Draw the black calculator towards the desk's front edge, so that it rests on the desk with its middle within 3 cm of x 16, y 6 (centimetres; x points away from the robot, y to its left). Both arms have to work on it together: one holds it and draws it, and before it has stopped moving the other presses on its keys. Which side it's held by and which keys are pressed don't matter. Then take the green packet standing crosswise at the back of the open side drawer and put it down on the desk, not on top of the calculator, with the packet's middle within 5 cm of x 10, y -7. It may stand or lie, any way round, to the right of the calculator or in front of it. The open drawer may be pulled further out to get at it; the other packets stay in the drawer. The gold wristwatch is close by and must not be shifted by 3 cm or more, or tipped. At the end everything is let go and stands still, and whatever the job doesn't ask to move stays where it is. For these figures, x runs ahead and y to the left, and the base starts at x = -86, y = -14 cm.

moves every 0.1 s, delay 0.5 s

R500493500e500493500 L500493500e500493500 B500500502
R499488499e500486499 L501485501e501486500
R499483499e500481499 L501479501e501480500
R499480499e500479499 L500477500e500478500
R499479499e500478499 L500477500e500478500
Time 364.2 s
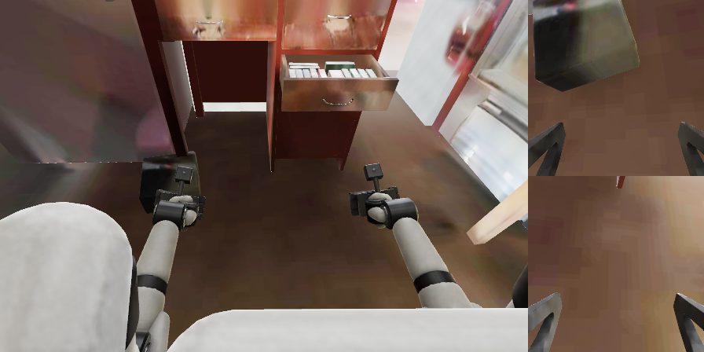C545 R585660383511566574598480504089e577605266 L440662377481568571597524503089e456605262

R499480499e500478499 L500477500e501478500
R499480499e500478499 L500477500e501478500
R499479499e500478499 L501477501e500478500
R499479499e500479499 L501477501e500478500
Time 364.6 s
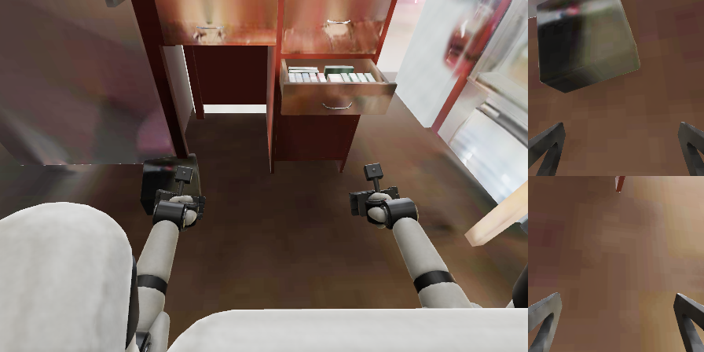C545 R585660383511566574598480504089e577605266 L440662377481568571597524503089e456606262

R499480499e500479499 L500477500e500478500
R499480499e500478500 L500477500e500478500
R499479499e500478500 L501477501e501478500
R499479499e500478500 L501477501e501478500
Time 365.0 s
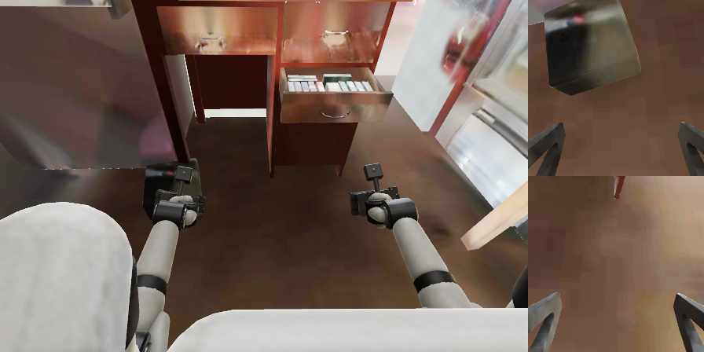C545 R585660383511566574598480504089e577605266 L440662377481568571597524503089e456606262

R499480499e500478500 L500477500e500478500
R499479499e500478500 L500478500e500478500
R500479499e500478500 L500477500e500478500
R500480499e500479500 L500477500e500479500
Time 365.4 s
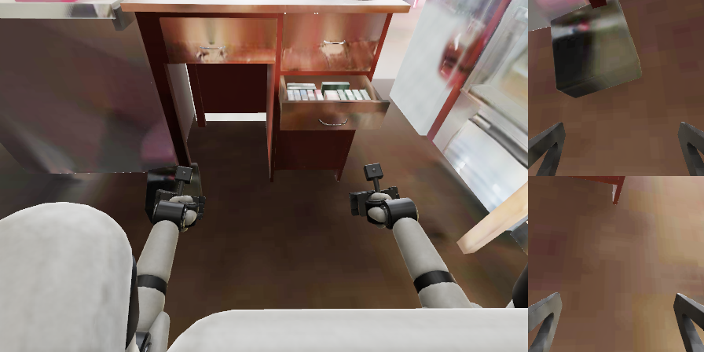C545 R585660383511566574598480504089e577605266 L440662377481568571597524503089e456606262

R500480499e500479500 L500477500e500479500
R499480499e500478500 L500477501e501478500
R499479499e500478500 L500477501e501478500
R499479499e500478500 L501477501e500478500
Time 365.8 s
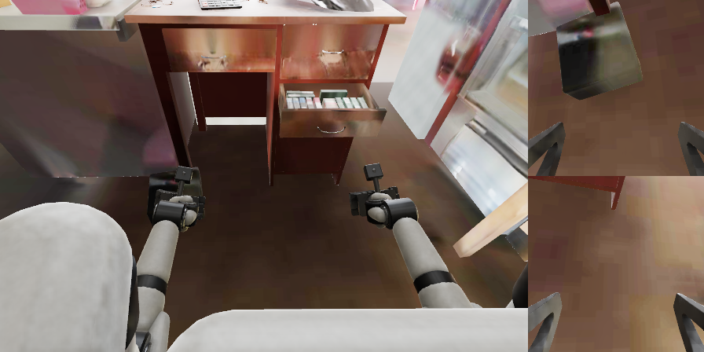C545 R585660383511566574598480504089e577605266 L440662377481568571597524503089e456606262

R499479499e500478500 L501478500e500478500
R500479499e500478500 L501477500e500478500
R500479500e500478500 L500478500e500478500
R499479500e500478500 L500477500e500479500
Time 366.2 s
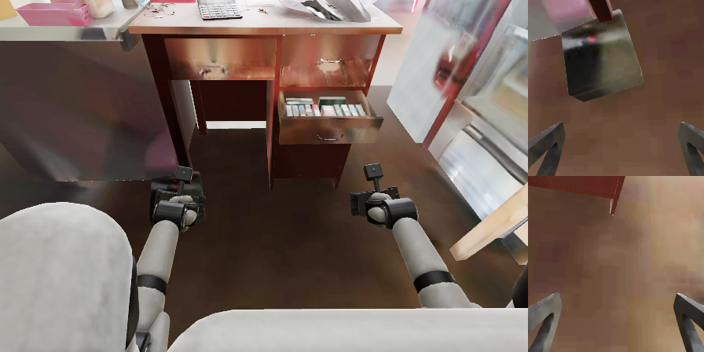C545 R585660383511566574598480504089e577605266 L440662377481568571597524503089e456606262

R499479499e500479500 L500478500e501479500
R499480499e500478499 L501477501e501478500
R499480499e500478500 L501477501e500478500
R499479499e500478499 L500477500e500478500
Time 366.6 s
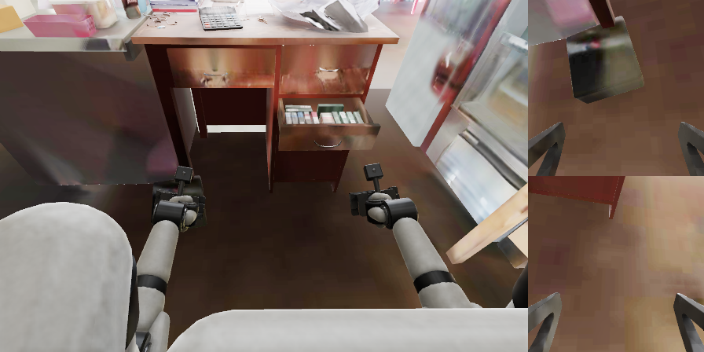C545 R585660383511566574598480504089e577605266 L440662377481568571597524503089e456606262

R500479499e500478499 L500477500e500478500
R500480499e500478499 L501477500e501478500
R499480499e500478500 L501477500e501478500
R499479499e500478499 L500477501e500478500
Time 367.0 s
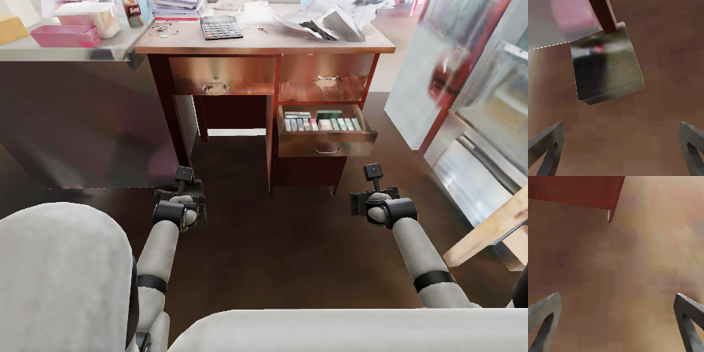C545 R585660383511566574598480504089e577605266 L440662377481568571597524503089e456606262

R499479499e500479499 L500477501e500478500
R499480499e500479500 L500477500e500479500
R499480499e500478500 L500477500e501478500
R499479499e500478500 L500477500e501478500
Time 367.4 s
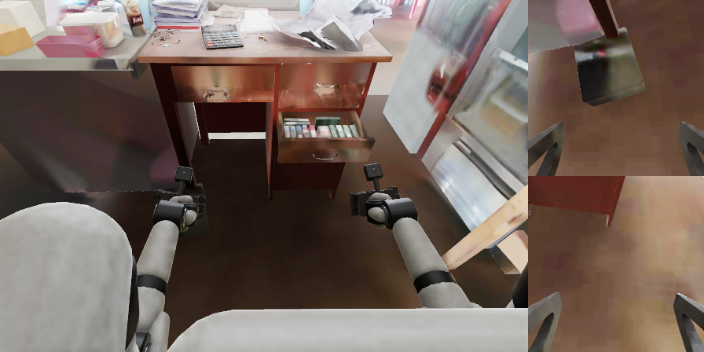C545 R585660383511566574598480504089e577605266 L440662377481568571597524503089e456606262

R500479499e500478500 L501477501e500478500
R500479499e500478500 L501477501e500478500
R499480499e500478500 L500477501e500478500
R499479499e500478500 L501477500e500478500
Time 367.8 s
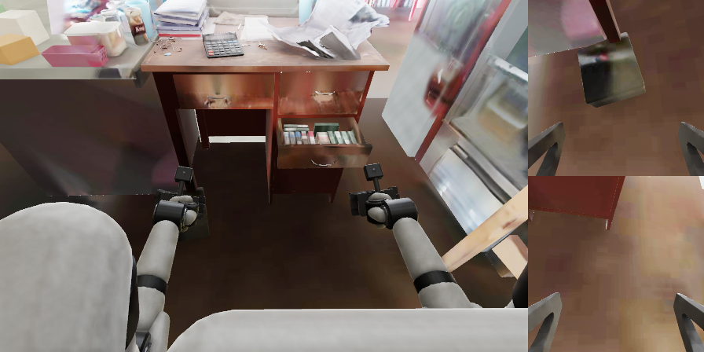C545 R585660383511566574598480504089e577605266 L440662377481568571597524503089e456606262

R500479499e500478500 L501478500e500479500
R500479499e500478500 L500478500e501479500
R499479500e500478500 L500477500e501479500
R499479499e500478500 L501477500e500478500
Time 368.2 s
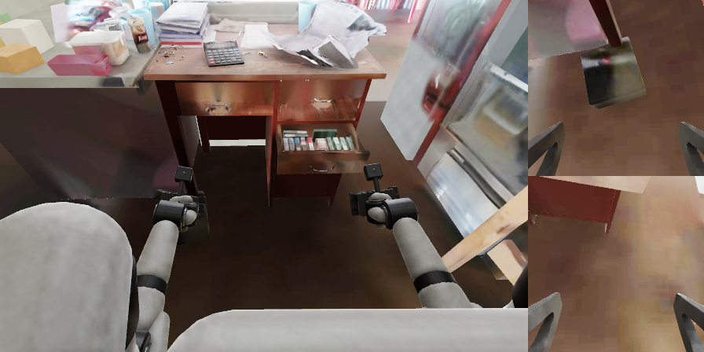C545 R585660383511566574598480504089e577605266 L440662377481568571597524503089e456606262

R500480499e500478499 L501477501e500478500
R500480499e500478500 L500477501e500478500
R499479499e500478500 L500477500e500478500
R499479499e500478500 L500478500e500478500
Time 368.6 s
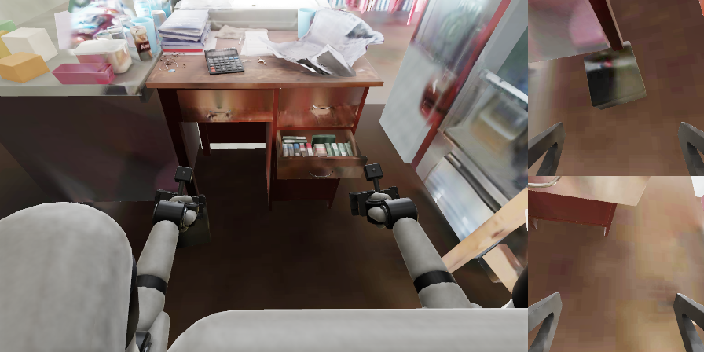C545 R585660383511566574598480504089e577605266 L440662377481568571597524503089e456606262

R499480499e500478500 L501477500e501478500
R500480499e500479500 L500478500e501479500
R500479499e500479500 L500477500e500479500
R499480499e500479500 L501477501e500478500
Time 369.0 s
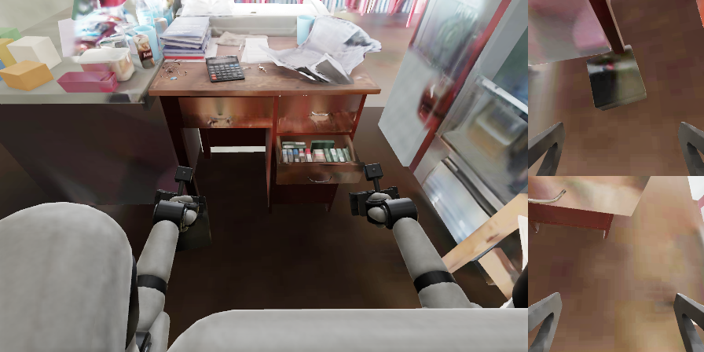C545 R585660383511566574598480504089e577605266 L440662377481568571597524503089e456606262

R499479499e500478500 L500477501e500478500
R499479499e500478500 L500477501e501478500
R500479500e500478500 L500477500e501478500
R500479500e500478500 L501478500e500478500
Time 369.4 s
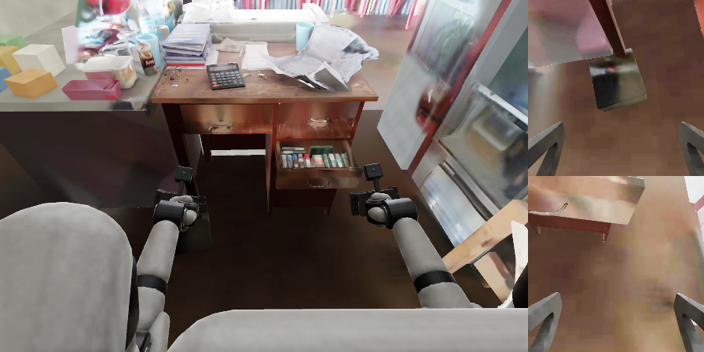C545 R585660383511566574598480504089e577605266 L440662377481568571597524503089e456606262

R499485499e500484499 L501483500e500484500
R499492499e500492499 L500490500e500491500
R499498499e500497499 L500496501e501496500
Re500498500 L501497501e501498500
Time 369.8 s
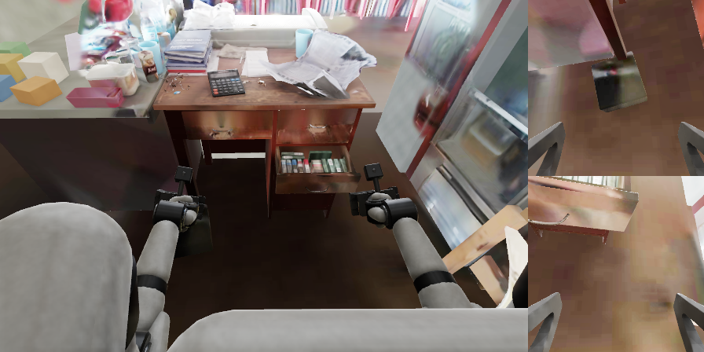C545 R585660383511566574598480504089e577606266 L440662377481568571597524503089e456606262

Re500498499 L501497501e501498500
Re500498499 L500497500e500498500
L500498501
L501497501
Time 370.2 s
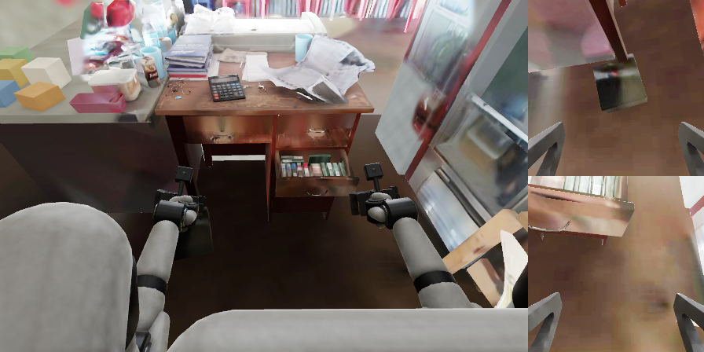C545 R585660383511566574598480504089e577605266 L440662377481568571597524503089e456606262

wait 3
R500492500e500492500 L500492500e500492500
R500485500e500485500 L500485500e500485500
R500480500e500480500 L500480500e500480500
R500478500e500478500 L500478500e500478500
R500478500e500478500 L500478500e500478500
R500478500e500478500 L500478500e500478500
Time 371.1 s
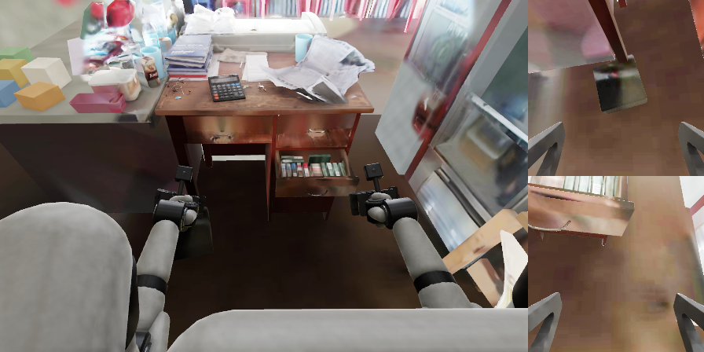C545 R585660383511566574598480504089e577605266 L440662377481568571597524503089e456605262

R500478500e500478500 L500478500e500478500
R500477500e500478500 L500478500e500478500
R500477501e500478500 L500478500e500478500
R500480501e500480500 L500480500e500480500
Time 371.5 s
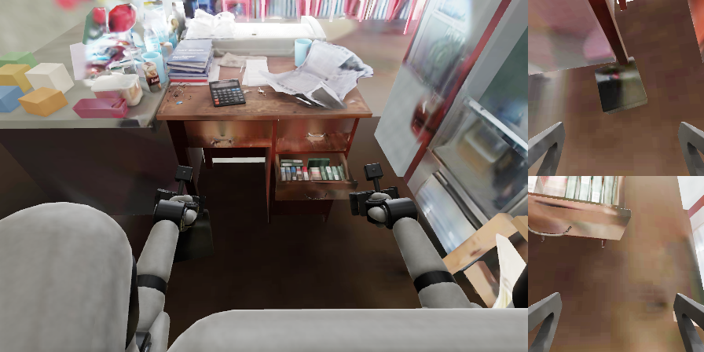C545 R585660383511566574598480504089e577605266 L440662377481568571597524503089e456606262

R500488500e500487500 L500487500e500487500
R500494499e500494500 L500493500e500494500
Re500498500 L500498500e500498500
Re500499500 Le500499500
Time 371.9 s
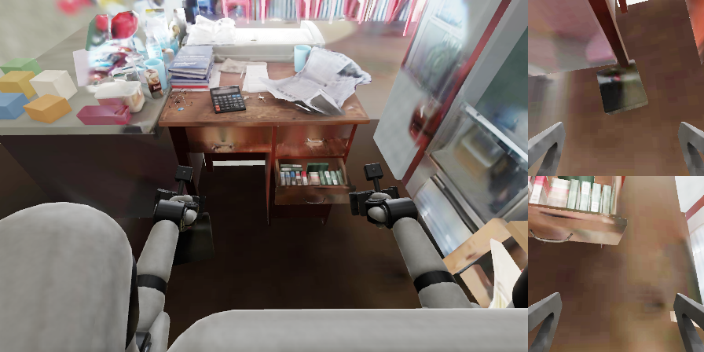C545 R585660383511566574598480504089e577606266 L440662377481568571597524503089e456606262

Re500499500 Le500499500
hold
hold
hold
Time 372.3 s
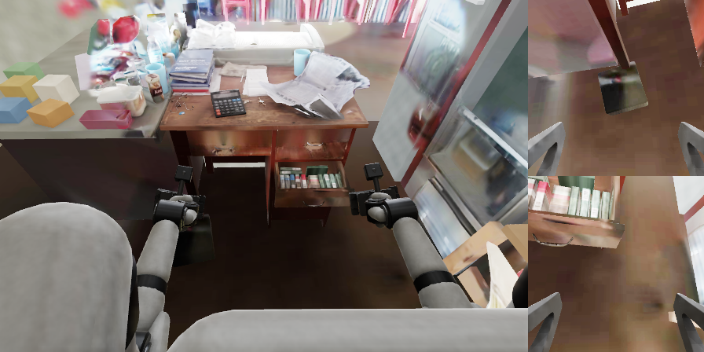C545 R585660383511566574598480504089e577605266 L440662377481567571597524503089e456606262

hold
R494497498500499500500 L500496499
R488495496500497501500 L500493497500500499500
R476492493499494502491 L499489495499501498500
R471491489499493502491 L499490492
R458487486499490503486 L497486491499501498500
R452486482498488503491 L498484490499501497500
R449484482498488503486 L497481488498501496500
R450484482499488503491 L497479487498501496500
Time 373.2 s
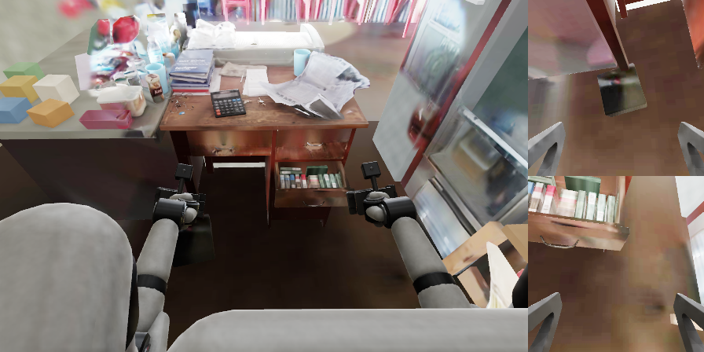C545 R580658382508566574598481507085e577606264 L441659377483568572597522502089e455606261

R450483482499488504485 L498476487498502496495
R450484482498488504490 L498477486498502496495
R451483483498488503486 L498477487498502496500e496500491
R449482483499487503491 L498478487498502496500
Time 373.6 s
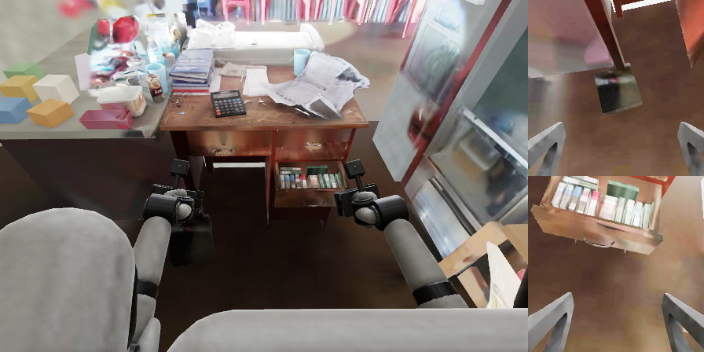C545 R562651376494567574596484522066e579607260 L440652374486569571598518501089e453606258

R450481484499487503486 L499477487498501496500
R451479486499488503491 L498477486498501496500
R450479486499488504486 L499476487498502496500
R449479485499488504491 L499477487498502496500
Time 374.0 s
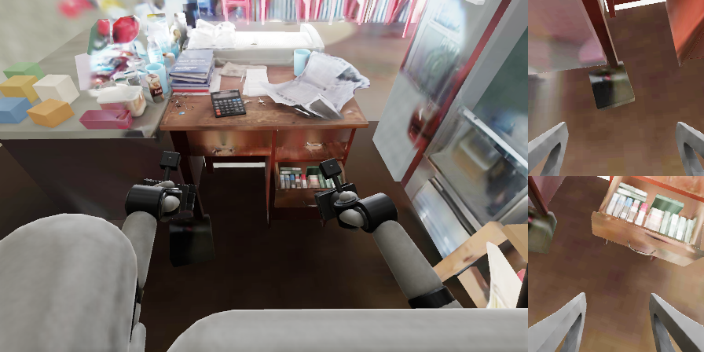C545 R540645368478568570592490539046e579607258 L440642369493571570599512498084e450606254

R448478485500488504486 L499479489499502496495
R449477486500488504491 L500481490499502497495
R456480489499490503491 L500485490498501497500
R463483492500491503500 L500487492499501498500
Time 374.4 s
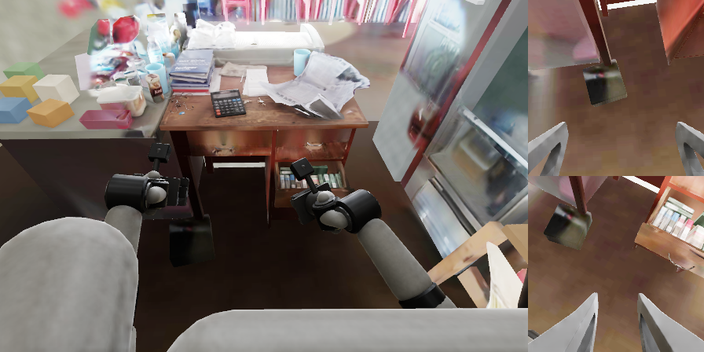C545 R520638360464569563584494555027e578606260 L439632364498573569600506497084e448606252

R474489494500494502500 L500489495499501498500e491494499
R482495494499496501500 L500491496e490494499
R491498497 L496495497
R496499500 L496496499
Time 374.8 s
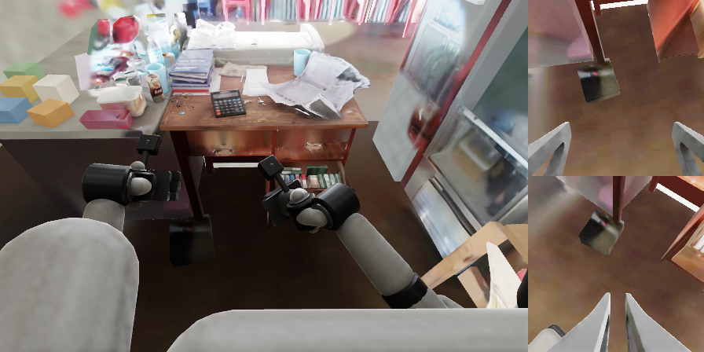C545 R500630353451567555574498567009e575605264 L439625360502574568600502495079e445605251

L499497499
L499497499
L498497499
L498498499
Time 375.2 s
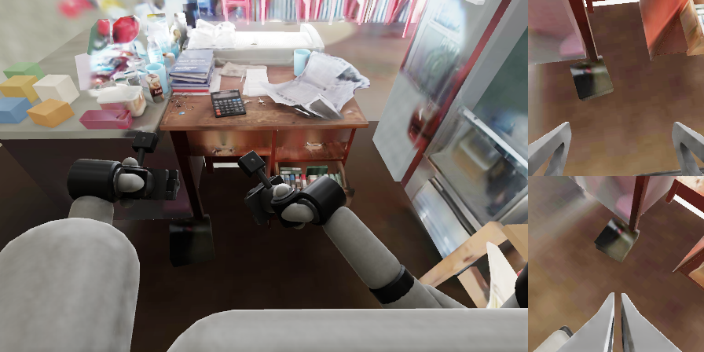C545 R492626351446566552569500572005e572605267 L439623359505574567600499494079e444604251

L499498500
hold
hold
B505500500
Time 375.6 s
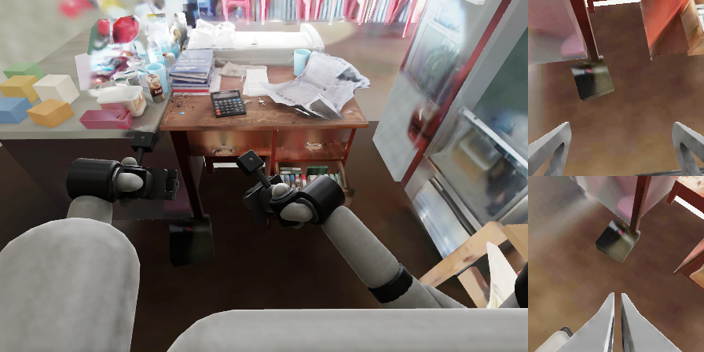C545 R492627351446566552569500572005e572605267 L439622359505574567600499493079e443604251

B510500500
B514499500
B518499500
B519499500
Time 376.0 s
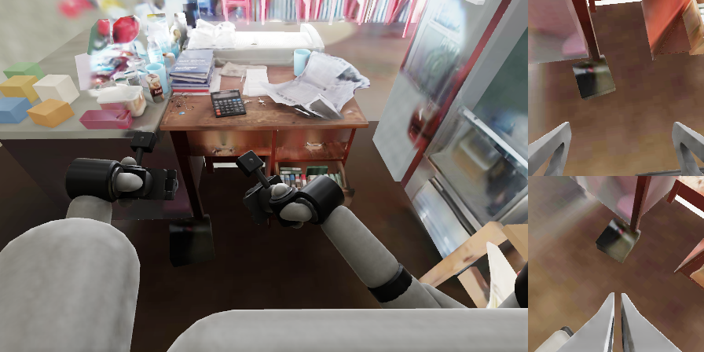C545 R492627351446566552569500572005e572605268 L439622358505575566600499494079e443604251

B519499500
B519498500
B519498500
B519498500
B519498500
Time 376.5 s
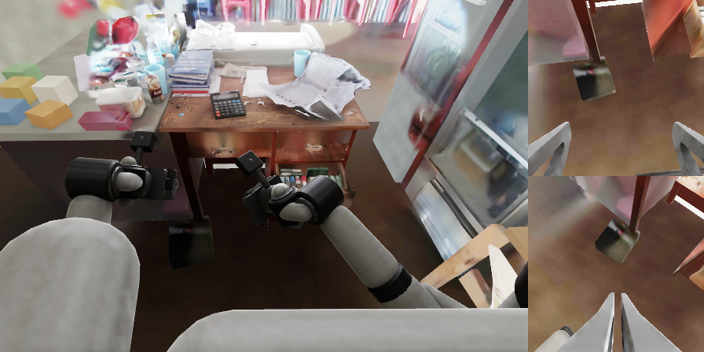C545 R492627351446566552569500572005e572605267 L439622358505574567600499494079e443603251

B519498500
B519498500
B519498500
B519498500
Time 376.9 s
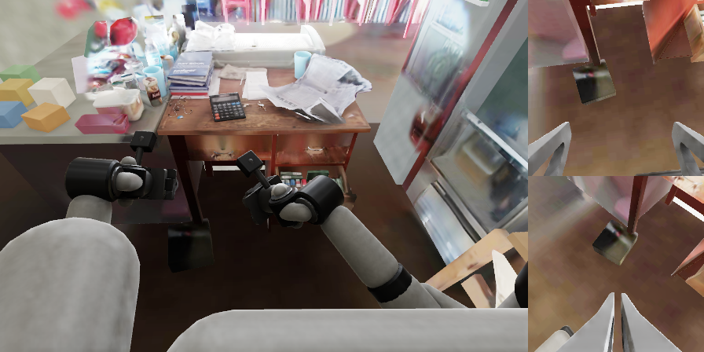C545 R492627351446566552569500572005e572605267 L439622358505574567600499494079e443603251

B519498500
B519498500
B519498500
B519498500
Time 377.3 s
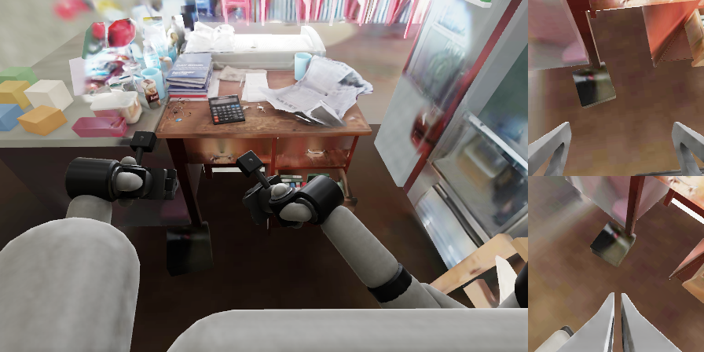C545 R492627351446566552569500572005e572605267 L439622358505574567600499494079e443603251

B519498500
B519499500
B519499500
B519499500
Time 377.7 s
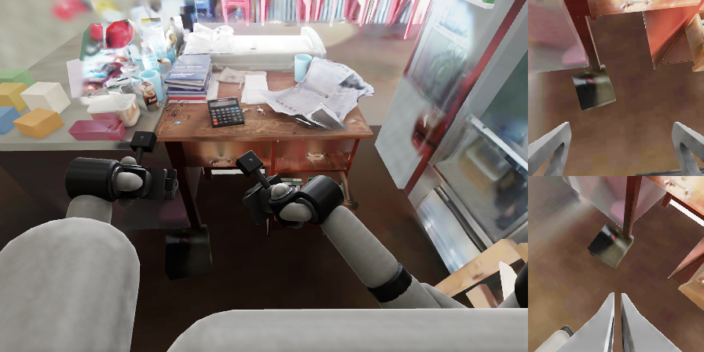C545 R492627351446566552569500572005e572605267 L439622358505574567600499494079e443603251

B519498500
B519498500
B519498500
B519498500
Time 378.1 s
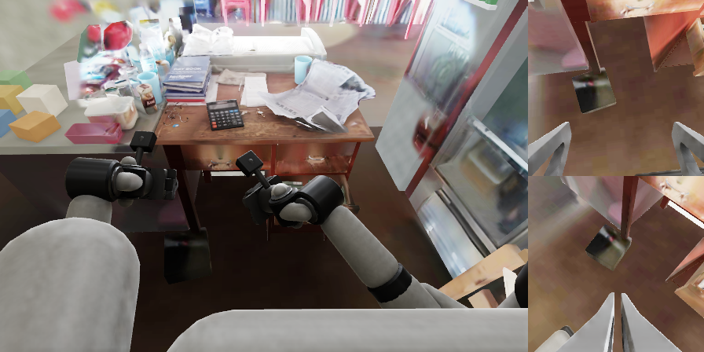C545 R492627351446566552569500572005e572605267 L439622358505574567600499494079e443603251

B519498500
B519498500
B519498500
B519498500
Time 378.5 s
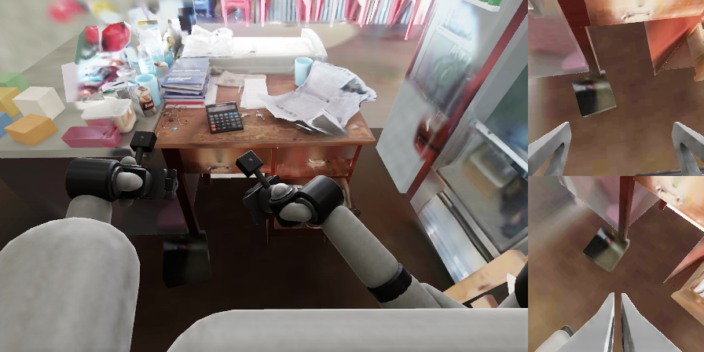C545 R492627351446566552569500572005e572605267 L439622358505574567600499494079e443603251

B519498500
B519498500
B519498500
B519498500
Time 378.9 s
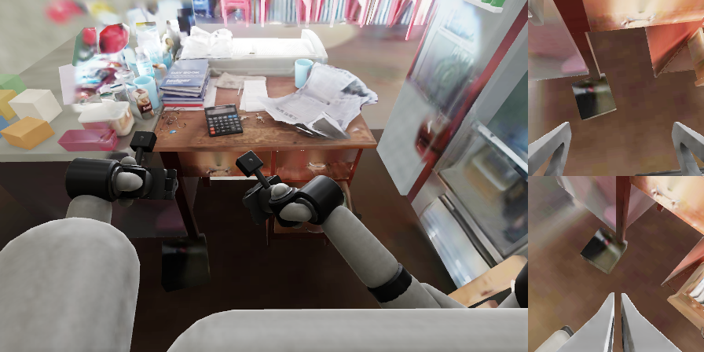C545 R492627351446566552569500572005e572605267 L439622358505574567600499494079e443603251

B519498500
B519498500
B518498500
B518498500
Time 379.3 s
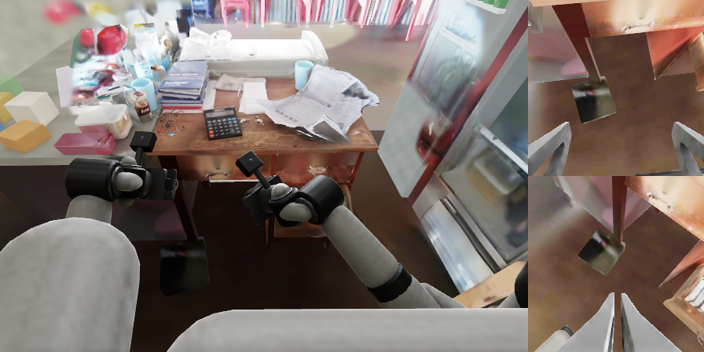C545 R492627351446566552569500572005e572605267 L439622358505574567600499494079e443603251

B518498500
B519499500
B519499500
B519499500
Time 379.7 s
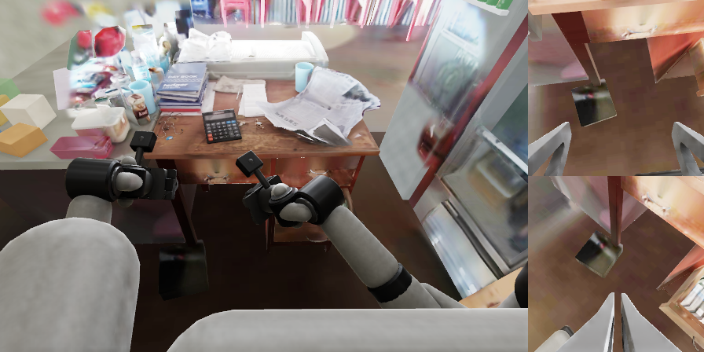C545 R492627351446566552569500572005e572605267 L439622358505574567600499494079e443603251

B519498500
B519498500
B519498500
B519498500
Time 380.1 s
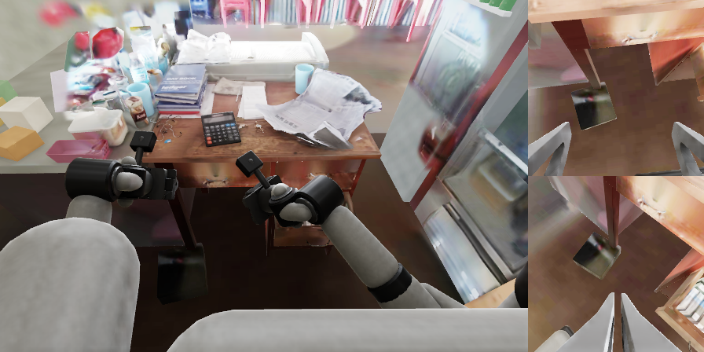C545 R492627351446566552569500572005e572605267 L439622358505574567600499494079e443603251

B519498500
B519498500
B519498500
B519498500
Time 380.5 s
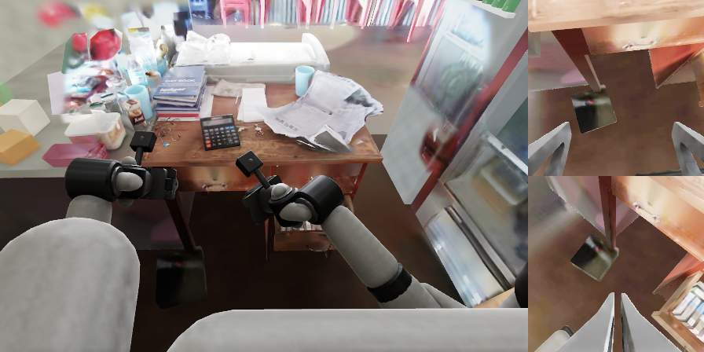C545 R492627351446566552569500572005e572605267 L439622358505574567600499494079e443603251

B519498500
B519498500
B519498500
B519498500
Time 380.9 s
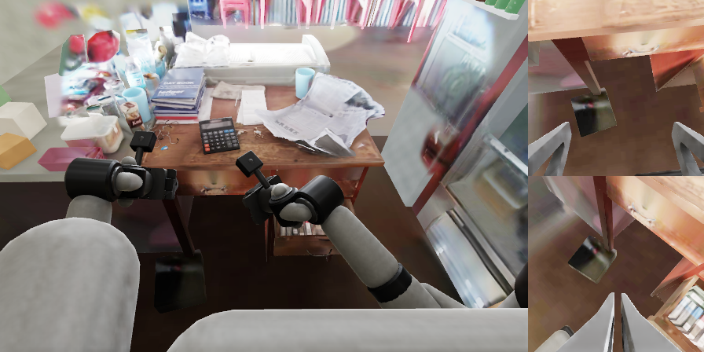C545 R492627351446566552569500572005e572605267 L439622358505574567600499494079e443603251

B519498500
B519498500
B519498500
B519498500
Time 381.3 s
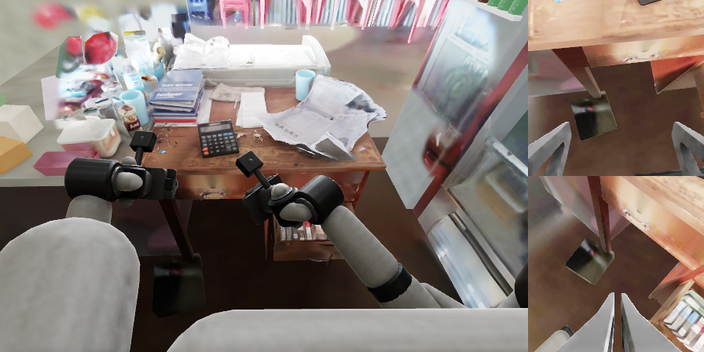C545 R492627351446566552569500572005e572605267 L439622358505574567600499494079e443603251

B519498500
B519498500
B519499500
B519499500
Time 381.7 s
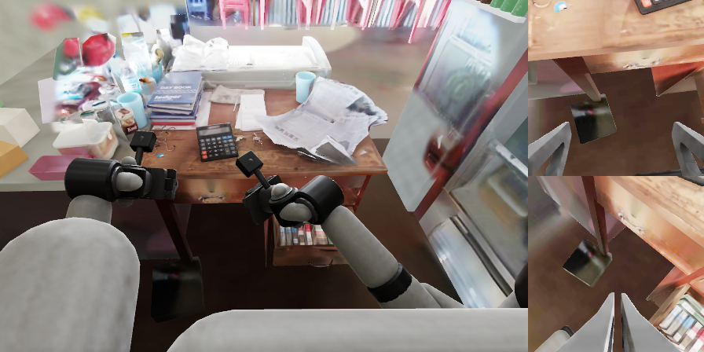C545 R492627351446566552569500572005e572605267 L439622358505574567600499494079e443603251

B519499500
B519498500
B519498500
B519498500
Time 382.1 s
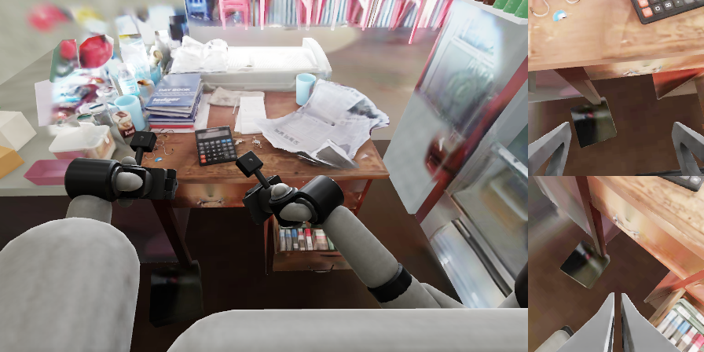C545 R492627351446566552569500572005e572605267 L439622358505574567600499494079e443603251

B519498500
B519498500
B519498500
B519498500
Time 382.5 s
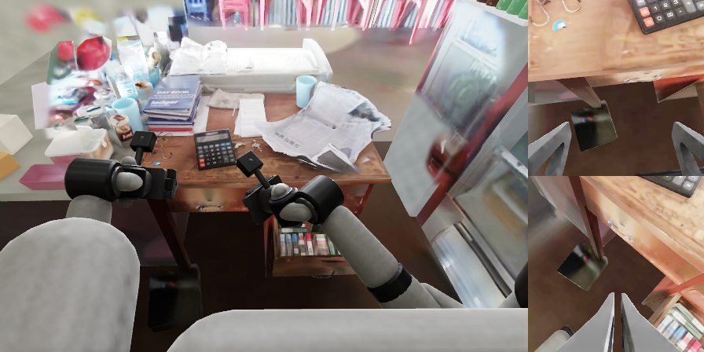C545 R492627351446566552569500572005e572605267 L439622358505574567600499494079e443603251

B519498500
B519498500
B519498500
B519498500
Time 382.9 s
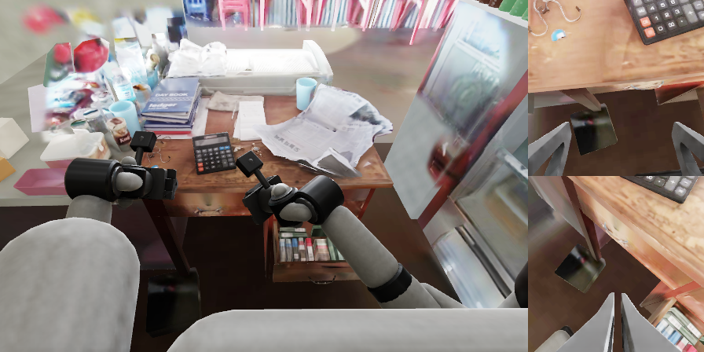C545 R492627351446566552569500572005e572605267 L439622358505574567600499494079e443603251

B519498500
B519498500
B519498500
B519498500
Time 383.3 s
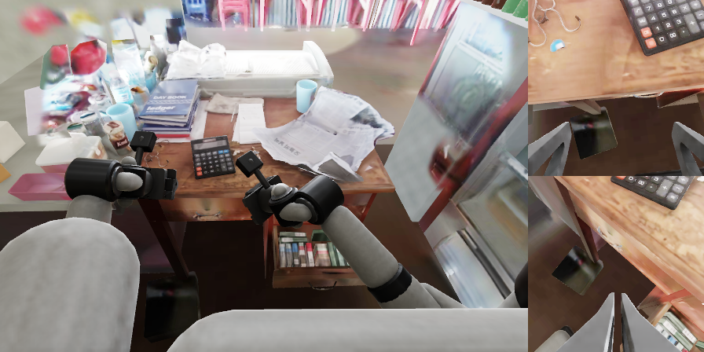C545 R492627351446566552569500572005e572605267 L439622358505574567600499494079e443603251

B519498500
B519498500
B519498500
B519499500
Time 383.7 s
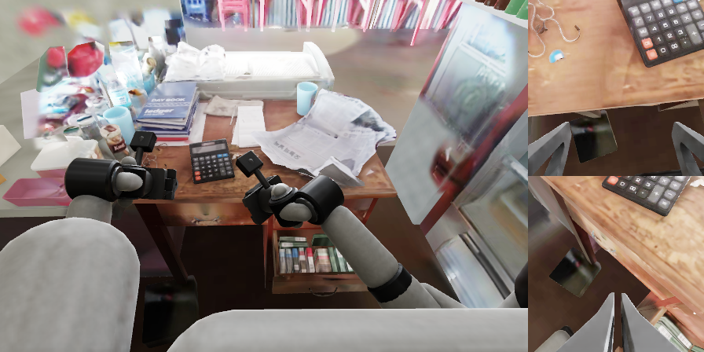C545 R492627351446566552569500572005e572605267 L439622358505574567600499494079e443603251

B519499500
B519499500
B519498500
B519498500
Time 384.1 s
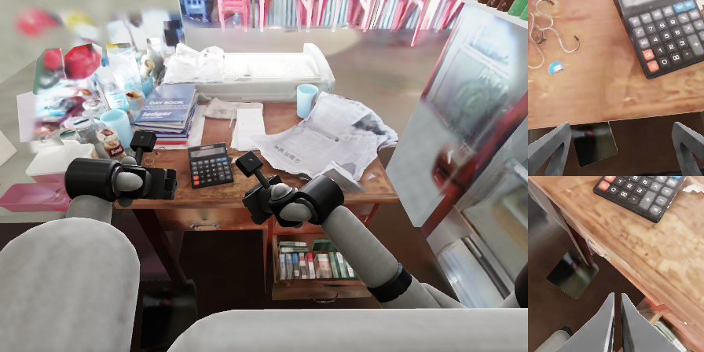C545 R492627351446566552569500572005e572605267 L439622358505574567600499494079e443603251

B519498500
B519498500
B519498500
B519498500
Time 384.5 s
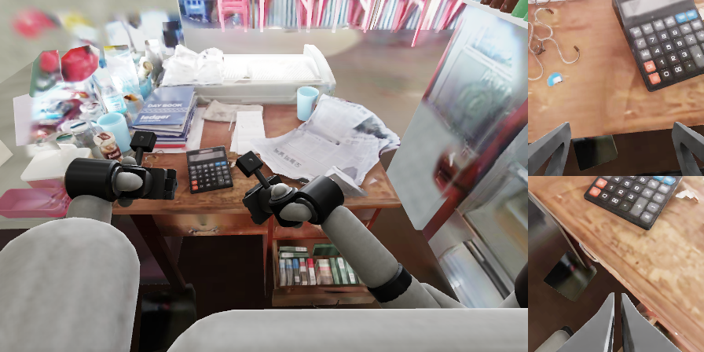C545 R492627351446566552569500572005e572605267 L439622358505574567600499494079e443603251

B519498500
B519498500
B519498500
B518498500
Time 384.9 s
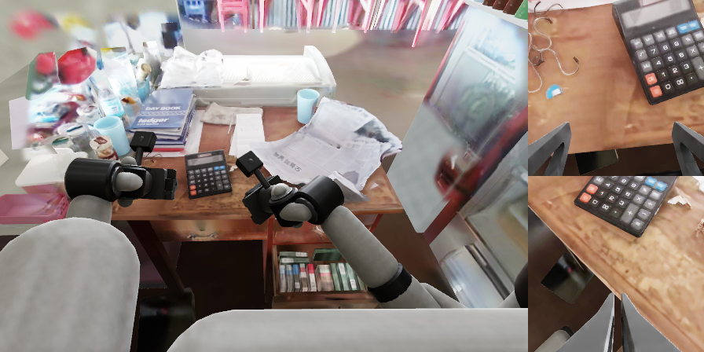C545 R492627351446566552569500572005e572605267 L439622358505574567600499494079e443603251

B518498500
B519498500
B519498500
B514499500
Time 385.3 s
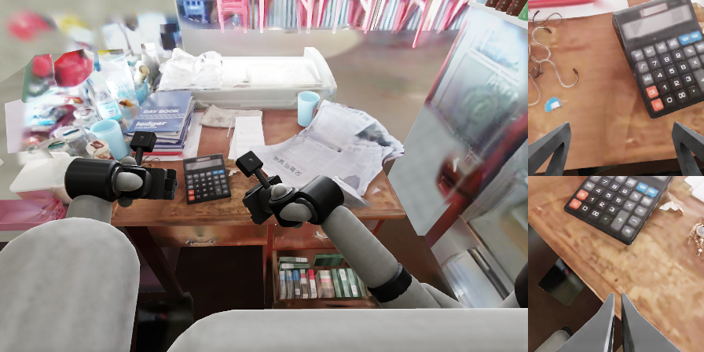C545 R492627351446566552569500572005e572605267 L439622358505574567600499494079e443603251

B509499500
hold
hold
hold
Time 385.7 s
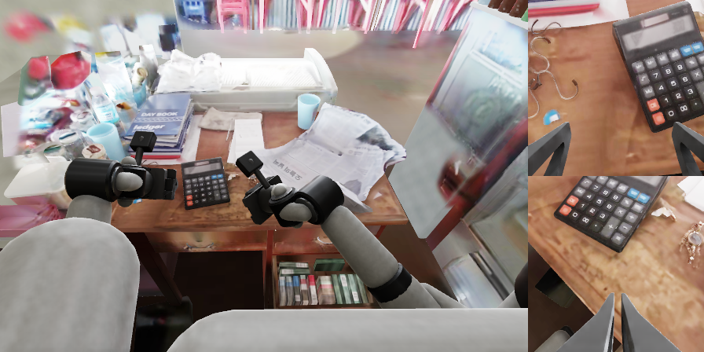C545 R492627351446566552569500572005e572605267 L439622358505574567600499494079e443603251

hold
R496500503 L504501507499501500500
R492502507 L509503514498502499500
R486504512 L518506527495505499500
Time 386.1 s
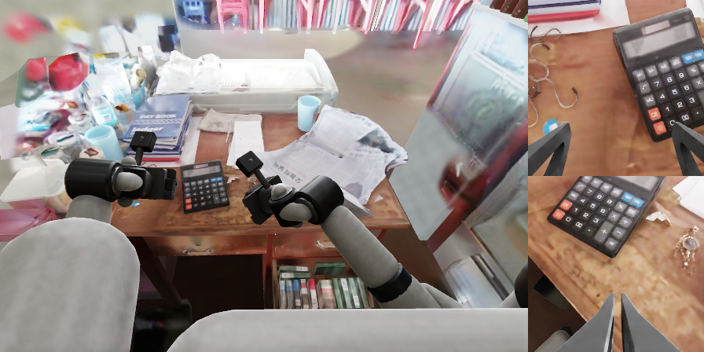C545 R492627351446566552569500572005e571605268 L439622358505574567600499494079e443603251

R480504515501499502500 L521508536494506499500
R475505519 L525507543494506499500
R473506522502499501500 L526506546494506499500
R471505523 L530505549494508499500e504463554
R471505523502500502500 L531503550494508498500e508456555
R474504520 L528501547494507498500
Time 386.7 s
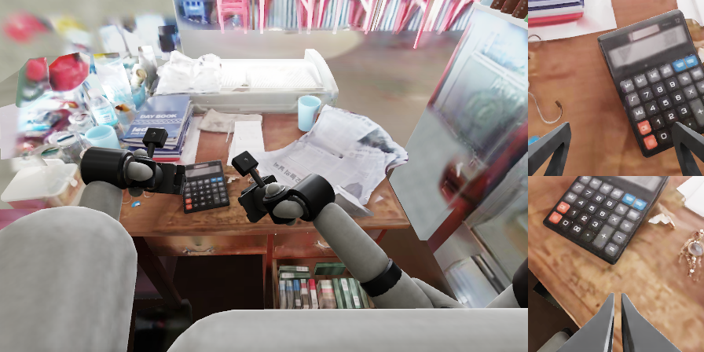C545 R487630355445566551569501572005e567604271 L446626367511579560599496487079e443599262

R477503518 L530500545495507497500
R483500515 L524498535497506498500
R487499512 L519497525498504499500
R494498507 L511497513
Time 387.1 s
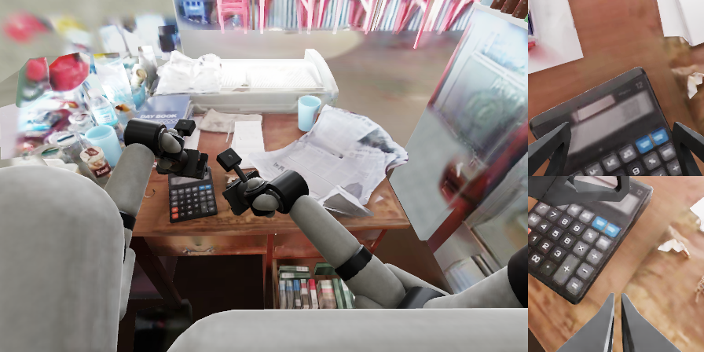C545 R478634362445565552569501573005e560602276 L454632382515585551598494480079e444589279

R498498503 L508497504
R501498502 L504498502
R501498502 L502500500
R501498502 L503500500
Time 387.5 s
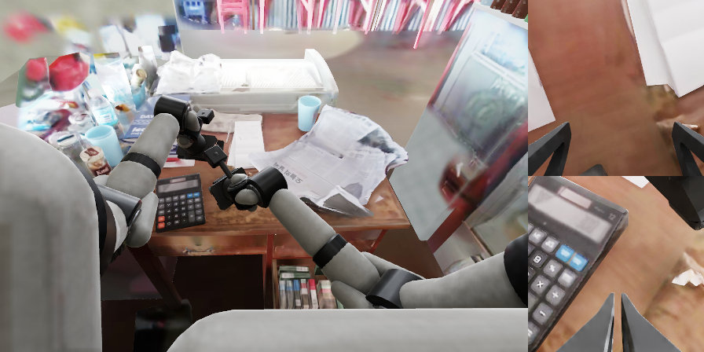C545 R469637368444564552569501573005e552599281 L463634398521588542596490474079e452572297

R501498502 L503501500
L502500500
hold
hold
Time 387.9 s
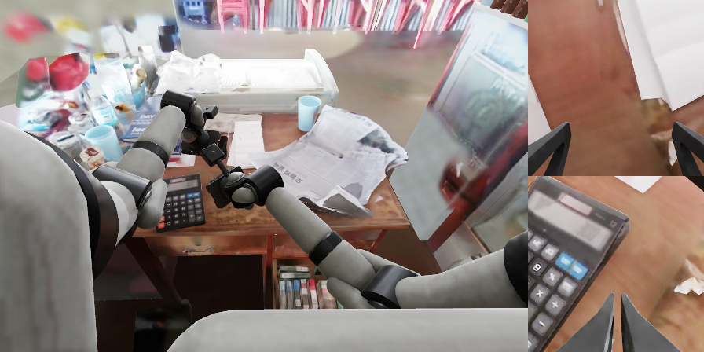C545 R468637369444564552569502573005e550598282 L464633400521588542596489473079e455568300

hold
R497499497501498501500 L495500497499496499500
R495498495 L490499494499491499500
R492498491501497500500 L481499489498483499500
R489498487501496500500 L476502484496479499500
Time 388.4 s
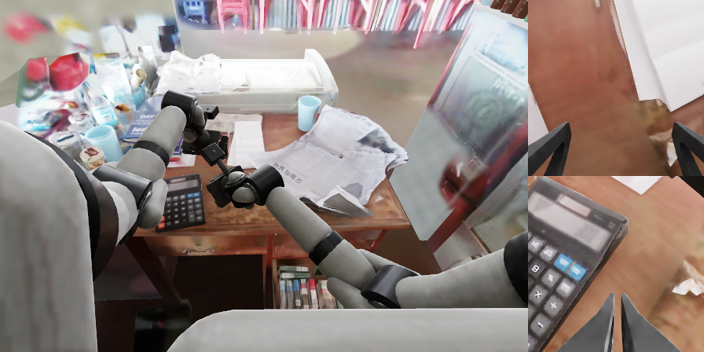C545 R468636369444564552569501573005e550598282 L465633400522588542596489473079e455569300

R486496485501495501500 L474504482495477498500
R485495484501494502500 L478504481495477498500
R483496482501494502500 L480502482496477498500
R484497482502494502500 L481502483496478497500
R486497484501494502500 L481501483496478497500
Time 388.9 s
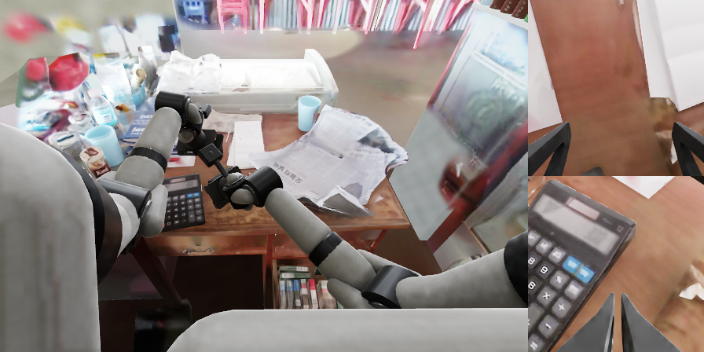C545 R465636367441563551566501575005e551599281 L458632397514588545599489492079e456575297

R488497486501495501500 L479500483496478498500
R491496490501497501500 L479499483496478498500e534493508
R491496490501497501500 L478500483495477498500e535485512
R495497495 L484498485496478496500
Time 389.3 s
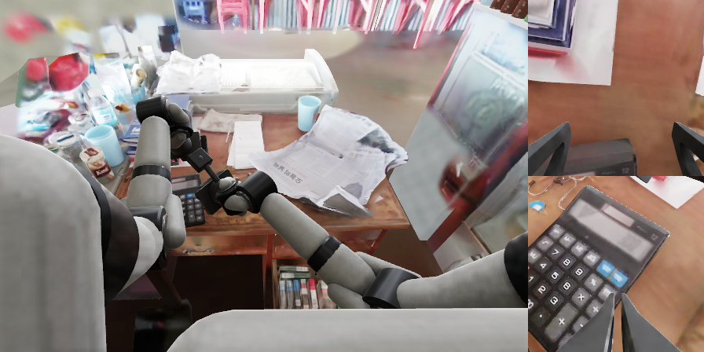C545 R459634361436560547560500580005e551599281 L447633391501590543596486526079e463582295

R497498496 L484492490497479498500
R499498498 L485493493498483499500
R499498498 L491494495499488500500
R499498498 L497494499499494500500
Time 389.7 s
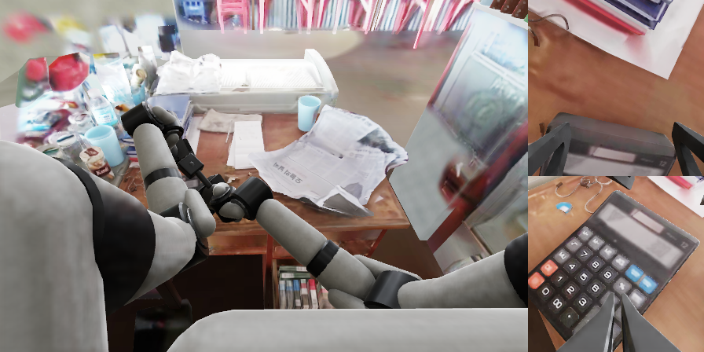C545 R455634357433559545555500583005e551599280 L435635382490593535581487558079e474581298

R499498498 L500496501
R499499498 L500498500
L497499497
L497499496
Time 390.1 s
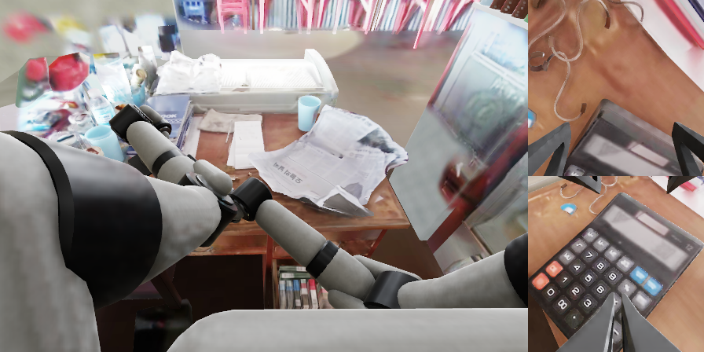C545 R455634356433559544555500584005e551599280 L429634378485594530565487575079e481572302

L496499496
L498499497
L498499498
L499499499
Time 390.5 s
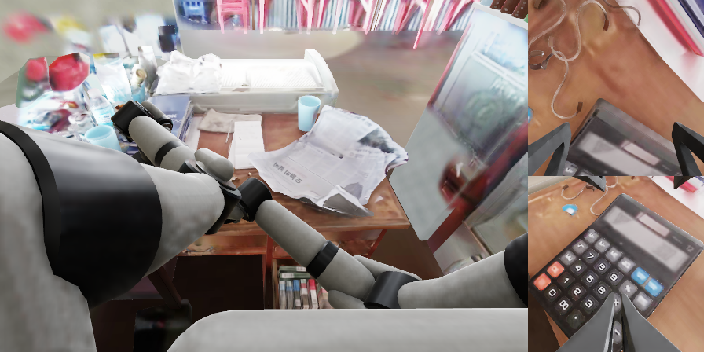C545 R455634356432559544555500584005e551599280 L430633379485594529563486577079e482568304

hold
hold
hold
hold
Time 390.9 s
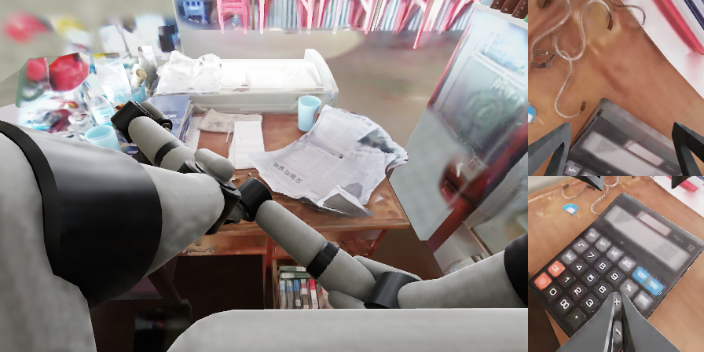C545 R455633356432559544555500584005e551599280 L429633378484595528562487577079e482569304

R500500500 L500503499
R499502500 L502507498
R498503500 L503507499
R498505500 L504510499
R498507500 L504511500e506492502
R497506500 L504510501e506488503
R497504501 L508508504
R497505501 L508504508503502500500
R497505501 L506507506
R497506501 L506505505501501499474e500490503
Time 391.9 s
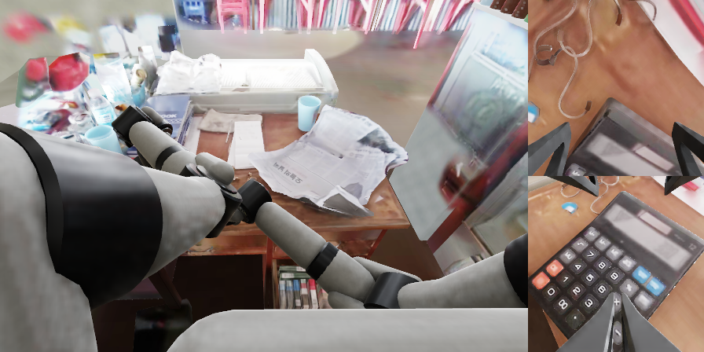C545 R454635356432559544555500584005e551599280 L428636377483595527561489578079e482569303

R498505501499501500500 L505504502501501499474e500488503
R501506499 L505498503501502499483
R505507499 L508499505
R508508499 L509500504
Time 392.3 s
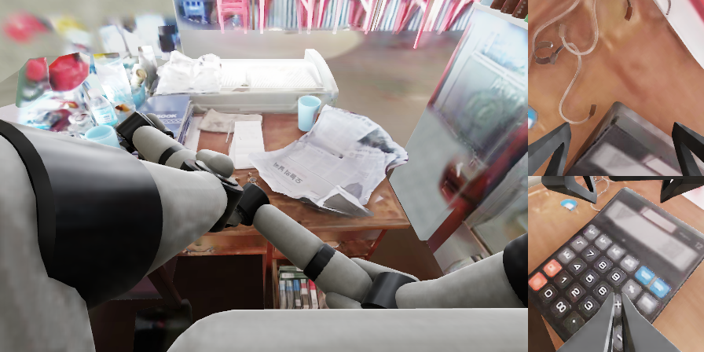C545 R453637356432559544555500584005e550599280 L428640376482594528561489578079e483567304

R510509499 L510501504
R508507499 L510501504e502490502
R508505500 L511501504e502489502
R510507500 L513500505
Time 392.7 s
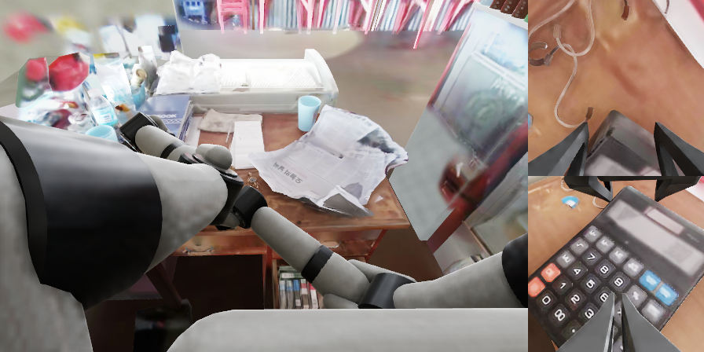C545 R452639355432558544554501584005e549600279 L429641377482594528562489578051e483565305

R512509499 L513500507
R512510499 L513501505
R511509499 L514501505501502499494
R511508500 L515501505500502499494
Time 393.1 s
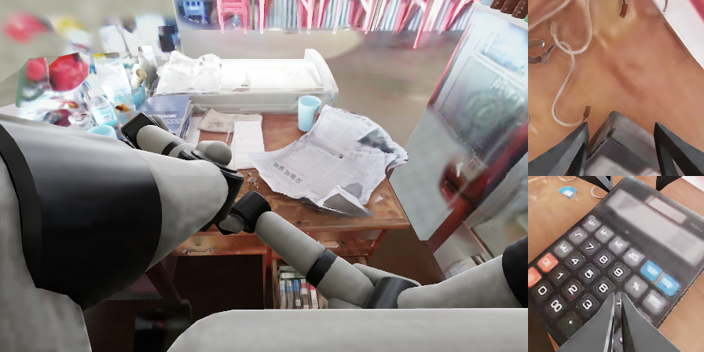C545 R455641355432558544554500584005e551600278 L429641377482594528561489578051e483564305

R511508500 L515501505e503490502
R511508500498501498500 L515501504e503489502
R512508500498501498500 L516501504
R510508499497501498500 L513500505
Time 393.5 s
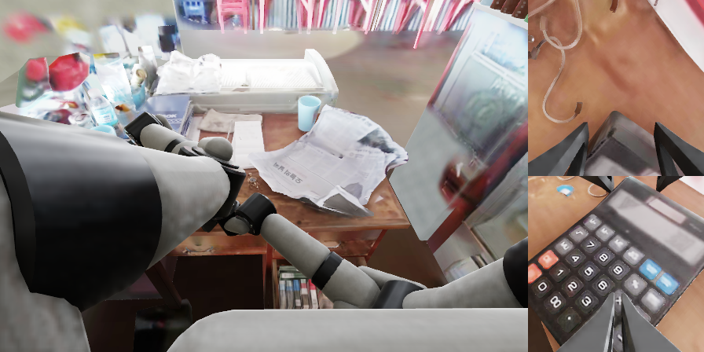C545 R457641355431557545554499584005e553601277 L432641378482594529562488578049e484562305

R509509499497501498500 L511501504
R507508499 L509502502
R506508499 L508502502
R506508499 L508501503
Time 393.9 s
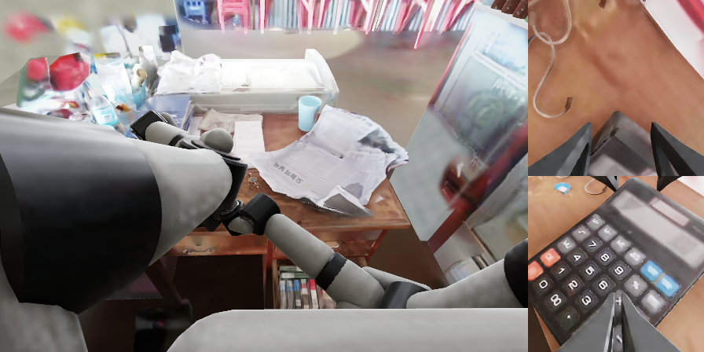C545 R459641356431557545555499584005e555601277 L434640379482594528562489577046e485560306

R506508499 L508501503
R506508499 L507502502
R505508499 L506501501
R505508498 L505500501
R505508498 L504500500
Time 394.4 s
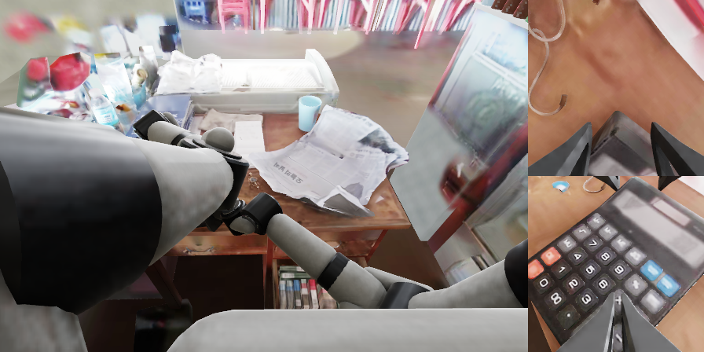C545 R460641356431557545555500584005e555601277 L435640379482594528563489577046e485560306

R505508498 L503500500
R504508498
R504508498
R504508498
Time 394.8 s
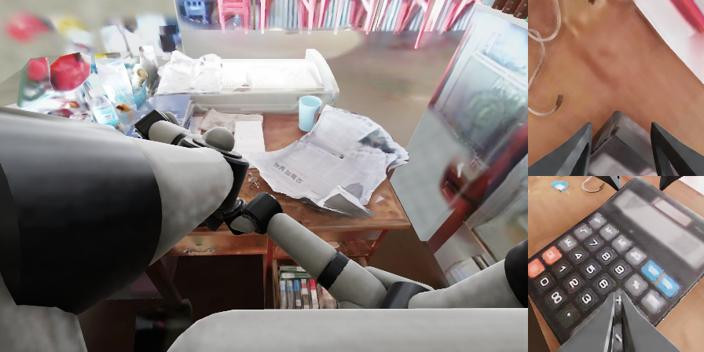C545 R460641356432557545555500584005e555601277 L435640380482594529563489577046e485560306

R500492500499500499500 L498489502500500499521
R496477503500499500500 L495478504500500499521
R511467497501496499500 L490465502502503501520
R525460490501494499500 L485455500504505503509
R542476479500493494500 L481466494506509505506
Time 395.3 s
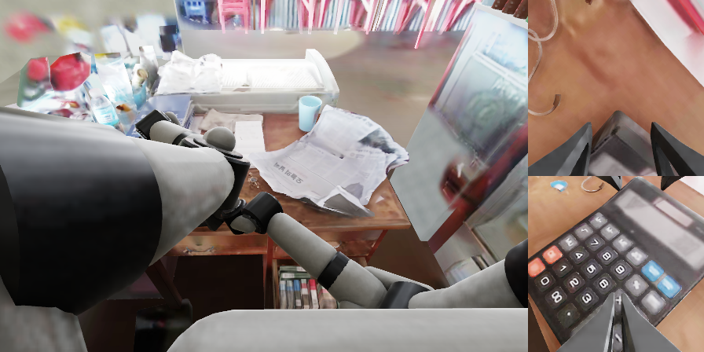C545 R460641356432557545555500583005e556601277 L436640380482594529563488577046e486559306

R550493470498492491500 L484479492508513505500
R553500466497492489506 L484493486507513505500
R553499467497492489506 L484502481505513504500
R551495469498491490508 L482498485506514505500
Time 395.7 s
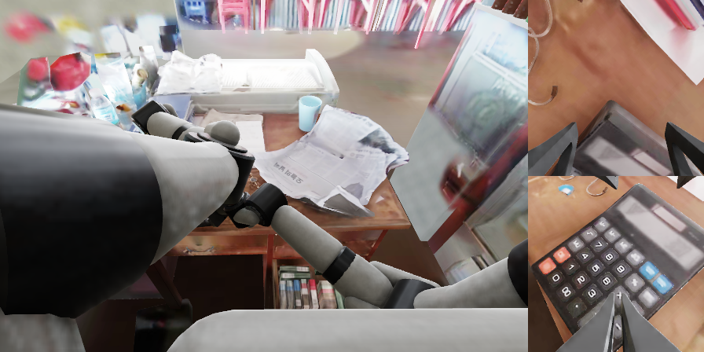C545 R465632354431560541552500586005e562600277 L435632379485594530566487574072e489558306

R551496469498491490505 L480491488508514506500
R552501468498492489508 L481490489508514506500
R553504468498492489506 L481491487507514506500
R552512471497491489511 L481496483506514505500
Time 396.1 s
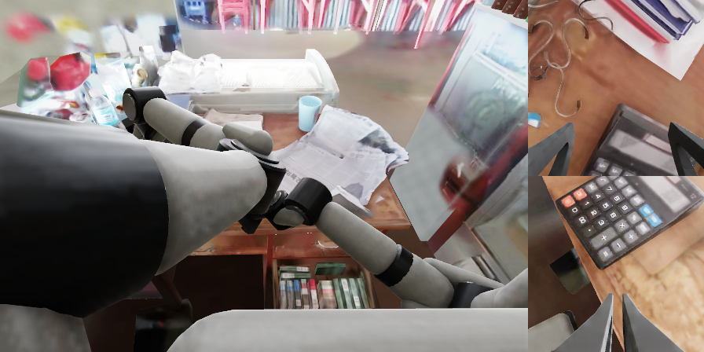C545 R484631343436569533543497590009e580596276 L432626377488590542579483559074e497560304

R551516474497490490509e537448492 L480496482506514505500
R550522478497490490514e529450495 L479494484506514506500
R551526483498491489510 L479494484506513506500
R551531485499491488514 L480494485506511506500
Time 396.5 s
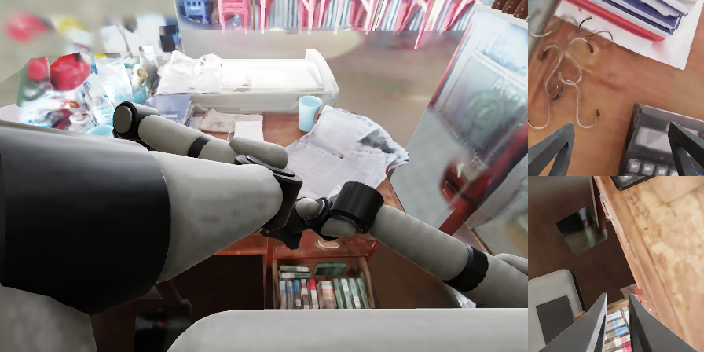C545 R505631330444579523532494595018e599584272 L427623373492583555591483538074e501563302

R548531482497490489510 L479493485506509506500
R543534484497491491512 L485494491503505504500
R540537488499492491508e502492498 L489495494e494511497
R529543488499494494507e497505500 L492494498e496509497
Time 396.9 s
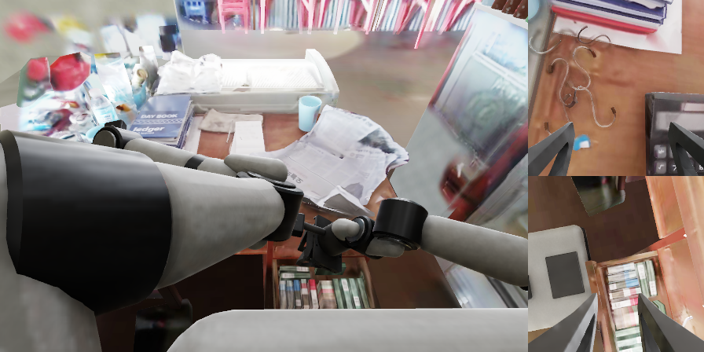C545 R529642319456589511516496599036e614566268 L423623368503577564598486513074e502568299

R521546491499495496500 L492495498
R511547497500496498500 L491495497
R502547496499497500500 L492493498
R498539497 L494494499
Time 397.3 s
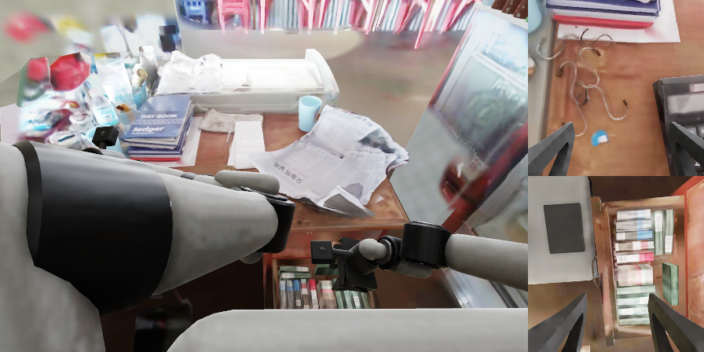C545 R548657313469595504503497600051e617561265 L419623364506574567599489503074e500573298

R497529498 L497496500
R494513501 L499498500
R493503503
R492498504
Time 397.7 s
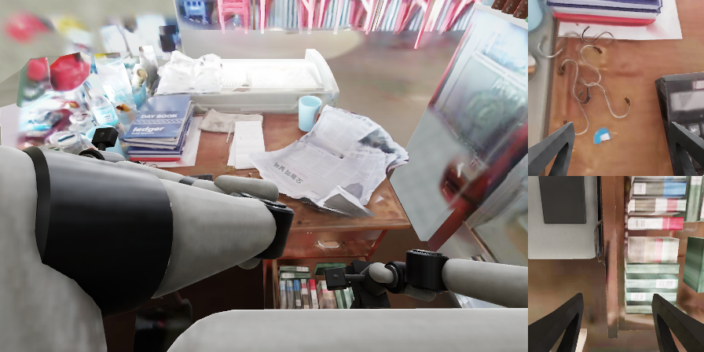C545 R558674310476597501499499600054e615565265 L418623363505574567599490504074e500574297

R493497505
R494497505
R494497505
R495498503
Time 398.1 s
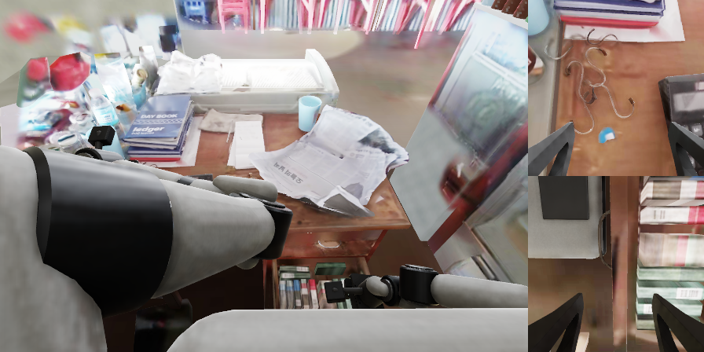C545 R559685308476597498498501600054e612572264 L417622363504574567599491504074e500574297

R497498502
R499499502
hold
hold
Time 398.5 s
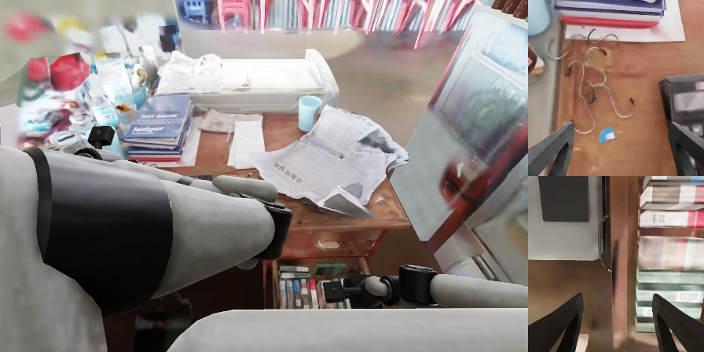C545 R558685308475597499498501600054e612573265 L417622363504574567599491504074e500575297

hold
hold
R500512501
R500524502500500499500
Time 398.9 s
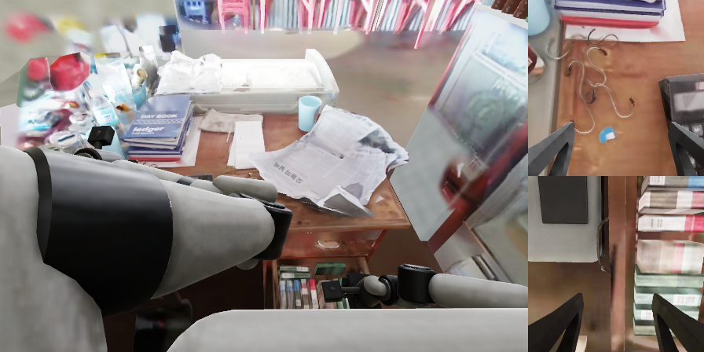C545 R557685308474597499498500600054e612573265 L417622363504574567599491504074e500575297

R499530501
R495531498
R496528499
R497524498
R496512498500500500466
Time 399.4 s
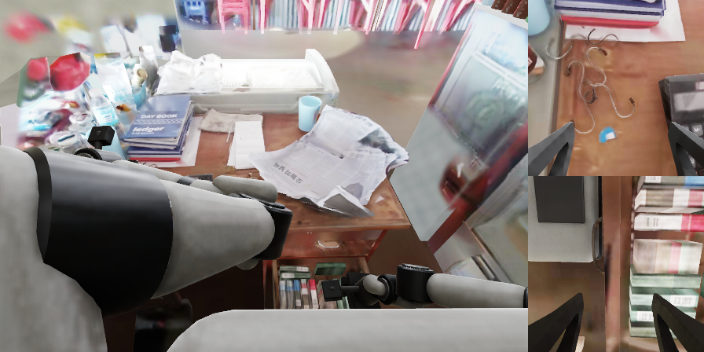C545 R559689311476597500498499600054e610576265 L417622363504574567599491504074e500575297

R497503498500500500466
R499500500500500500479
R499499500500500500491
R499499501500500500491
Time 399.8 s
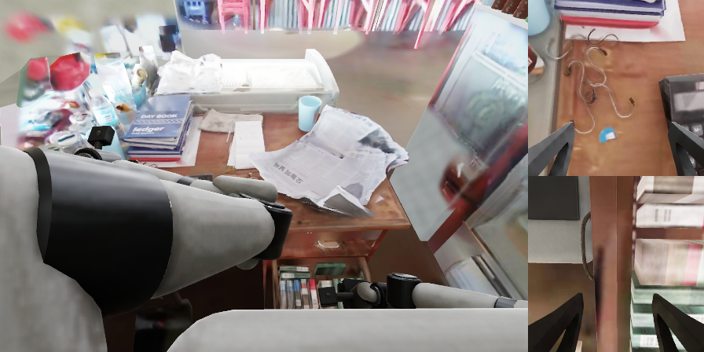C545 R558701311476597500497499600054e605583265 L417622363504574567599491504074e500575297

R499499500500500500491
R499499493
R499499486
R498499480
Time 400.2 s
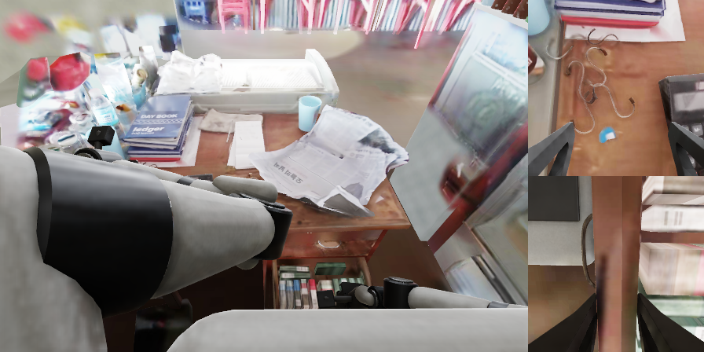C545 R558702310475597500497500600030e604585265 L417622363504574567599491504074e500575297

R500500473
R500500471
R499500471
R498500471
R497500470
R497500477
R497500479
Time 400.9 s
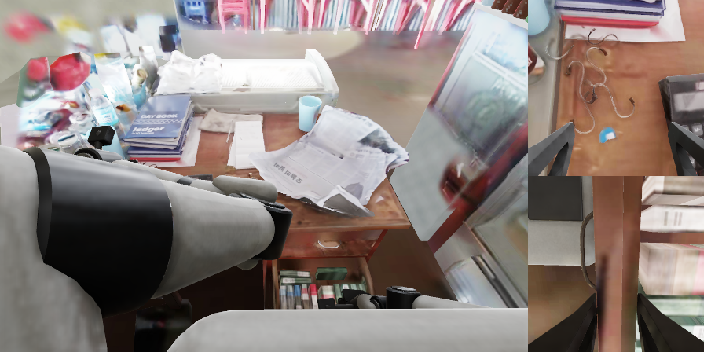C545 R558702303476597502497497600030e606584262 L417622363504574567599491504074e500575297

R497499481
R497499478
R497499481
R497499483
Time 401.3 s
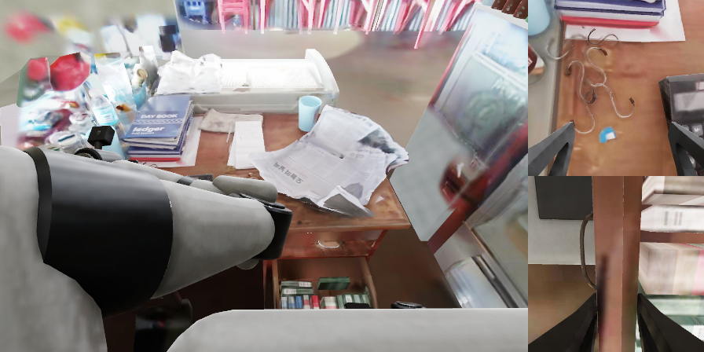C545 R558702297476597502497497600030e607583260 L417622363504574567599491504074e500575297

R497499485
R497499483
R497499483
R497500482
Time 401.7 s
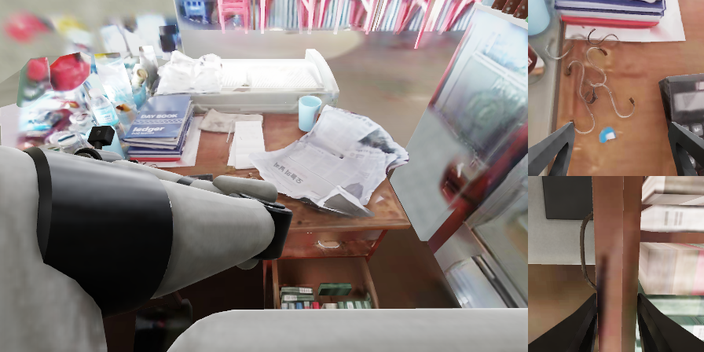C545 R558702292476597502497497600030e608582258 L417622363504574567599491504074e500575297

R497499486
R497499489
R497499489
R497499490
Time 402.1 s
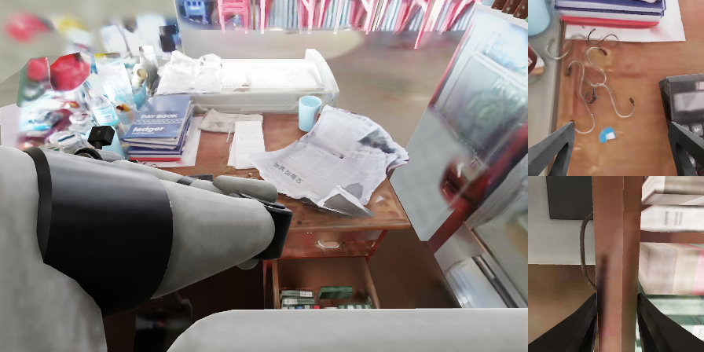C545 R559702289476597502497497600030e609582257 L417622363504574567599491504074e500575297

R497499490
R497499489
R497499493
R498499496
R498499497
R498500497
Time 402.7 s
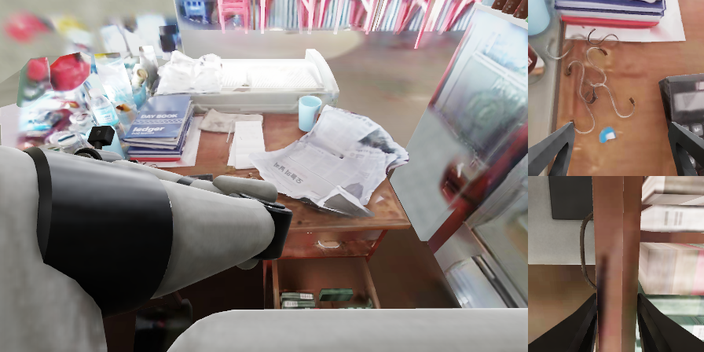C545 R559702288476597503497497600030e609582257 L417622363504574567599491504074e500575297

R500500501500500500523
R502499505500499499523
R502495507501499499515
R504491510
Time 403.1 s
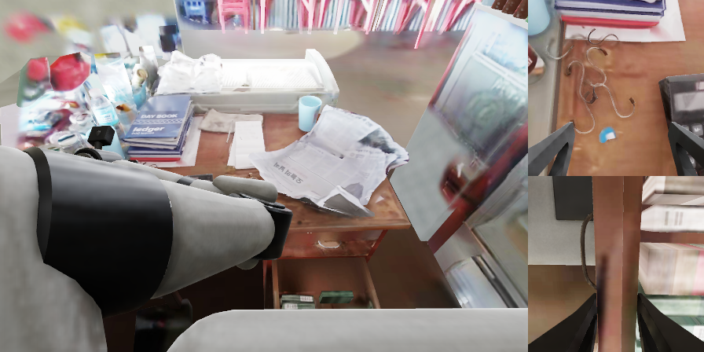C545 R558702286476597502498498600030e609582256 L417622363504574567599491504074e500575297

R504480510
R508471510503501498500
R509473524503501498500
R511480538
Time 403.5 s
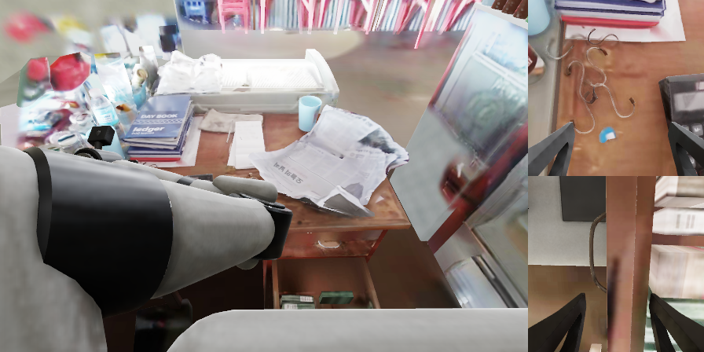C545 R557702284475597499497500600051e610581256 L417622363504574567599491504074e500575297

R512491553503501498500
R509499560
R506504560502500500495
R504504556501500501495
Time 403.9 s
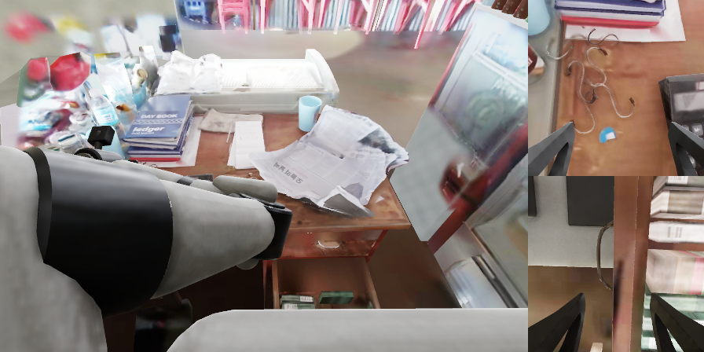C545 R556694284475597498496501600051e612577257 L417622363504574567599491504074e500575297

R505503557
R505502556503500499500
R504501545
R502500536
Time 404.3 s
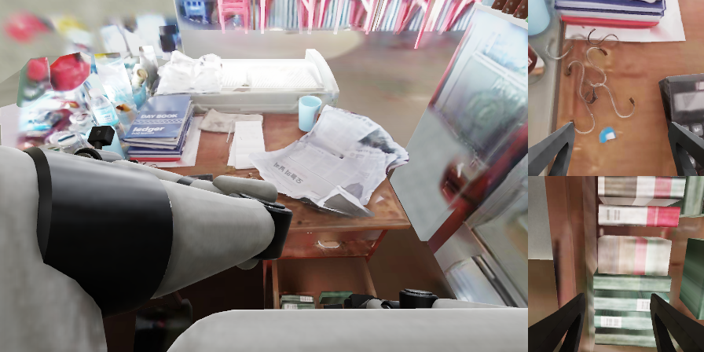C545 R559693302476597498497501600049e610577263 L417622363504574567599491504074e500575297

R503499522
R504498513
R505498509
R505498509
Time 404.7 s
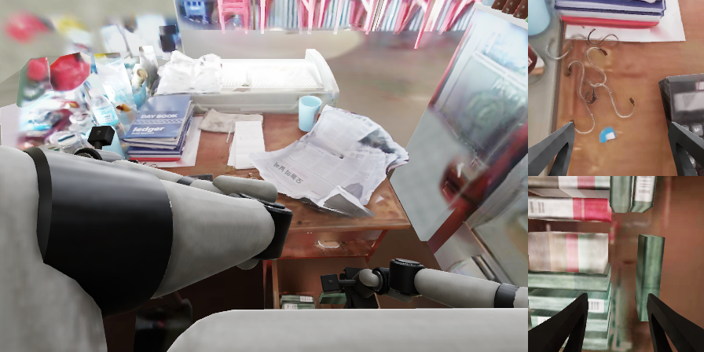C545 R560695318475597498497501600046e606581268 L417622363504574567599491504074e500575297

R505498509
R504497508
R502498505
R501499502
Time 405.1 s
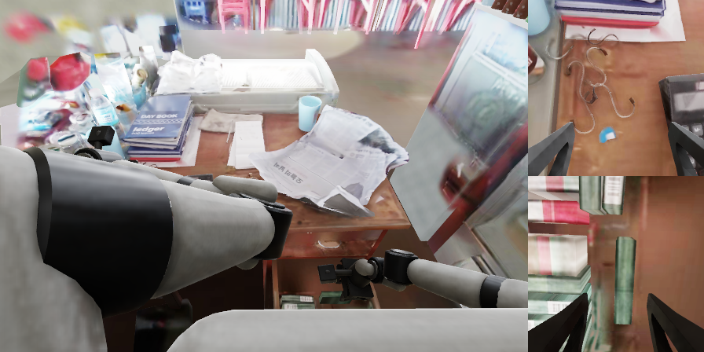C545 R559695323475597498497501600046e603582270 L417622363504574567599491504074e500575297

hold
hold
R500502501500501501500
R500505501
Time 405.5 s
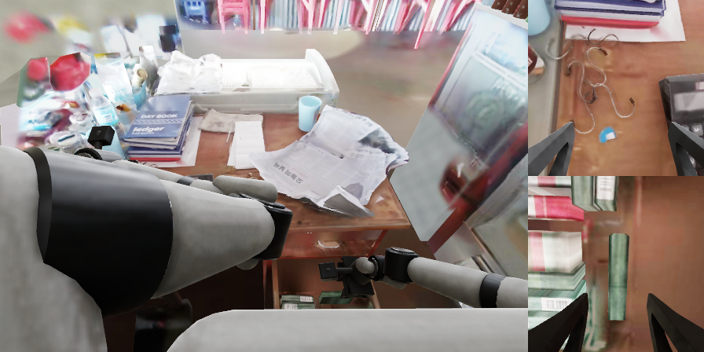C545 R560695325476597500497500600046e603582271 L417622363504574567599491504074e500575297

R500505500
R497506497
R497507497499501500500
R498506498
R499506498500502500500
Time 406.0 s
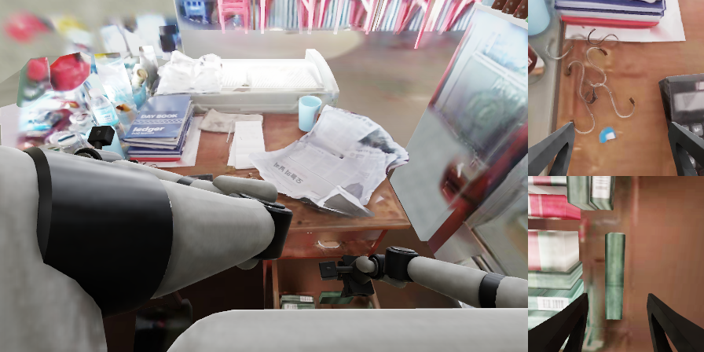C545 R561695327475597500498499600046e602583271 L417622363504574567599491504074e500575297

R499507498
R500506498
R498506499
R498506500500501501500
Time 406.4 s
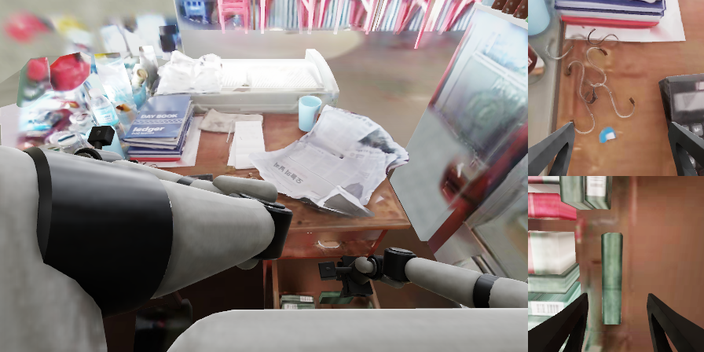C545 R560697326475597500498500600046e601584271 L417622363504574567599491504074e500575297

R498505499
R499506498
R499507499
R499505499
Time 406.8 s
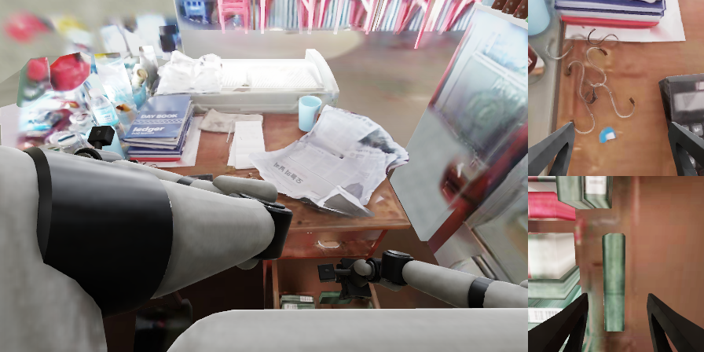C545 R560700326475597500499500600046e599586271 L417622363504574567599491504074e500575297

R498505499
R498506500
R499506500
R499506499
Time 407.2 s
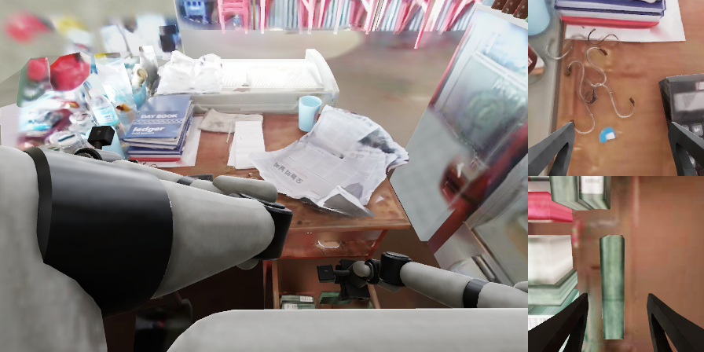C545 R560702326475597500500500600046e598588271 L417622363504574567599491504074e500575297

R499507499
R499505499
R498505499
R498506499
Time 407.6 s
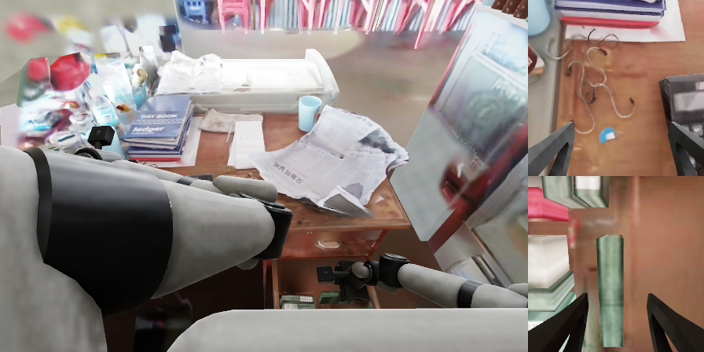C545 R560705326475597500500500600046e596589272 L417622363504574567599491504074e500575297

R499506499
R499503498501500500463
R499500499501500500463
R499500499500500500477
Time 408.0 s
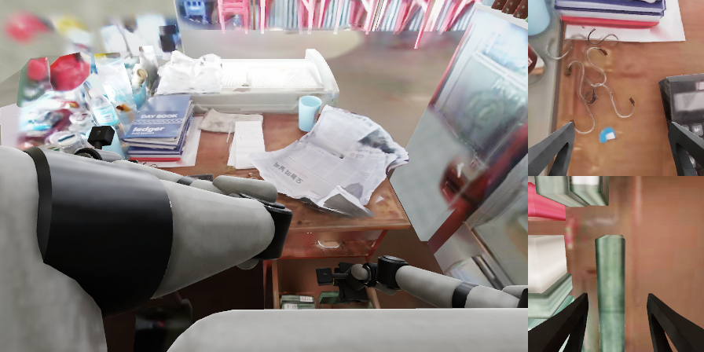C545 R560707326475597500500500600046e594590272 L417622363504574567599491504074e500575297

R499500499500500500493
R499499499500500500492
R499499499500500500491
R500500500500500500491
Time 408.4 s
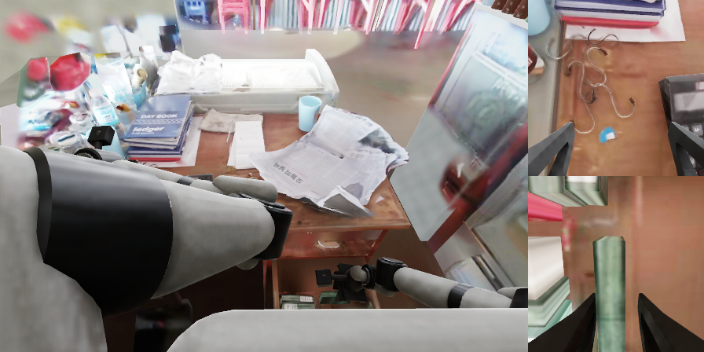C545 R560708326475597500500500600024e593591272 L417622363504574567599491504074e500575297

R499499500500500501491
hold
hold
hold
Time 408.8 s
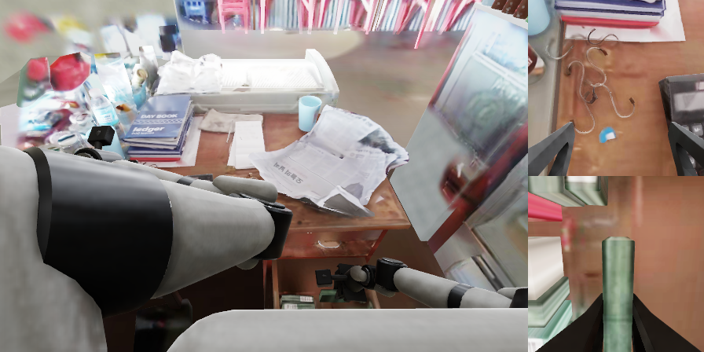C545 R560709326475597501500500600019e593591272 L417622363504574567599491504074e500575297

hold
R500487500
R501475500
R503464500
R508458504
R502451500
R495448494
R485444489
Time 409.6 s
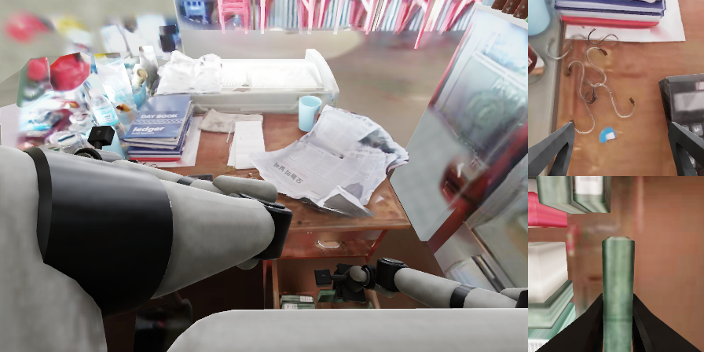C545 R558706325473596500500500600019e595590271 L417622363504574567599491504074e500575297

R482442490500499498490
R477441494
R475441498
R473441503
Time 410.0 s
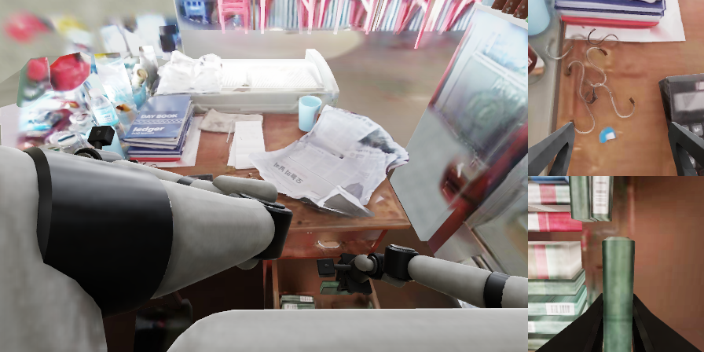C545 R557689325473596501500499600019e605580270 L417622363504574567599491504074e500575297

R471442506500499499490
R468443509
R464442510
R459447516
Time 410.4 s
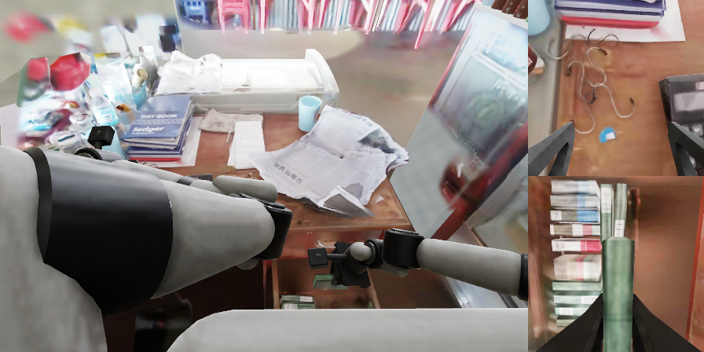C545 R545663320474597501499499600019e611567271 L417622363504574567599491504074e500575297

R456453521
R450466529
R449478537
R449489542
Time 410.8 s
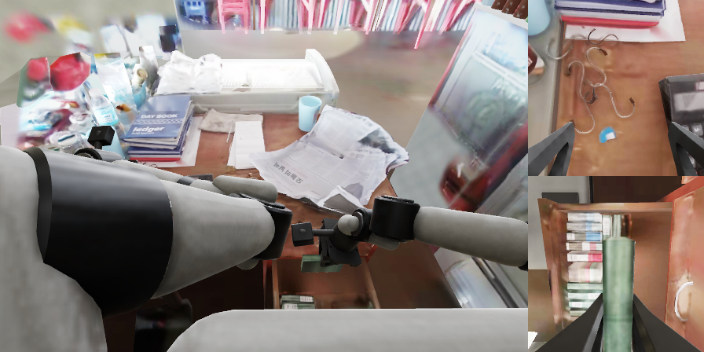C545 R536644322476597501499499600019e610561277 L417622363504574567599491504074e500575297

R447493543
R448496543
R448497542
R460506530
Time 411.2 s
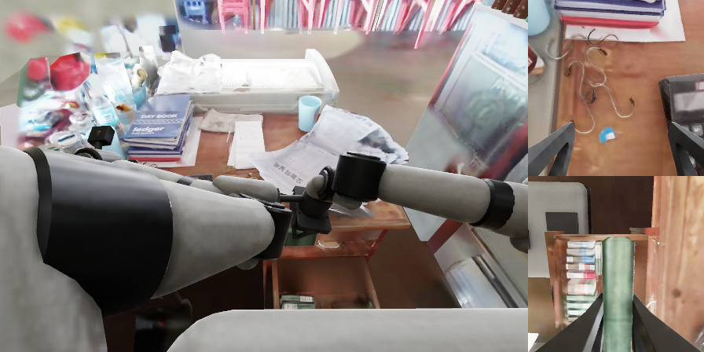C545 R518628331475597500498500600019e599561289 L417622363504574567599491504074e500575297

R472515518
R486519508
R495520503
R498513502
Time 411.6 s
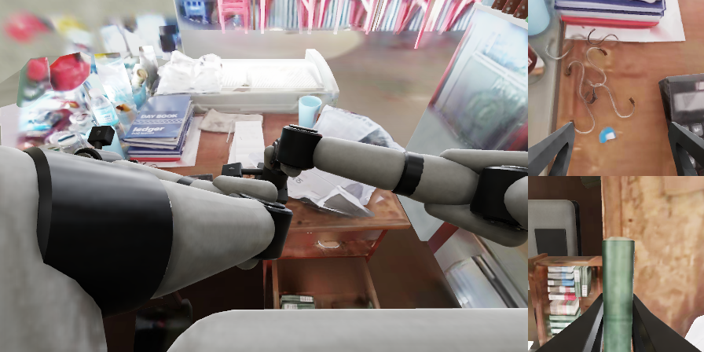C545 R499628348476597500499500600019e579563301 L417622363504574567599491504074e500575297

R498509501
R498504501
R501503501
R502502501
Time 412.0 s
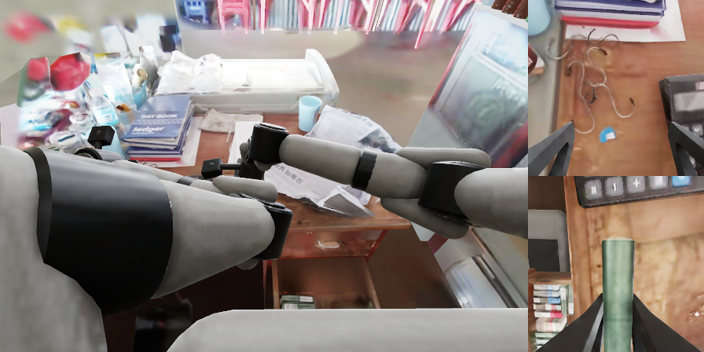C545 R489635354475597499498500600019e566565304 L417622363504574567599491504074e500575297

R502502501
R502502501
R502502501
R503502500
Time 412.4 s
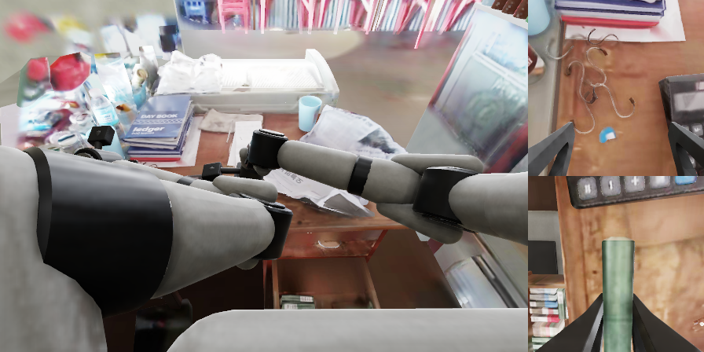C545 R488636355475597500498500600019e565567303 L417622363504574567599491504074e500575297

R502501500
hold
R501501500500499500526
R501501500500499500526
R501500500500500500519
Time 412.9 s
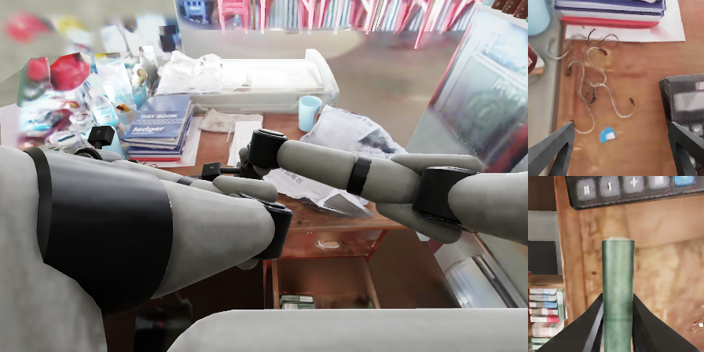C545 R488637355475597500498500600019e564567303 L417622363504574567599491504074e500575297

R500498500
R500497500
R500498500
R499498500
R498487500
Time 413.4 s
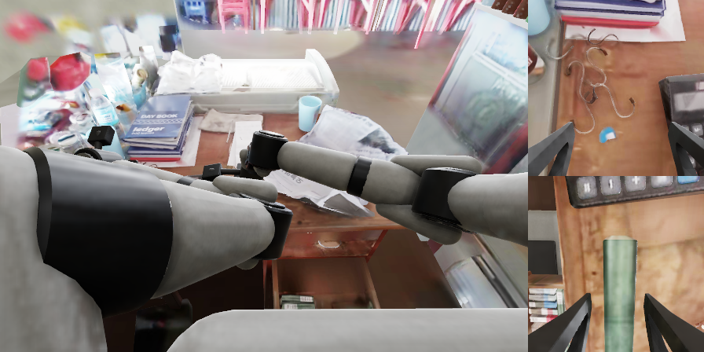C545 R488637355475597499497500600042e565567303 L417622363504574567599491504074e500575297

R499476500
R504464498
R508459494
R520463487
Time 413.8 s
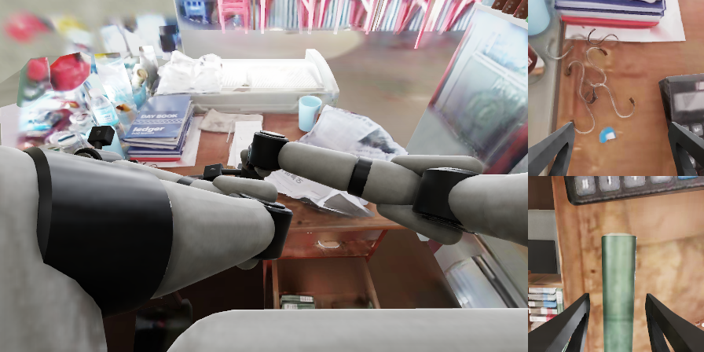C545 R488638355475597500498500600044e565566304 L417622363504574567599491504074e500575297

R529468481
R530478483
R525484487
R512491492
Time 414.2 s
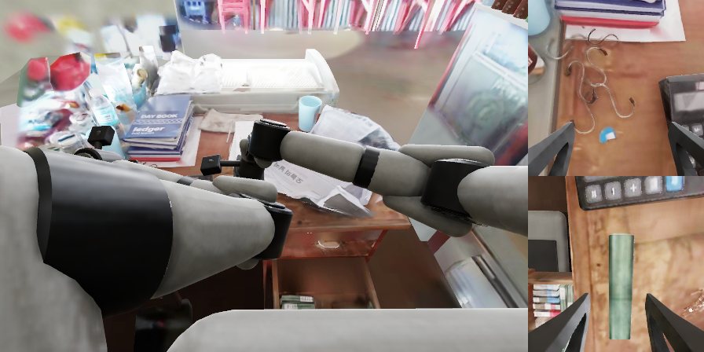C545 R489628354474597500497499600044e568563304 L417622363504574567599491504074e500575297

R504496497
hold
hold
hold
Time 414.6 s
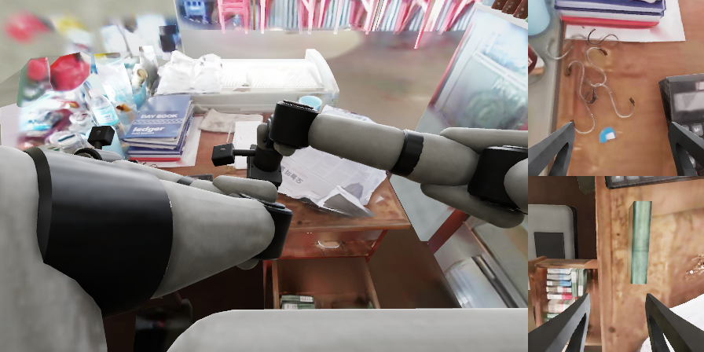C545 R498617348475597501497498600044e578557303 L417622363504574567599491504074e500575297

hold
hold
hold
hold
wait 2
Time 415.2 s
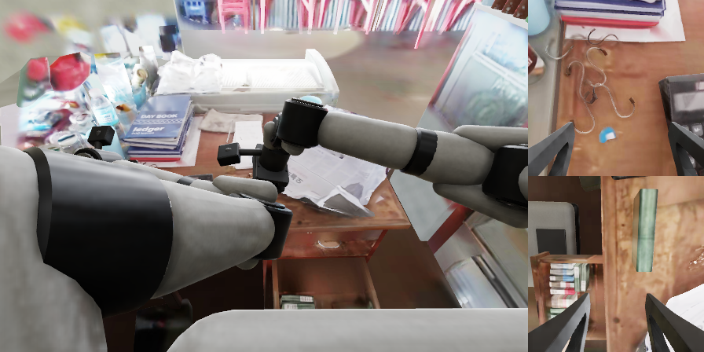C545 R500616347475597501497499600044e581556302 L417622363504574567599491504074e500575297

hold
hold
hold
hold
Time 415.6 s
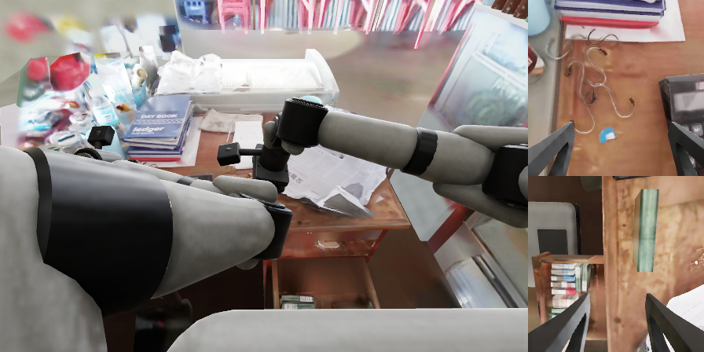C545 R500615347475597500497499600044e581556302 L417622363504574567599491504074e500575297

hold
hold
hold
hold
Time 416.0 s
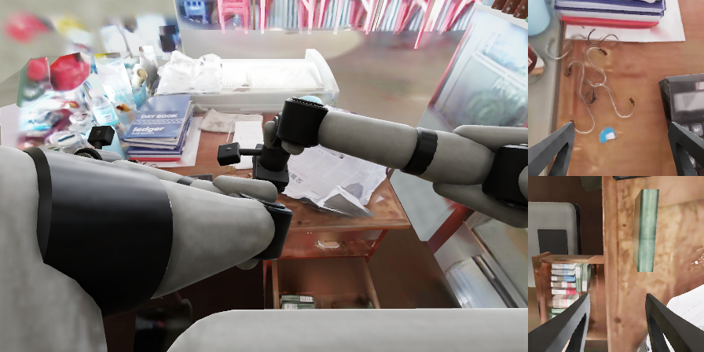C545 R500615347475597500497499600044e581556302 L417622363504574567599491504074e500575297

done
